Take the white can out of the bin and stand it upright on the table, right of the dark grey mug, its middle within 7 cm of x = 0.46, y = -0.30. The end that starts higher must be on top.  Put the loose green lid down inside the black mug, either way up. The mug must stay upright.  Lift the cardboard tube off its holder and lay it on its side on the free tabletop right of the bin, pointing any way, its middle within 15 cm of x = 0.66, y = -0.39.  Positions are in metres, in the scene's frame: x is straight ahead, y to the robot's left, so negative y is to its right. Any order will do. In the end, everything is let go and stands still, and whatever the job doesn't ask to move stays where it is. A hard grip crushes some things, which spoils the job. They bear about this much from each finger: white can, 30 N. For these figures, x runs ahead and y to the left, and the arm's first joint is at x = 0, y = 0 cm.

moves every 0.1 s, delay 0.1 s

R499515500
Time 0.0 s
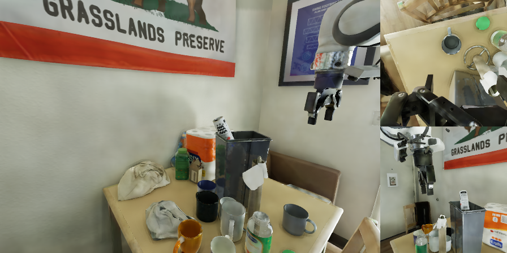C512 R611527389506600507409508459087e656464274

R499530499
R499530500
R498537499500500499500
R497540499501500498500
R497545499501501497500
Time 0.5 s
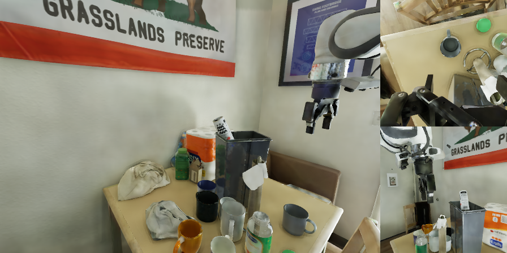C512 R610536388506600506410508458087e655463275

R498536499501501497500
R496537498502501498495
R494538498503500498495
R492543496503500499500
R494535496503500498500
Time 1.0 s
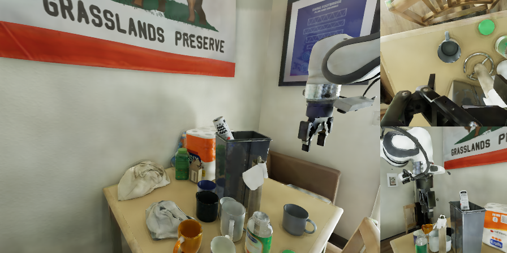C512 R608551388508600505410509457082e654463277

R492536496503500499500
R491537496503499500500
R489542495503499500500
R492534496
R490535495503499500500
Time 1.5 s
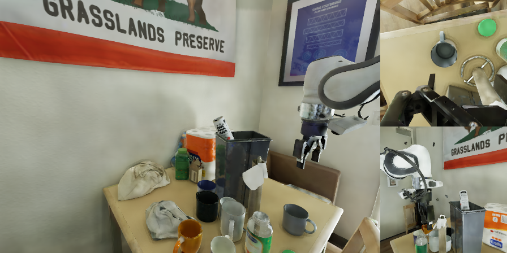C512 R604567386507600506411509455082e652463280

R488537495504498501500
R486541494504498501500
R490533494503499500500
R490534493503498501500
R489536493503498502500
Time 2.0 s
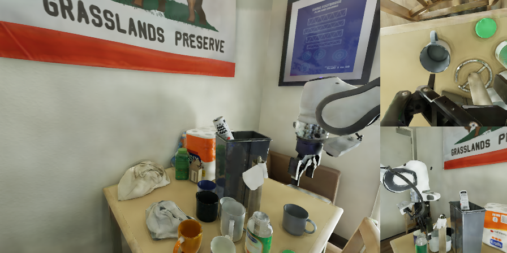C512 R600579384506600508413509452082e649463284

R487541491504497502500
R490533492503498502500
R490534489503497502500
R489535487504497503500
R488540484504496504500
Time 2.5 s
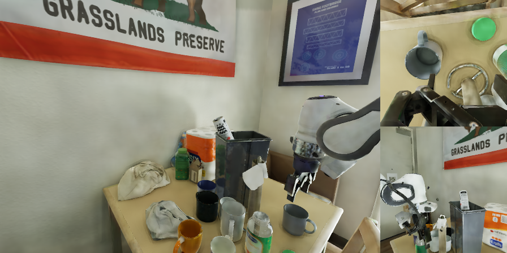C512 R596594381501599511415507448082e646463289

R491532486503497503500
R493532482504496504500
R493532480504495505500
R492535475505494506500
R495528479504494505500
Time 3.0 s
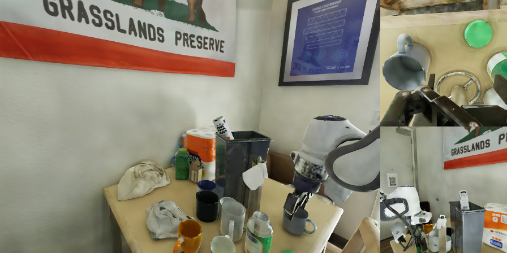C512 R593605376496599515417505445082e642464294

R496529477504493505500
R496531477504492506500
R495533475504491506500
R497529478503493505500
R497527486502495504500
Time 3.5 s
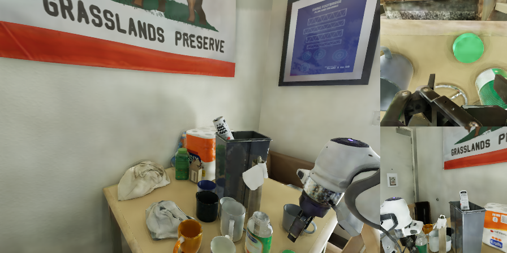C512 R591618366487597519422502438082e637467301

R498525494502496503500
R499523499502497503500
R500521501502497502500
R501518502502498502500
R501515503
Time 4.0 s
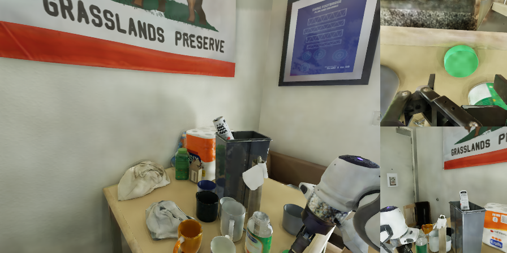C512 R589627363483597520424500435082e631470310

R501512504502498501500
R501511505
R500510506
R500510506
R500507507
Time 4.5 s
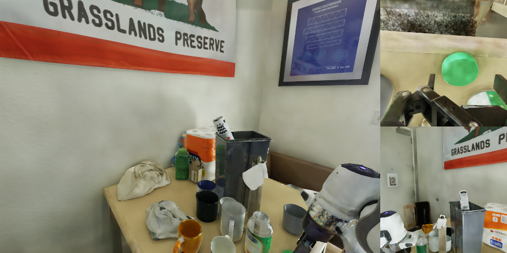C512 R589630362482596520425499434082e628473314

R500504507
R500502507
R500500506
R500499506
R500499505
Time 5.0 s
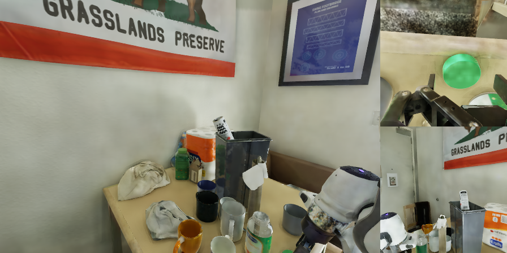C512 R589632363482596520425500434082e627474316

R500500503
hold
hold
hold
hold
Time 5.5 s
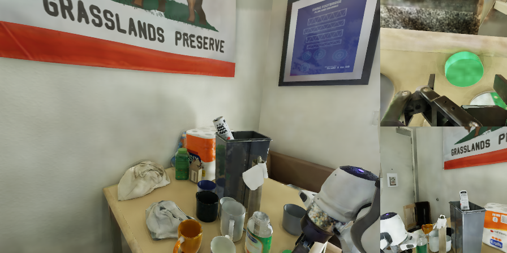C512 R589632364482596521425500434082e626475317

hold
R499507499
R498514499500499501500
R497517499
R498518500
R498514501
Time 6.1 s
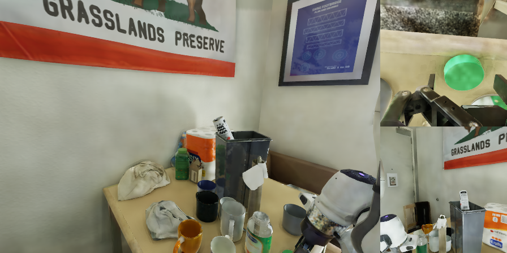C512 R589635363481596521426500433082e625477319

R498509501
R498504501500500500460
R499501501500500500460
R499500500500500500461
R499500500500500500470
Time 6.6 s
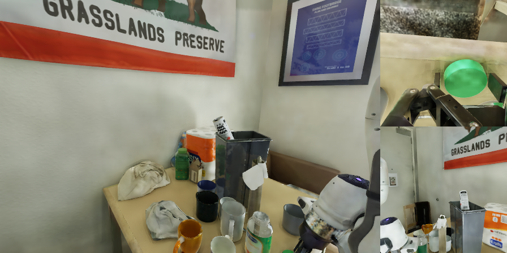C512 R589638364481596521426500433060e623479322

R500500500500500500480
R500500500500500500481
R500500500500500500481
R500500500500500500481
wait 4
R501488498499501500490
R502475497
R507460498495508499490
R511448499492515498490
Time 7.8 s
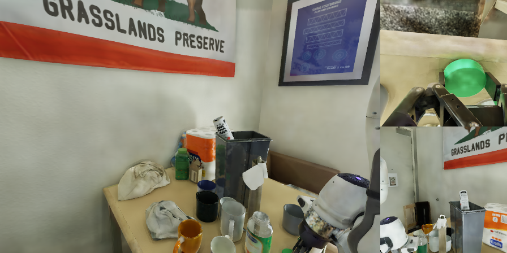C512 R588635364482596521425500434059e626477318

R517439502493521496490
R524436506496524493490
R528438507499526490490
R529442508501527489490
R529449511499528489490
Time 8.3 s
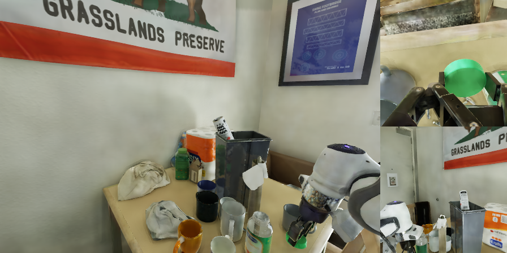C512 R593619368492598517412501453059e637467303

R529454513497528491490
R528462513494528493490
R527468513492528496490
R526475512489527498490
R525480511488527500490
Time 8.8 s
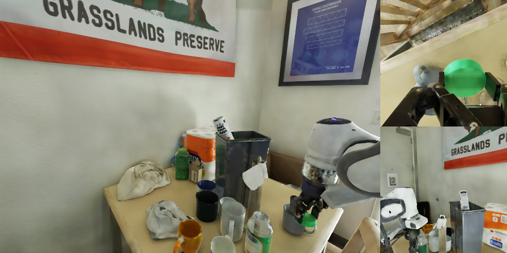C512 R603604373505599510401506487059e645464291

R525485511486526502490
R524488511485525503490
R524492511484523504490
R523495512483522505490
R523499513483521506490
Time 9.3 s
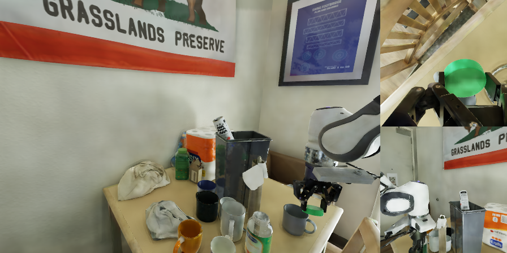C512 R610600377499600491402500518059e646464294

R523501514483521506490
R523503514482520507490
R523503515482520508490
R523505517482519509490
R523506518482519510490
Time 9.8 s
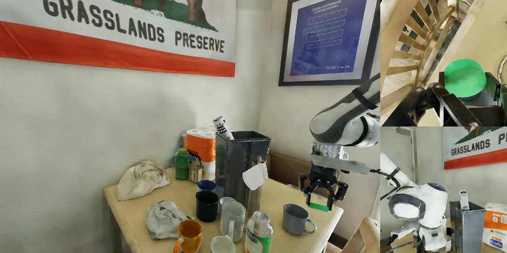C512 R618600381483595474410496543059e645467303

R524508521481518511490
R525510523481517512490
R526514528482516514490
R527518531482515516490
R527522534484512517490
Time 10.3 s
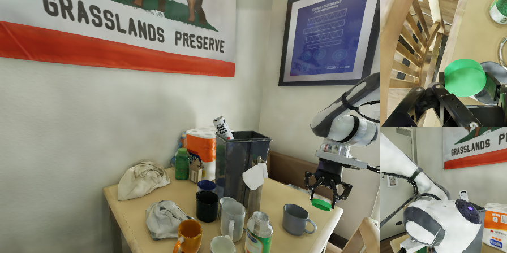C512 R625603388463585464422492562059e645472317

R527526537485509518490
R522524533488506516490
R520525533490504517490
R518526534491502518490
R516524532492502518490
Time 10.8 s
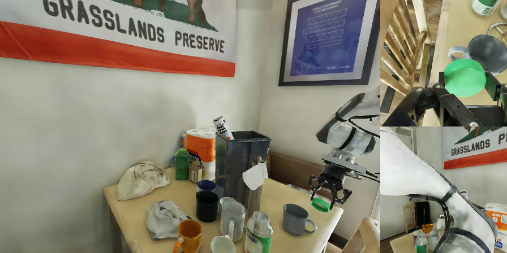C512 R635612400440569459432484572059e650489339

R516525533489505518490
R516526531487508519490
R513519524488506515490
R511517519486509513490
R509514516483511512490
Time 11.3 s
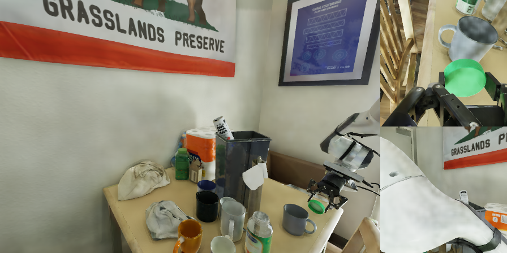C512 R639621409426553458440479577059e658507352

R505509514479515510490
R505508511477517509490
R505508507479514507490
R504507505483511505490
R503505503486508503490
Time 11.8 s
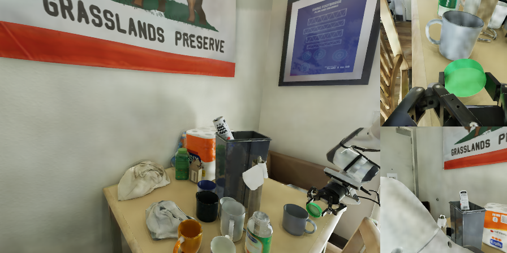C512 R641628412414536463457489590059e666522357

R502503503488506503490
R502501502489505502490
R502501502490505503490
R503501501490506503490
R504501501491505502490
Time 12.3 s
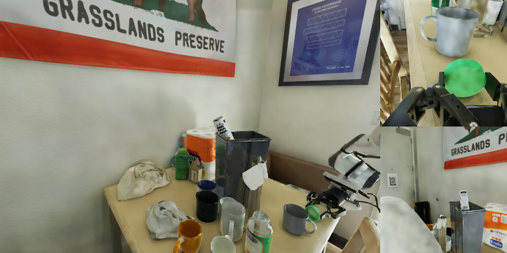C512 R640631413412532465462494592059e668526358

R504501500492504501490
R504501500493503501490
R504501500494502500490
R504501500494502500490
R504501500494502500490
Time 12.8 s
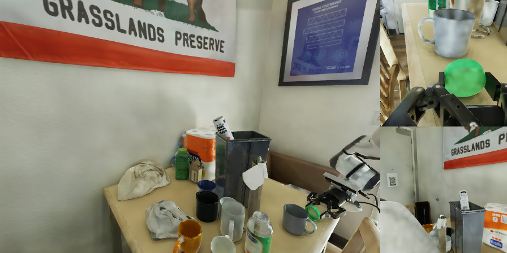C512 R640631413411530466464496593059e669528358

R504501500495502500490
R504501499497501500490
R503501499
R502501498
R501501498
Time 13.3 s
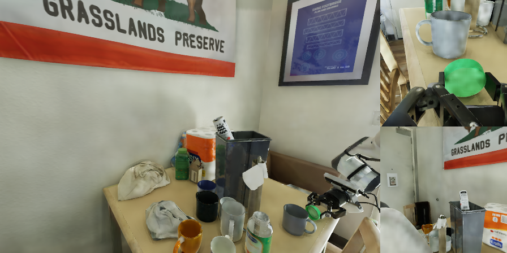C512 R641631414410528467466500594059e670529358

R501501498
R501501498
R501501498
R500501498
R500501498
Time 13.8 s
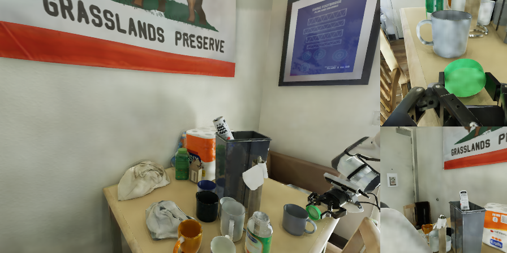C512 R641631414410528467465500594059e671529358

R500501498
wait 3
R500501498500500500517
R500501498500500500517
R500501498500500500517
R498498501500500501510
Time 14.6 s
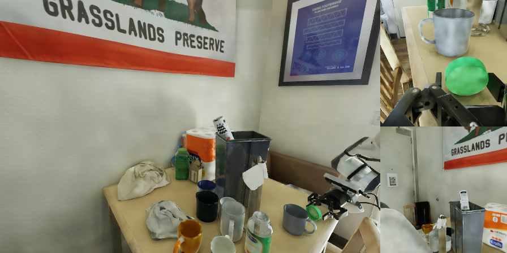C512 R642633412411529466464501593074e671529358

R498496503
R498494503
R498494503
R498494503
R498495503
R498495503
R498495502
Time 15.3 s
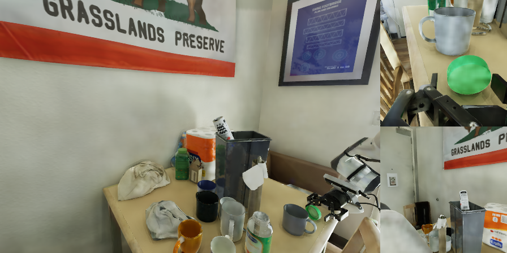C512 R641633413411529465464501593076e670529358

R501492502504498499500
R504490502508495497500
R506491501514490495500
R507494499517486492500
R507500497520484489500
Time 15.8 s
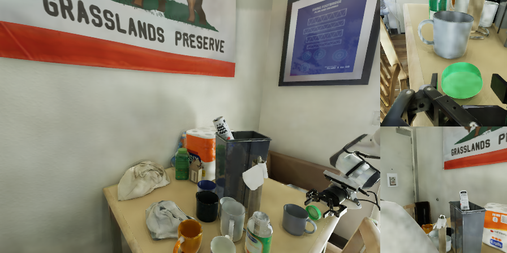C512 R641629415412532464460493592076e669527358

R506503495521483488500
R506504492521483488500
R507504490521483488500
R508503489521483488500
R508502488521483488500
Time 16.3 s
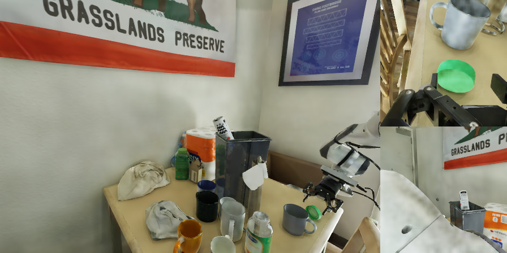C512 R642629417426554459440476576076e662517356

R508501488521483489500
R508501488521483489500
R509501488521483489500
R509500487521483489500
R509500487521483489500
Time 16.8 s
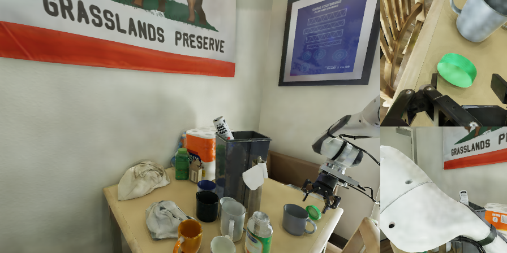C512 R642629417440571462425468558076e655507353

R509499487521482489500
R509498487521482489500
R509498487521482489500
R509496487518484490500
R508494486515486490500
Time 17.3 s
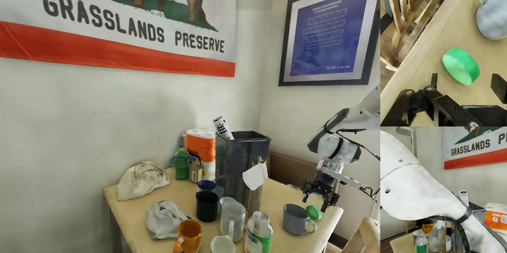C512 R643630418458586473411466531076e648495346

R507489485514487491488
R506485485515487491488
R504480484517485491484
R503475483519484491493
R502475482520483490489
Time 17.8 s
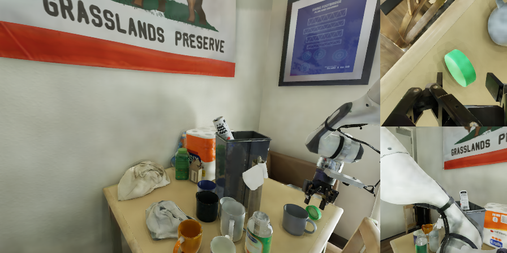C512 R643626417468593483405470514060e645487338

R502477482521482490500
R503482484521481489493
R504487485521481489500
R504492488521481489495
R504495490521481490500
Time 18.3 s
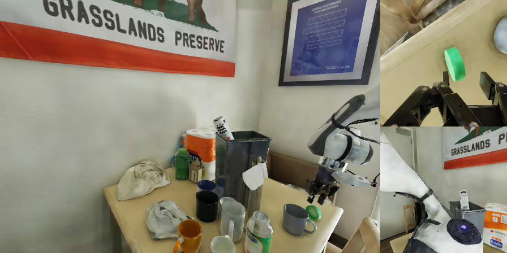C512 R642620415483598505402483486048e642478327

R504499492519483491500
R503502494517485492500
R503504496515487493500
R504502498511490495500
R505500498507493497500
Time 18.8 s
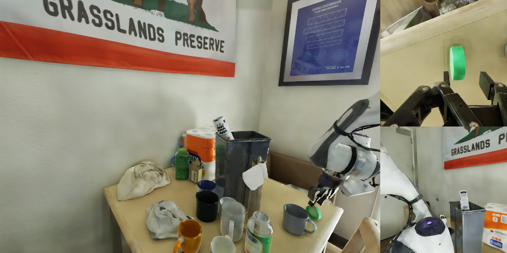C512 R641622413490597522405497469047e642476324

R506499500504496498500
R506498500503497498500
R506498500503497498500
R505498500503498499500
R504498499
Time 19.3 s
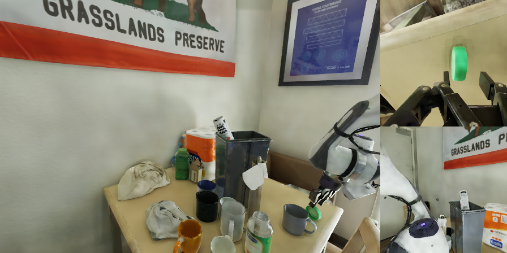C512 R642622413490597524406499466047e642476324

R503498499
R501498499
R499498499
R498498499
hold
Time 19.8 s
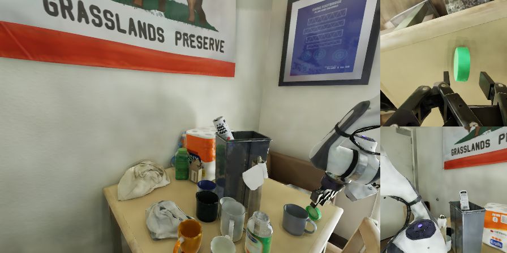C512 R643622413491596525406500465047e643476324

hold
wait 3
R500508502499501500500
R499515504499503500500
R499518505
R499520507
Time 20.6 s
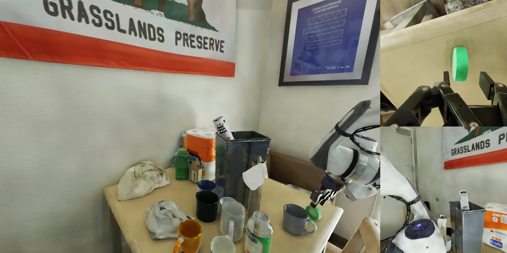C512 R642622412490596525406499466047e643476324

R500518508
R500515510
R500512511500500499460
R500509511501500499460
R500508511501500500460
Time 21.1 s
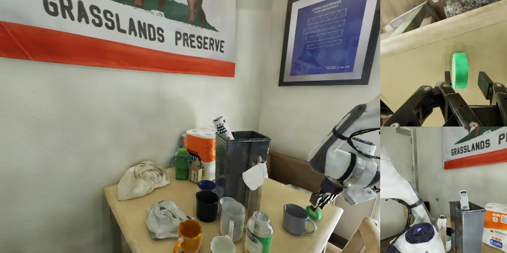C512 R642625412491596525405500467039e643477326

R500508510500500500465
R500508509500500500474
R500508508500500500482
R500508505499500500482
R500508502499500500483
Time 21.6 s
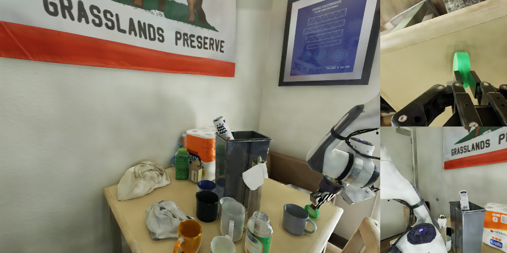C512 R642625415491596526405500468017e643478327

R500507499
R500507497
R500507496
R500507496
R501495494
R501482492
R495462484495501501490
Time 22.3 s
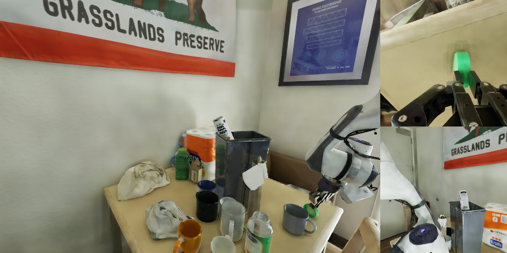C512 R642625416491596527405500467017e643478327

R488441475493502502490
R475425465490504505490
R476436464493504505490
R472437455491505506490
R466442451491508505490
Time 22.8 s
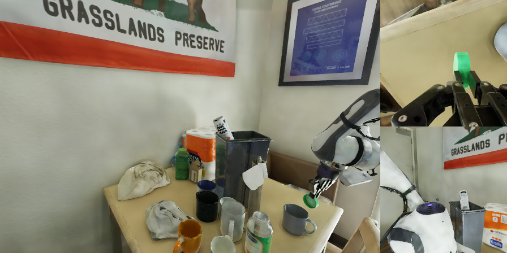C512 R637608413489598519405495468017e643470313

R458441448491511504490
R467454457494509503490
R462455457496511502490
R458456456496513502490
R449454454496515501490
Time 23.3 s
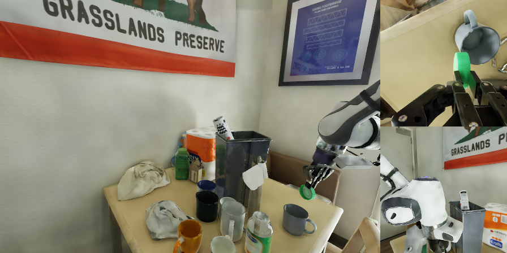C512 R622592403487598513403490479017e647465297

R443451453497516501490
R450455456498515501490
R459461460498515500490
R468467464499514499490
R481476471499511498490
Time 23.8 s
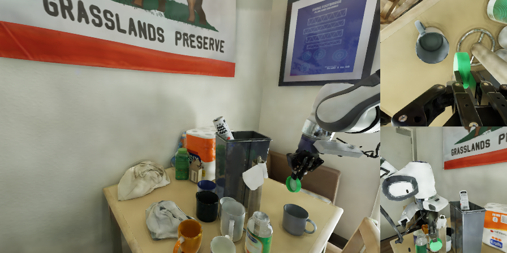C512 R600578394486598513401486494017e649463286

R481477474499511498490
R478477475499512498490
R472474475499514498490
R478476478499511498490
R476477480500512498490
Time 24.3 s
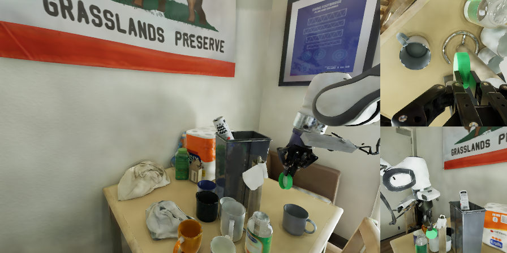C512 R589572388486598513401486504017e649463282

R474477482500513497490
R469477483500515497490
R476481485500513497490
R474485489500514496490
R471489494500516496490
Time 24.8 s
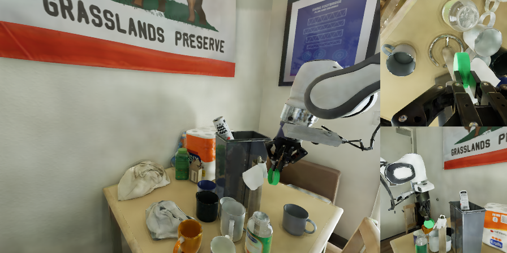C512 R575565384488598516403485517017e646463281

R465491497500517496490
R472494498500514496490
R471499503501515496490
R470502508501517496490
R465505511502519495490
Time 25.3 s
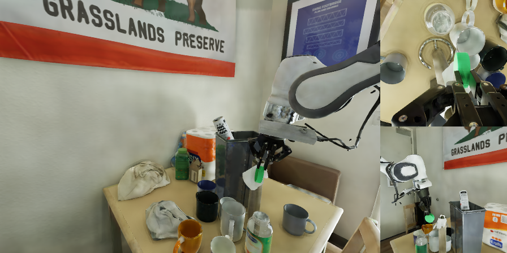C512 R561564384491598518406486532017e641464287

R473504509501516495490
R473508513501515495490
R474512518502516495490
R472515522503517495490
R478512518502515496490
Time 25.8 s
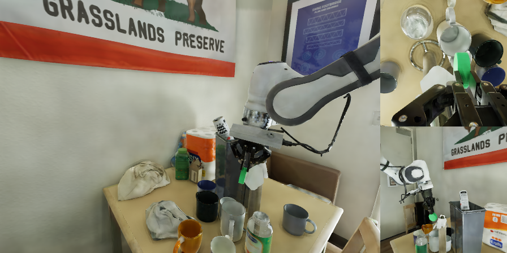C512 R548569389496598520412487547017e633467298

R479515520502514496490
R480517523503515495490
R479520526504516494490
R483516522504513495490
R483518524504513495490
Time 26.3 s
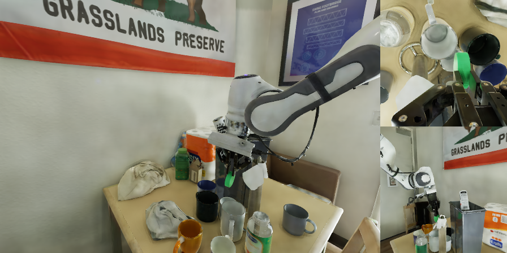C512 R539578396501598521419488558017e625473311

R484519527504514495490
R483521530505515494490
R486516525505513495490
R485518525505514495490
R485520526505515495490
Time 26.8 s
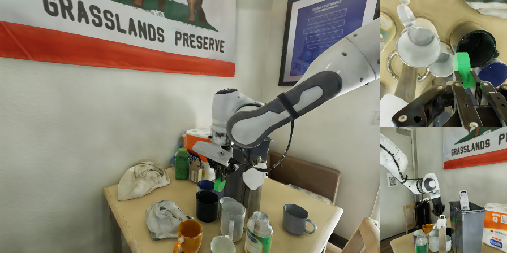C512 R532587404505598521426489567017e617481320

R485521528506516495490
R487516525506514495490
R490515522505513495490
R492512519505512495490
R495508517505512496490
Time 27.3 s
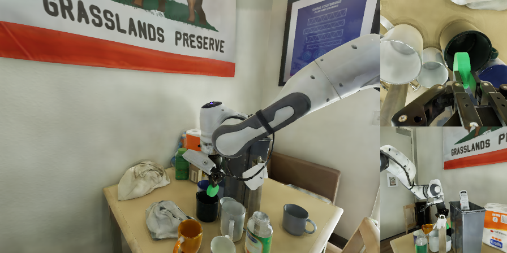C512 R526598411509597521436490576017e609491328

R496506515506511496490
R498502513506509496490
R499499511505508495490
R501497510505508495490
R501496509505507496490
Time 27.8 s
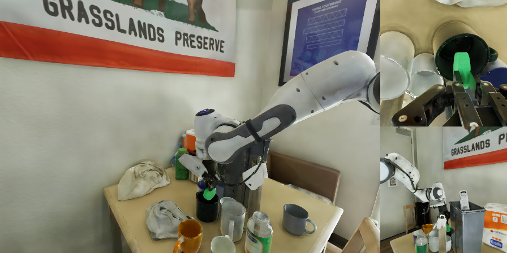C512 R524605415511597520442490581017e604498331

R501496509505507496490
R501496508505507496490
R502494506505506496490
R503492504505505496490
R504489503505504496490
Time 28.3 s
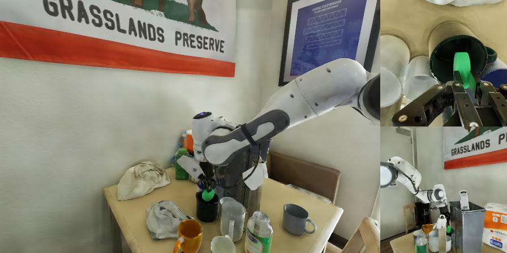C512 R523607417512597520446490583017e602502332

R505487503505504496490
R505487503505504496490
R505487502505504496490
R504488501504503496490
R504491500503502497490
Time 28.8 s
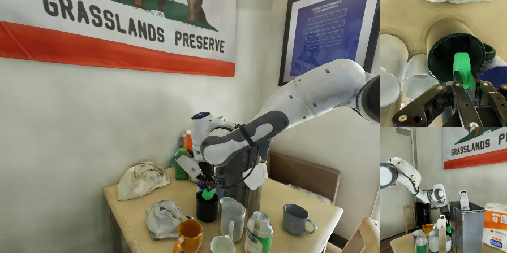C512 R523607417514596522447489584017e601502332

R504493499
R504496500
R504498499
R503499499
R502501498
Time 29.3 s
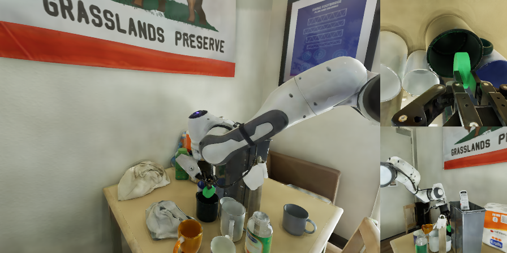C512 R523604418517595524449488585017e601502331

R502501497
R502501497
R502501497
R501501498
hold
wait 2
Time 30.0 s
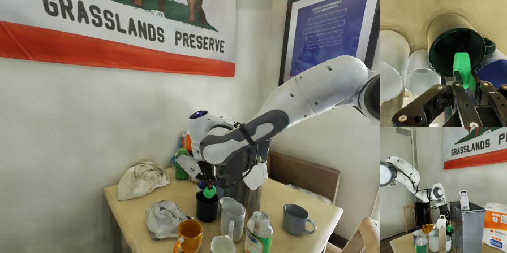C512 R524605417518595524448488585017e601501331

hold
hold
R496510501500504501490
R493520502500508502490
R492533505500509502490
R491544508500507502490
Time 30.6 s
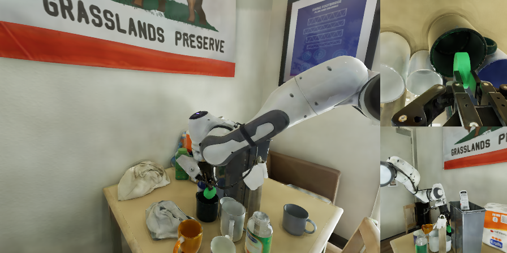C512 R524606417518596523451488587017e600502331

R489549512500505501490
R489548515500503501490
R489538515
R488530515
R488524513
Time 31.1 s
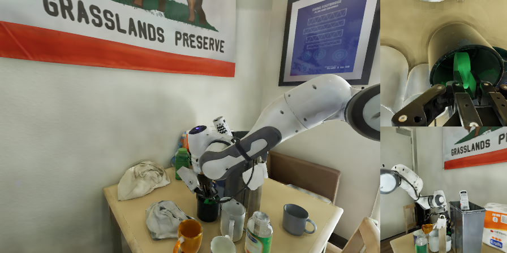C512 R525621418519596521455489589017e598510334

R488517512
R488513511
R489509510502501501514
R490508508502501501505
R491508508502501501505
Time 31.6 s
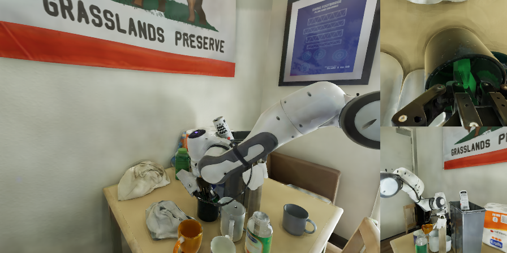C512 R524624419518596521455489589021e597513335

R491508507
R491508506
R491506505
R492503505
R494499504
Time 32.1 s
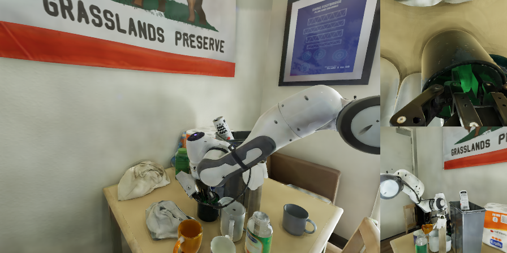C512 R523626420518596523456487589022e596515335

R497498502
R499498501
R501498499
R505499495
R508500492
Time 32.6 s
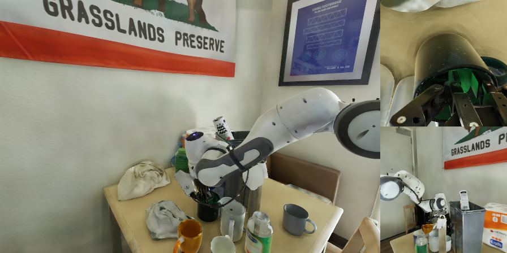C512 R521626422517596523456486589022e595516335

R508500492
R509499490
R510497488
R510496486
R512495484
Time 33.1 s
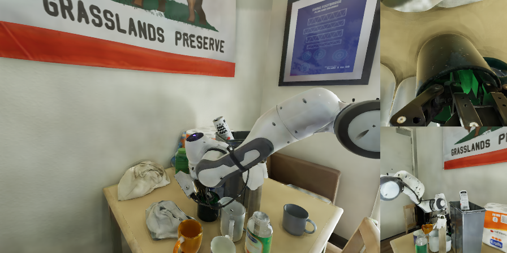C512 R522626421517596523456486589022e595516335

R513495482
R513495483
R512496484
R511496486
R510496487
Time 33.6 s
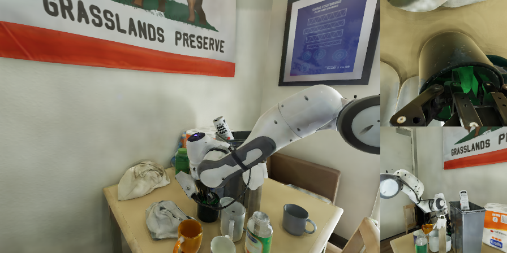C512 R523626419517596523457486589022e596514335

R509497488
R509497489
R509498489
R510500491
R509504493
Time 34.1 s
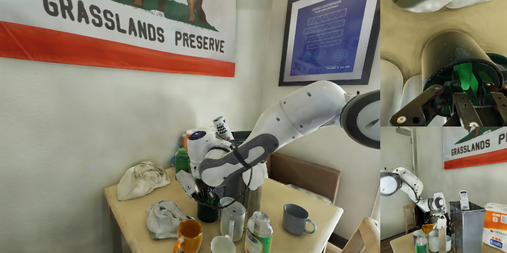C512 R523624418517596523457486589022e596511334

R507506495
R504506498
R501504501
R499501502
R498500502
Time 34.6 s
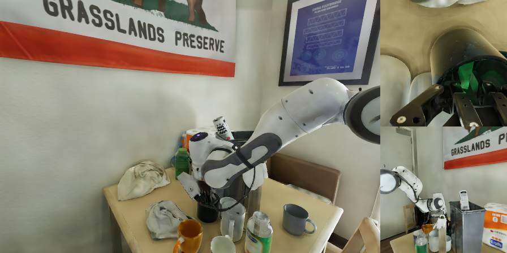C512 R525625416518596522456487589022e597509333

R498500502
R498501502
R498501502
R498501502
R498501501
R498501501
R498501501
R498501501
R500495497
R502490493
R502482491
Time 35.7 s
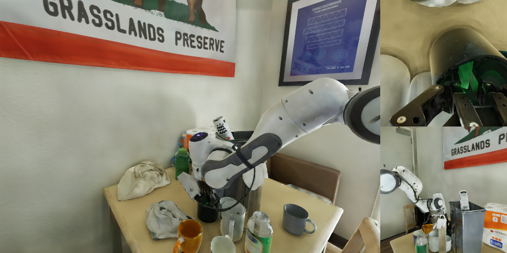C512 R525625416518596523456487589022e597509333

R503475490
R504462489
R505452489
R508440489499502499500
R510431488499503500500
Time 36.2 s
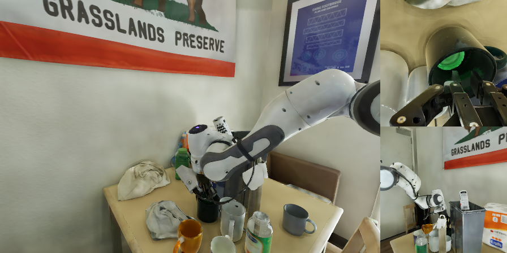C512 R523613417517595526457484589022e599503330

R512427488502506504513
R514426487504509507513
R517426487507512510522
R520427487508513511513
R521427490509514513524
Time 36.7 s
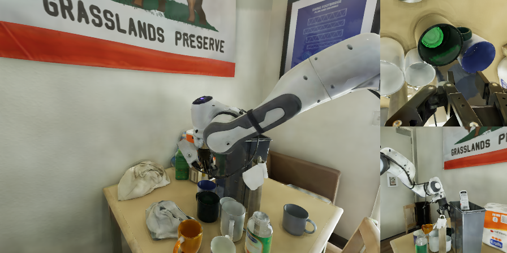C512 R523588418512594532466473590039e604492324

R522428492510515513517
R523429495510515514524
R523430498509516514516
R524434502507515513526
R525438505505515513518
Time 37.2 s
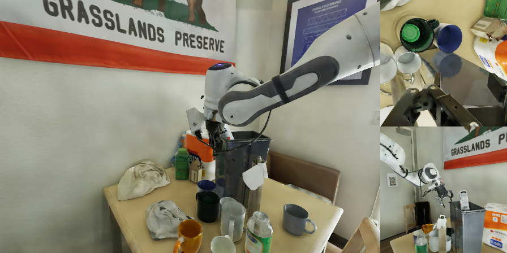C512 R528556420503589545492456589077e615478314

R526442513502516514510
R526444518498517515500
R526448527492517516500
R524450535488517516500
R520458538486516516500
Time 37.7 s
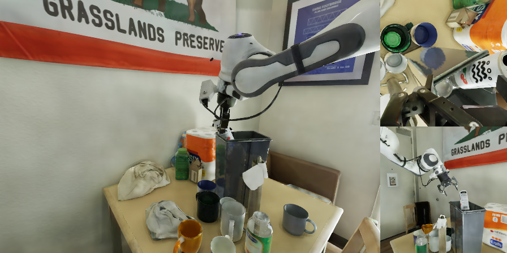C512 R538534428497589545520456588087e621474312

R514465540486515515500
R504480532489513515500
R497492524493513514500
R493500514495511511500
R492502505496507508500
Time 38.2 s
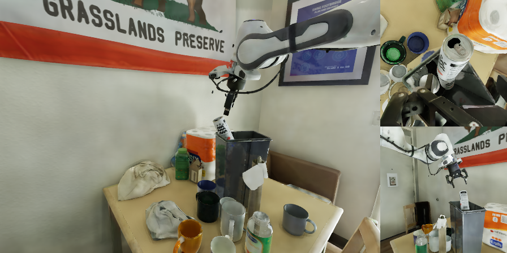C512 R544524439490592538542469585087e622477317

R492501502497503505500
R493500501498501504500
R494499501498501504500
R494500501498500503500
R495500502
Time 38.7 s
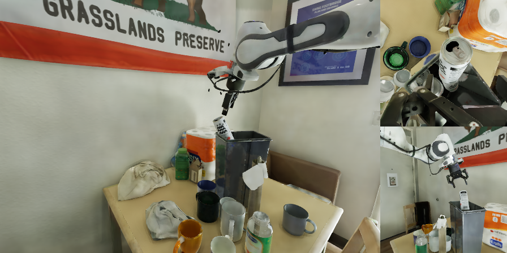C512 R542525439487592537548473584087e621478318

R498501502
hold
hold
hold
hold
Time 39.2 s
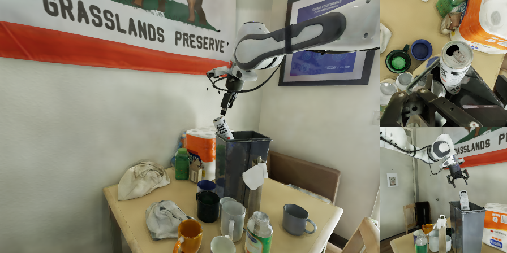C512 R541525440486592537549474583087e620478319

hold
hold
hold
hold
hold
hold
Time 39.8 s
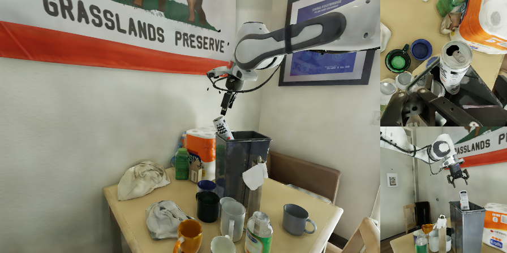C512 R542525440486592537548474584087e620479319

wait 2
R495512503
R491525506
R488538512
R487547517
R488539516
R491531514
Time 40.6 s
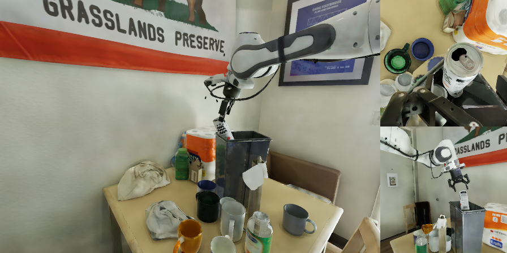C512 R540534442487593535547475585087e618481322

R494523512
R495514509502501502500
R496509507502501502500e493502497
R496505505502501502465e494501496
R496502503502500502465
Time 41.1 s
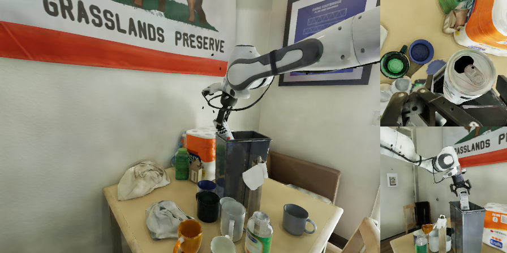C512 R539542446487593534548476584083e616484324

R495502502503500501468
R495502502503500501478
R496502502502500501487
R497503500
R499504499
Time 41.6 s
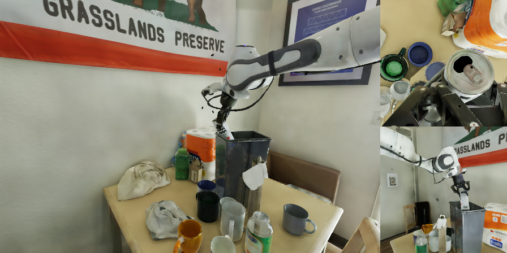C512 R538542446486592536548474584051e615484324

R500503499
hold
hold
R500498499
R500498499
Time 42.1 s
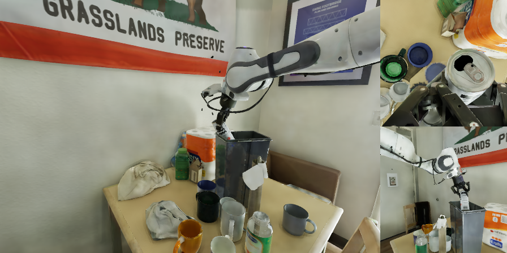C512 R537543446486592536548474584051e615484323

R500498499
R502487497
R503475495
R507455490
R511440486
R515428481
R517422479
R514444484
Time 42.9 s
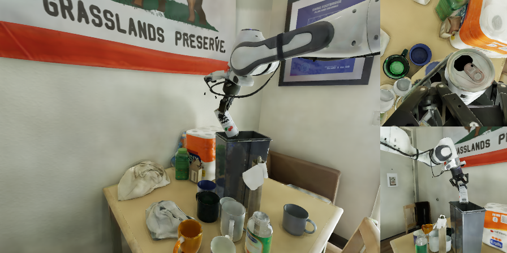C512 R539526443484592537549474583051e618481321

R509469491
R505491498
R503502502499499497500
R502504502499499497500
R502503502499499497500
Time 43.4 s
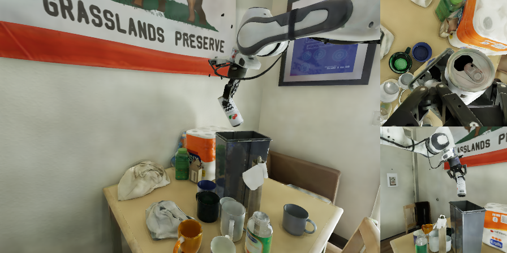C512 R542515439484592537549475584051e620478318

R502501503
R501498504
R500497504
R500498503
R500499502
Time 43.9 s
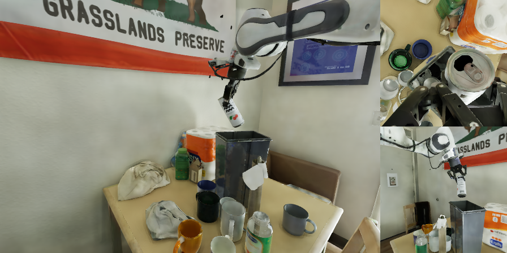C512 R542515439486592536548475584051e619479319

hold
hold
R502500500
R502500500
R502500500
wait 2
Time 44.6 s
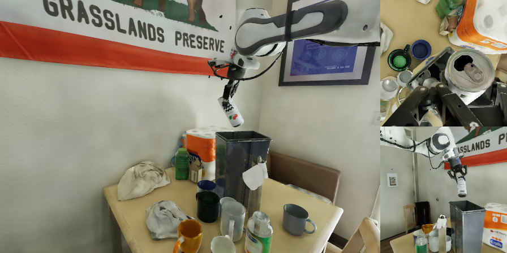C512 R542515440486592536548474584051e619479319

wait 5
R510492490497499501500
R520484481494498502500
R531480473489497504500
R536479467486495506500
R538481464484494507500
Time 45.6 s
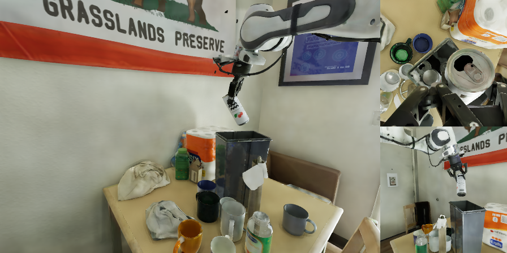C512 R548512437486594531547478586051e621478318

R526489472488495506500
R525499474489495507500
R527508474490495509500
R533513473489495510500
R529511476492496508500
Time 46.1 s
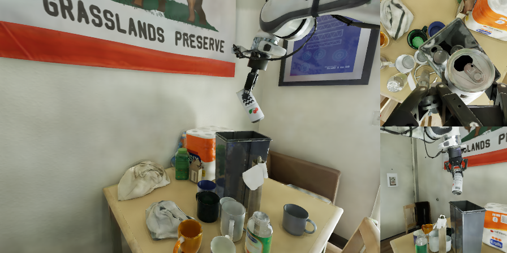C512 R561508430479596518544493590051e628474315

R531513476493497509500
R532516476495497510500
R535520477495497511500
R529517482497498510500
R530519483498499510500
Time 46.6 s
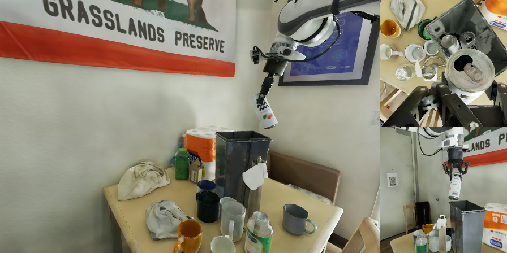C512 R576514425471595508540504592051e637469308

R529522484499499511500
R533525484500499512500
R526521487500500511500
R527522487501500511500
R527524488501500511500
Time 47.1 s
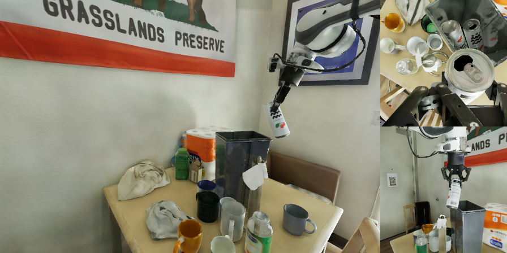C512 R587522422463593506538509592051e643466302

R530528488502500511500
R524522490502500509500
R524524490502501509500
R523526491503501509500
R526531491503501510500
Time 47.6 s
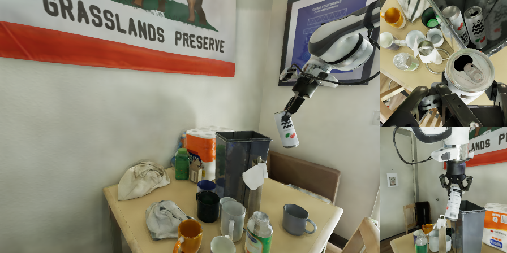C512 R598531420457590506536511593051e647465298

R521525493503502509500
R522527493503502508500
R522528494504502508500
R524533494505502508500
R519526495504503507500
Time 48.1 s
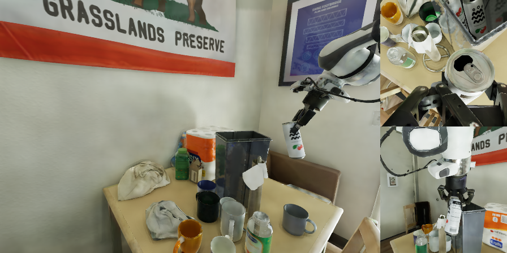C512 R607543418451587508535511593051e650464296

R519528495504503507500
R519529496505503507500
R522534497506503507500
R518527497505503505500
R518530498505504505500
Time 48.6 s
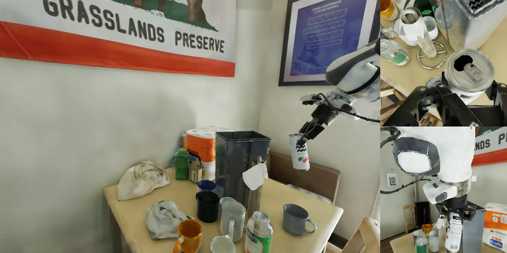C512 R615556417447584511535510593051e651464296

R518533500505504505500
R520539501506504505500
R518533502505504504500
R519535503505504503500
R518537505505504503500
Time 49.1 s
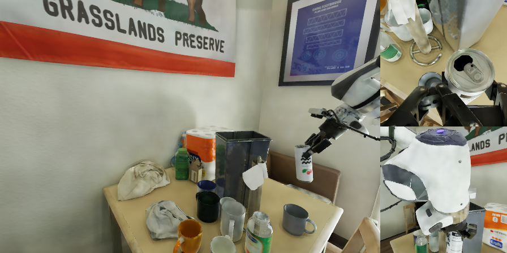C512 R621567417444581516536507593051e651465298

R520542505506504503500
R518535504505504502500
R519538504505504502500
R520539505505504502500
R522543505506505503500
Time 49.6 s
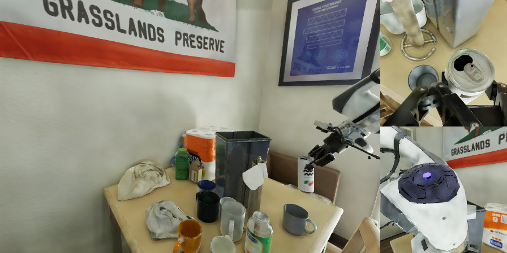C512 R626580417441578521538503593051e650466304

R520536505504504502500
R520538504504504502500
R519539505504504503500
R520542505505504504500
R518536504504503503500
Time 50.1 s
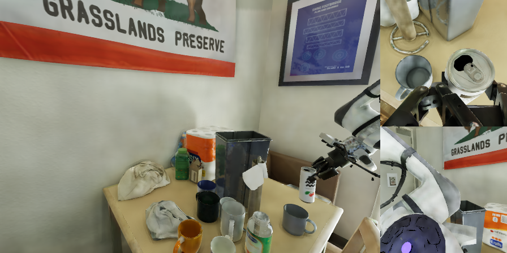C512 R632594418439575527540499592051e648469312

R514534503502502504500
R509528504502502504500
R506523506502502504500
R505520507501502504500
R504517508501501504500
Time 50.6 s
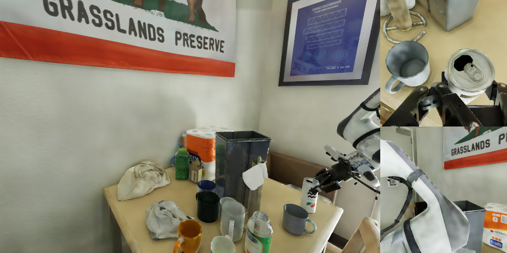C512 R634604417437572528540499592051e646473320

R504515508501501503500
R505513508501502503500
R504512508501502502500
R504511507501502503500
R503511507501502503500
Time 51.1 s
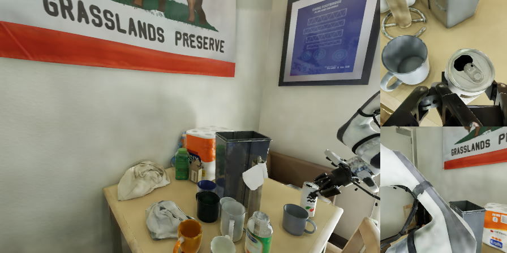C512 R635610417435570527539500592051e646476325

R504508507501502502500
R504506507501502502500
R503503507
R503501506501503501500
R503501506501503501500
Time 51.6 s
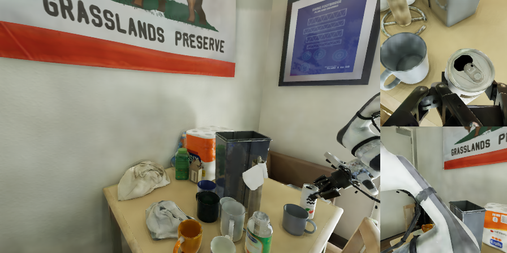C512 R635611417434570527539501592052e646477327

R503501505501503501500
R503502504
R503502503
R502502502
hold
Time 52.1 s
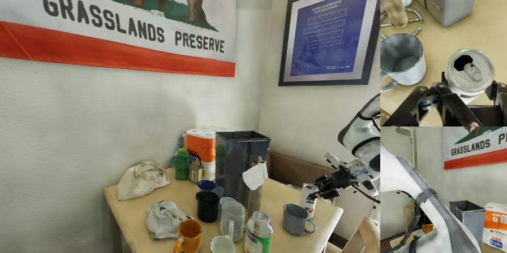C512 R635612418434569529541501591052e646478327

hold
hold
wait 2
R500500499500500500535
R500500499500500500535
R500500499500500500532
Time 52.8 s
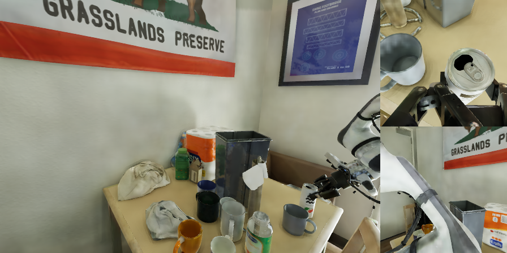C512 R635612419434569529541500591064e646478328

R500500500500500500523
R500500499500500500515
R500500500500500500506
hold
hold
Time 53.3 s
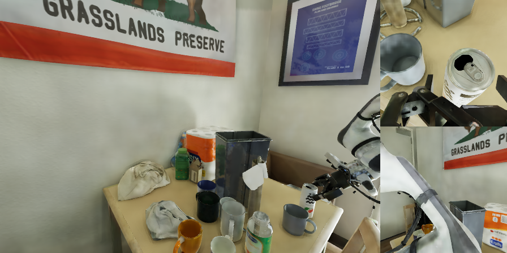C512 R636612419434569530541500591087e647477327

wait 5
R510489495501499501500
R520479491
R523467484505499507500
R521456478510498514500
R501456471514501513500
R483461467517505509500
R470468468515506506500
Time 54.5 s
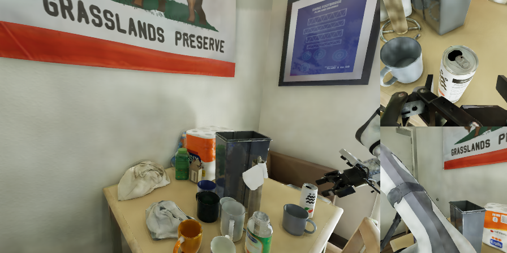C512 R642602416428558539543493590087e651474322

R458473468512505503500
R454478469510505501500
R452480470509505500500
R463484474506504500500
R463487475503502501500
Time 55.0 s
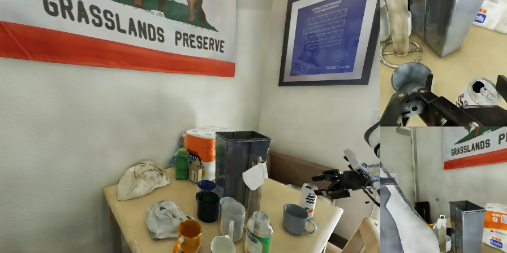C512 R626596409429549551549482585087e650469311

R462488478
R457489479501500502500
R465491481
R463494482498497502500
R462495483496495503500
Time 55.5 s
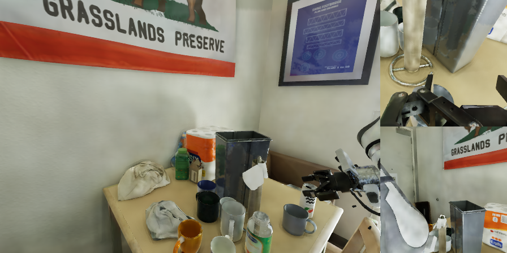C512 R614594405428546552549482585087e649467306

R456496484495494504500
R464496487495496504500
R461498489492495505500
R459501492491493506500
R455502494489491507500
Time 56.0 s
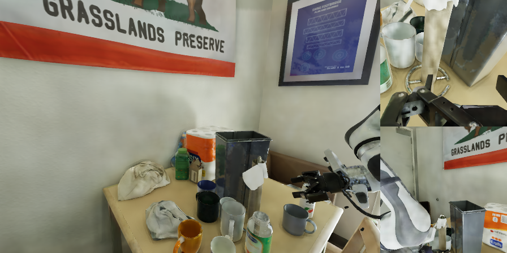C512 R599593401422545544543487589087e646467306

R461505496490492506500
R466509499491493504500
R471511500493495503500
R474511501494495503500
R476509501494496502500
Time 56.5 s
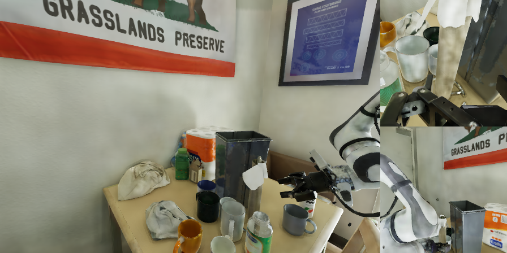C512 R587595401417543536537494593087e642469311

R479508502494497502500
R482506502495498502500
R484504502495499502500
R485504501495499502500
R485503501496499502500
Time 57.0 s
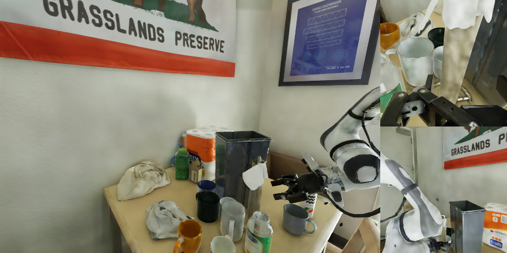C512 R582597402416543533534496594087e639471314

R485503501496499502500
R488502501496500502500
R491502501496500502500
R493501500496500502500
R494500500496500502500
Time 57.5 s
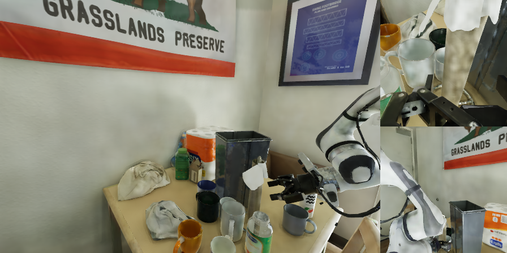C512 R579598402415543531533497594087e638472316

R495499499496500502500
R495499499496500501500
R496500499
R497500499
hold
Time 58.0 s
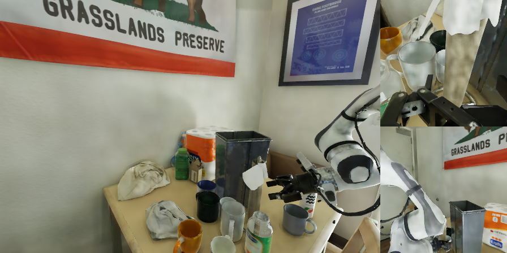C512 R577598402415542531534500594087e638472316

R502501499
R503501500
R503501499
R502501499
hold
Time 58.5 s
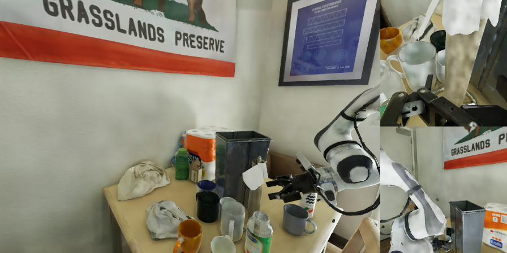C512 R578598402415542530534500594087e637472316

hold
hold
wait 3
R487505502
R475511504
R469515507
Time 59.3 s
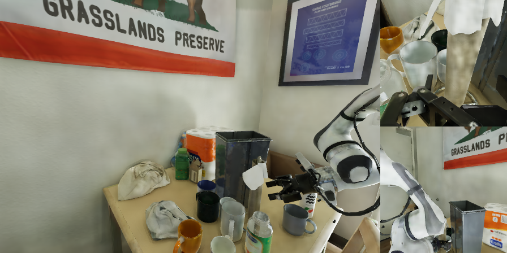C512 R576598402414543529532500595087e636473317

R468517509
R477515509
R486511509
R494506508502503500500
R498503507502503500500
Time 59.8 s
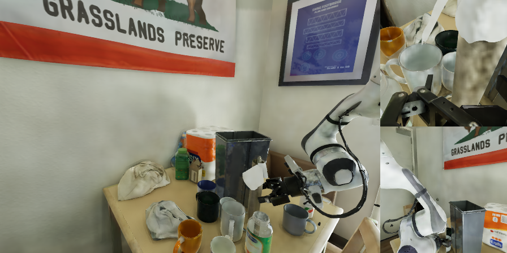C512 R568602403414543527531502595087e632475320

R498501505502503500460
R499500504502503500460
R499501504502503500460
R499501503502502500460
R499501502502501500460
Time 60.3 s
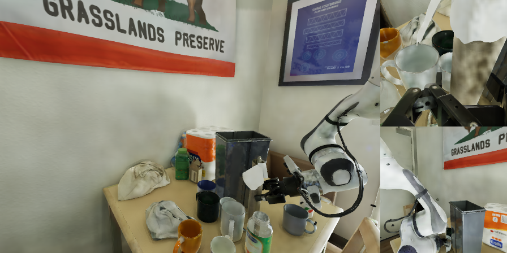C512 R568603404415543529533501594060e632476321

R500501501501500500469
R501501501501500500477
R502500501501500500478
R501500500500500500478
hold
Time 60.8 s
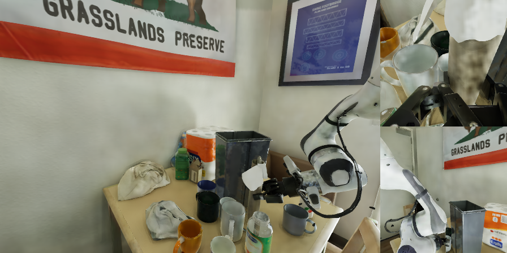C512 R567603405415543531534500594047e632476321

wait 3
R502488497
R504476494
R505459493
R505443491
R504432488
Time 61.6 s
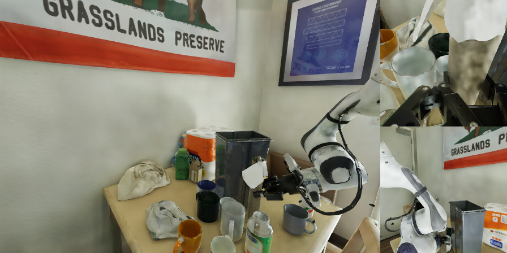C512 R568598406415543531534499594047e634473317

R504427486
R503427485
R503429484
R502430483
R501431483
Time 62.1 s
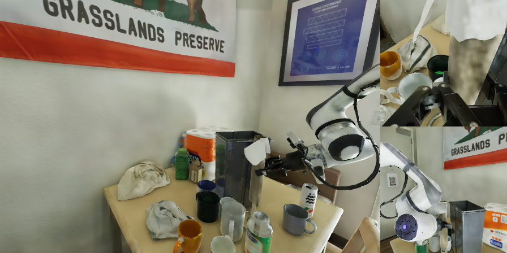C512 R568576407415542532534498594047e641467304

R501431484
R500431484
R500431485
R500431487
R499431489
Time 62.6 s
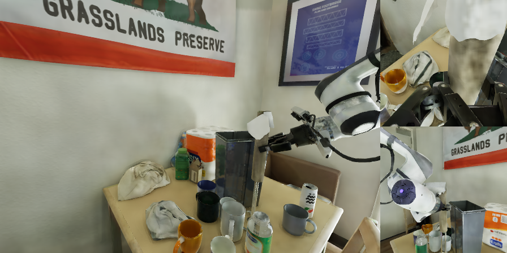C512 R569549406415542532534498594047e649463288

R499431491
R498432492
R498432493
R499453493
R500473493
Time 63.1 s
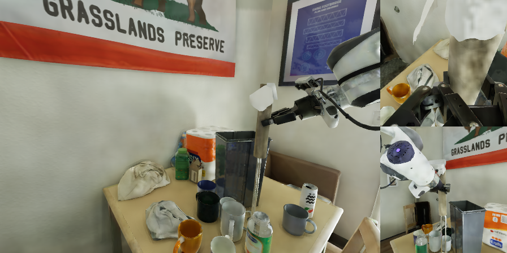C512 R568524406415542532534498594047e654463278

R501491494497500500490
R501500494497500500490
R501501495497499500490
R501501495
R500500495
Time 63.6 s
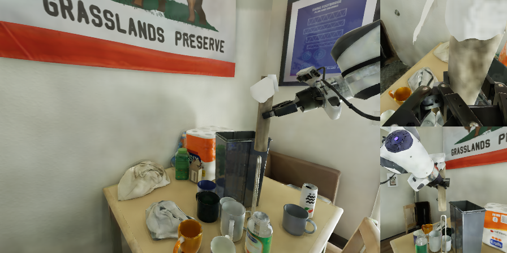C512 R568522405415542532534499594047e655463276

R500499495
R500499496
R500499496
R500499497
R500499497
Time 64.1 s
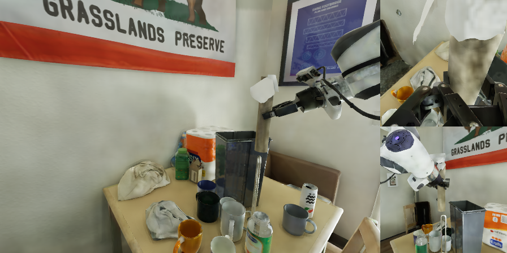C512 R568522405415542530534500594047e656463276

R500499498
hold
hold
hold
hold
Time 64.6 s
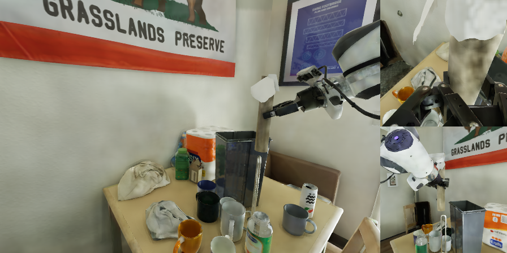C512 R568521404414542530533500594047e656463275

hold
R500490500503497496490
R500481500507493493490
R500478501511489490490
R500478504513486489490
R502484508514485488490
R504489512515484487490
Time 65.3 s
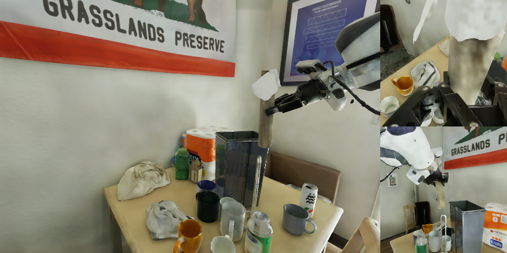C512 R568516401416550524519485597047e657464274

R507493517517484486490
R509496522517483485490
R514498529517484484490
R519500535517484484490
R525502541516486485490
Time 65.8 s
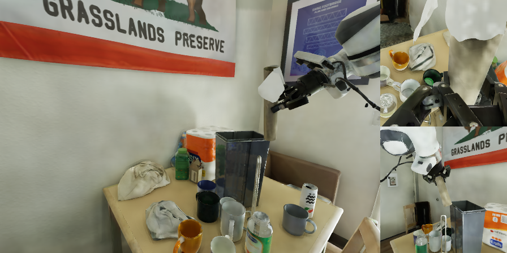C512 R573514403422560519498467594047e656463277

R529504545514489487490
R531505547513490488490
R530510547512491488490
R529514547512491489490
R527517546511491489490
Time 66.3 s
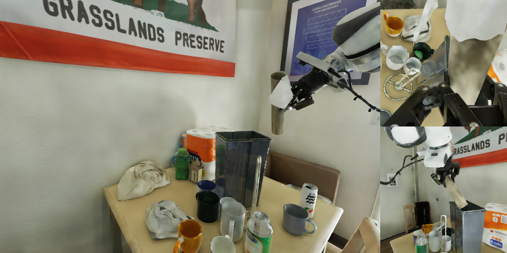C512 R586516415431569521481454587047e654463283

R519514538509492491490
R518518537509491491490
R518521537509490491490
R521526540510489490490
R517522535508491492490
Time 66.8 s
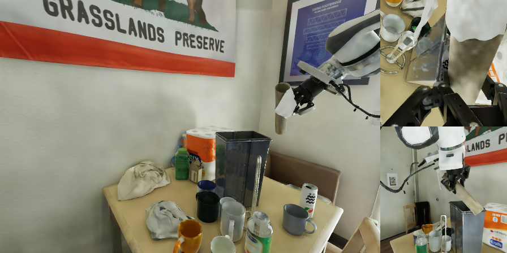C512 R596523425437574523468448579047e651464291

R516525535509491491490
R516527536510490491490
R518531539511489490490
R515526535509491492490
R515530536510491491490
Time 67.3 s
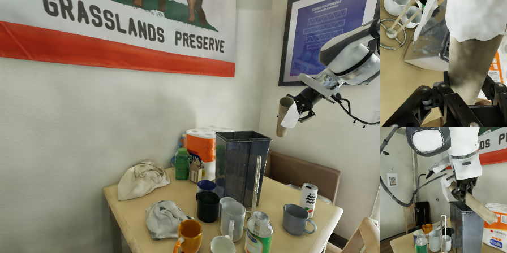C512 R604534434443579523453445570047e648465299

R514533538511490490490
R516537539512489489490
R512531535509491491490
R513533535509491491490
R513534536510490491490
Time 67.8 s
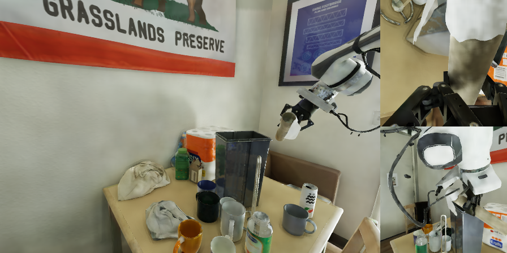C512 R609544440448582524442445560047e646467306

R515539537511489490490
R512533533509491492490
R511535533510490492490
R511536535510489492490
R512540536511488491490
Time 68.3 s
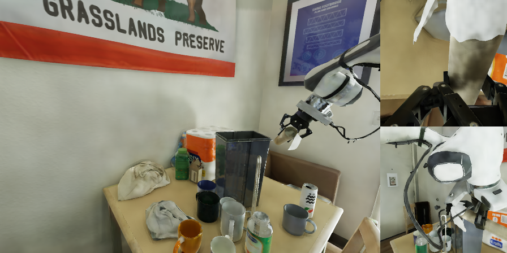C512 R615556447454585526430447548047e643470314

R509533533509490493490
R507536533509490494490
R507538534510489494490
R507542536511488493490
R505536532510491495490
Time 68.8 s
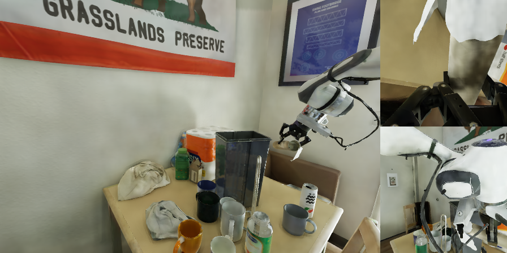C512 R621570454461588528418453533047e641475322

R504538532509490495490
R503540532510489494490
R504544534511488493490
R503538530509490495490
R502541529509490495490
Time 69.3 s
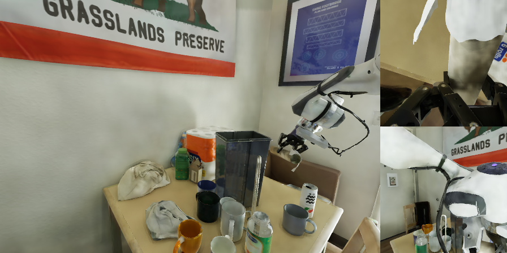C512 R624584460466589531411459519047e639481330

R502543530509489494490
R502547531510487494490
R501540528508490495490
R500543527508489495490
R499545526508489495490
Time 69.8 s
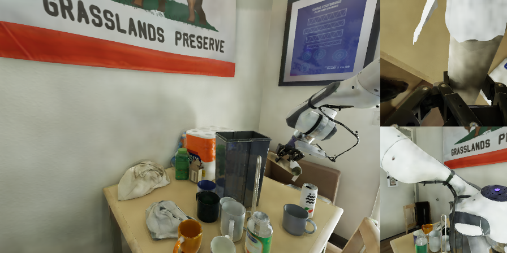C512 R626597464470590532406467505047e638488338

R498549527509487494490
R498542524508490496490
R498544524508490496490
R498546523508490496490
R498549523508490496490
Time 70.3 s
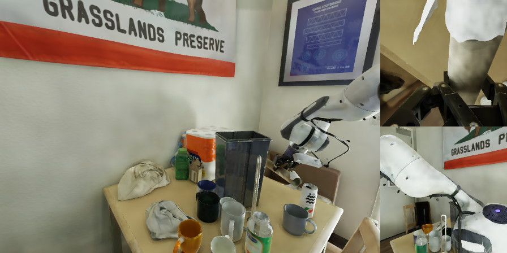C512 R627610468473590533404475491047e637495344

R498543521507492497490
R498541519506494498490
R498536517505496500490
R498532516505498501490
R499528514504499502490
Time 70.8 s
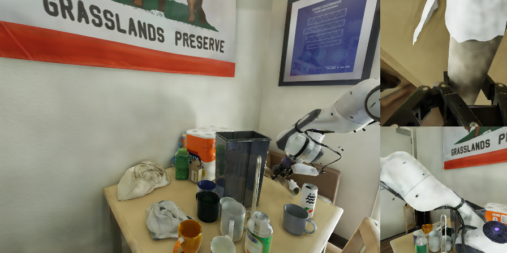C512 R626624470476591534404481482047e637504350

R499525513504499502490
R499521513504499502490
R498519512504499502490
R498518512504499502490
R498518511504500502490
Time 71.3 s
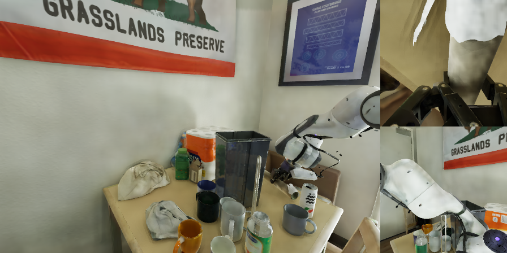C512 R627629471476591535404482481047e638507353

R498518510503500502490
R499516510503500502490
R499513510503500502490
R499511510503500502490
R499509510503500502490
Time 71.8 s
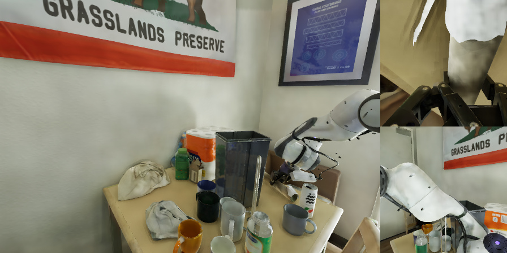C512 R627632472476591535404482480047e638510354

R499509509503500502490
R499509509503500502490
R499509507503500502490
R500507505
R500503503
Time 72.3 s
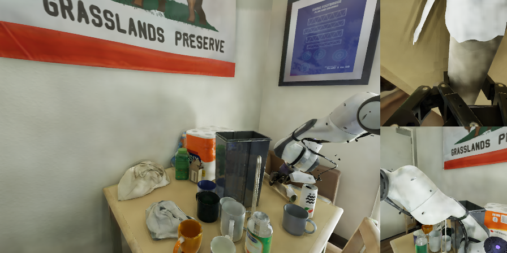C512 R626634473475589537404481480047e639512355

R499500502
R498497501
R498498499
R499499498
R500500497
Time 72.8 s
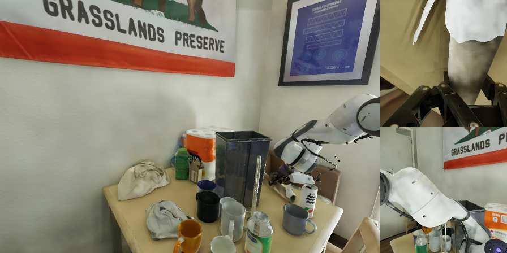C512 R626634474474589538404480480047e639513355

R501500497
R501500497
R501500497
R501500497
R501500497
R501500497500500499518
R501500498500500499519
R500499498499500499519
R499499498499500500511
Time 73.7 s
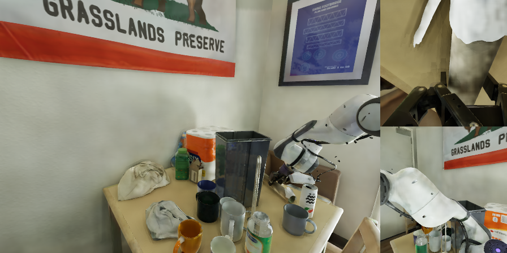C512 R626635474474589538404481480059e639513355

R499499498
R500499498
R500499498
R500499498
R500498499
R500498499
R500498499
R500499498
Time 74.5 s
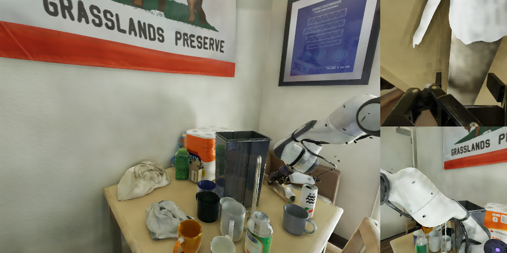C512 R626635474474589538404481480066e639512355

R502484495
R504469493
R506448490
R507432487
R507424484
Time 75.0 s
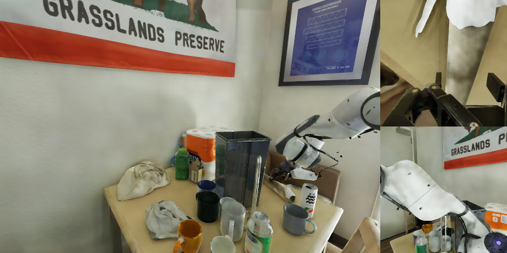C512 R628623474474589538404481480066e640505351

R507421482
R504446484
R502471487
R500493491
R500505495
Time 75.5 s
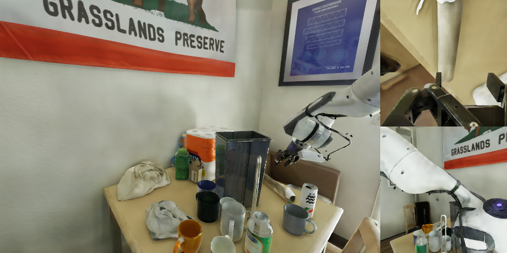C512 R629602470473588538404479480066e641492342

R500507499
R500504502
R500500505
R500499506
R501499506
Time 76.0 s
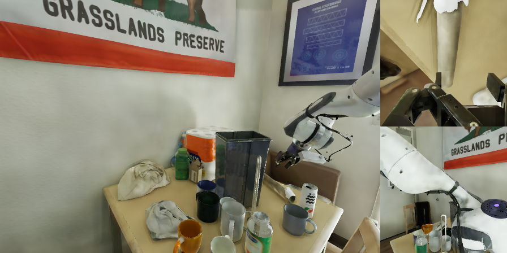C512 R629604468474589536404480480066e641491342

R500499506
R500500506
R500500505
R499501505
R499501504
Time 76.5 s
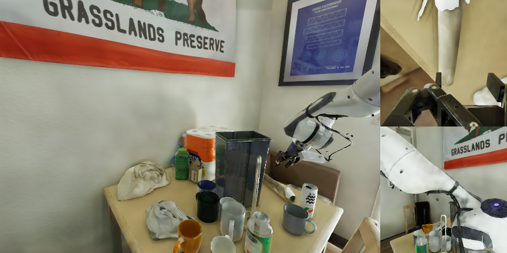C512 R630603468474589537404481480066e641491342

R499502503
R500501501
hold
hold
hold
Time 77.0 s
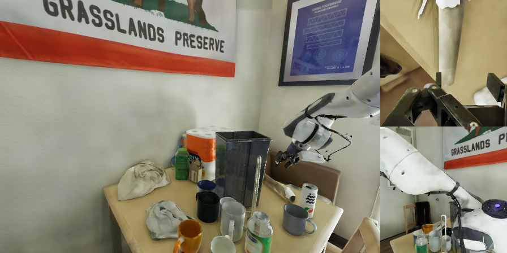C512 R630604469474589537404481480066e640492343

hold
hold
hold
hold
hold
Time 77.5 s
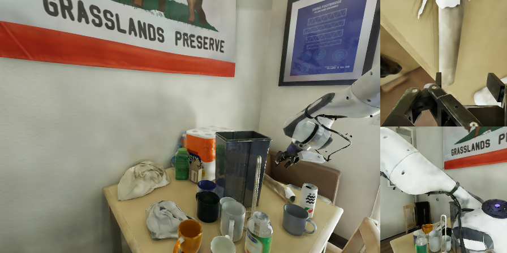C512 R629604469474589537404481480066e640492343

hold
hold
hold
hold
hold
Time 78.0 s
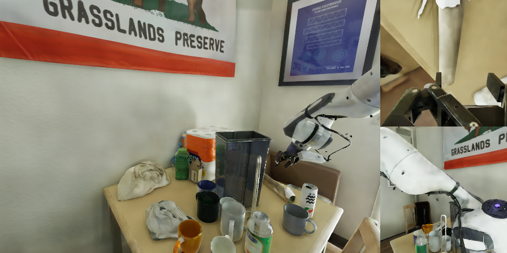C512 R629604469474589537404481480066e640492343

done
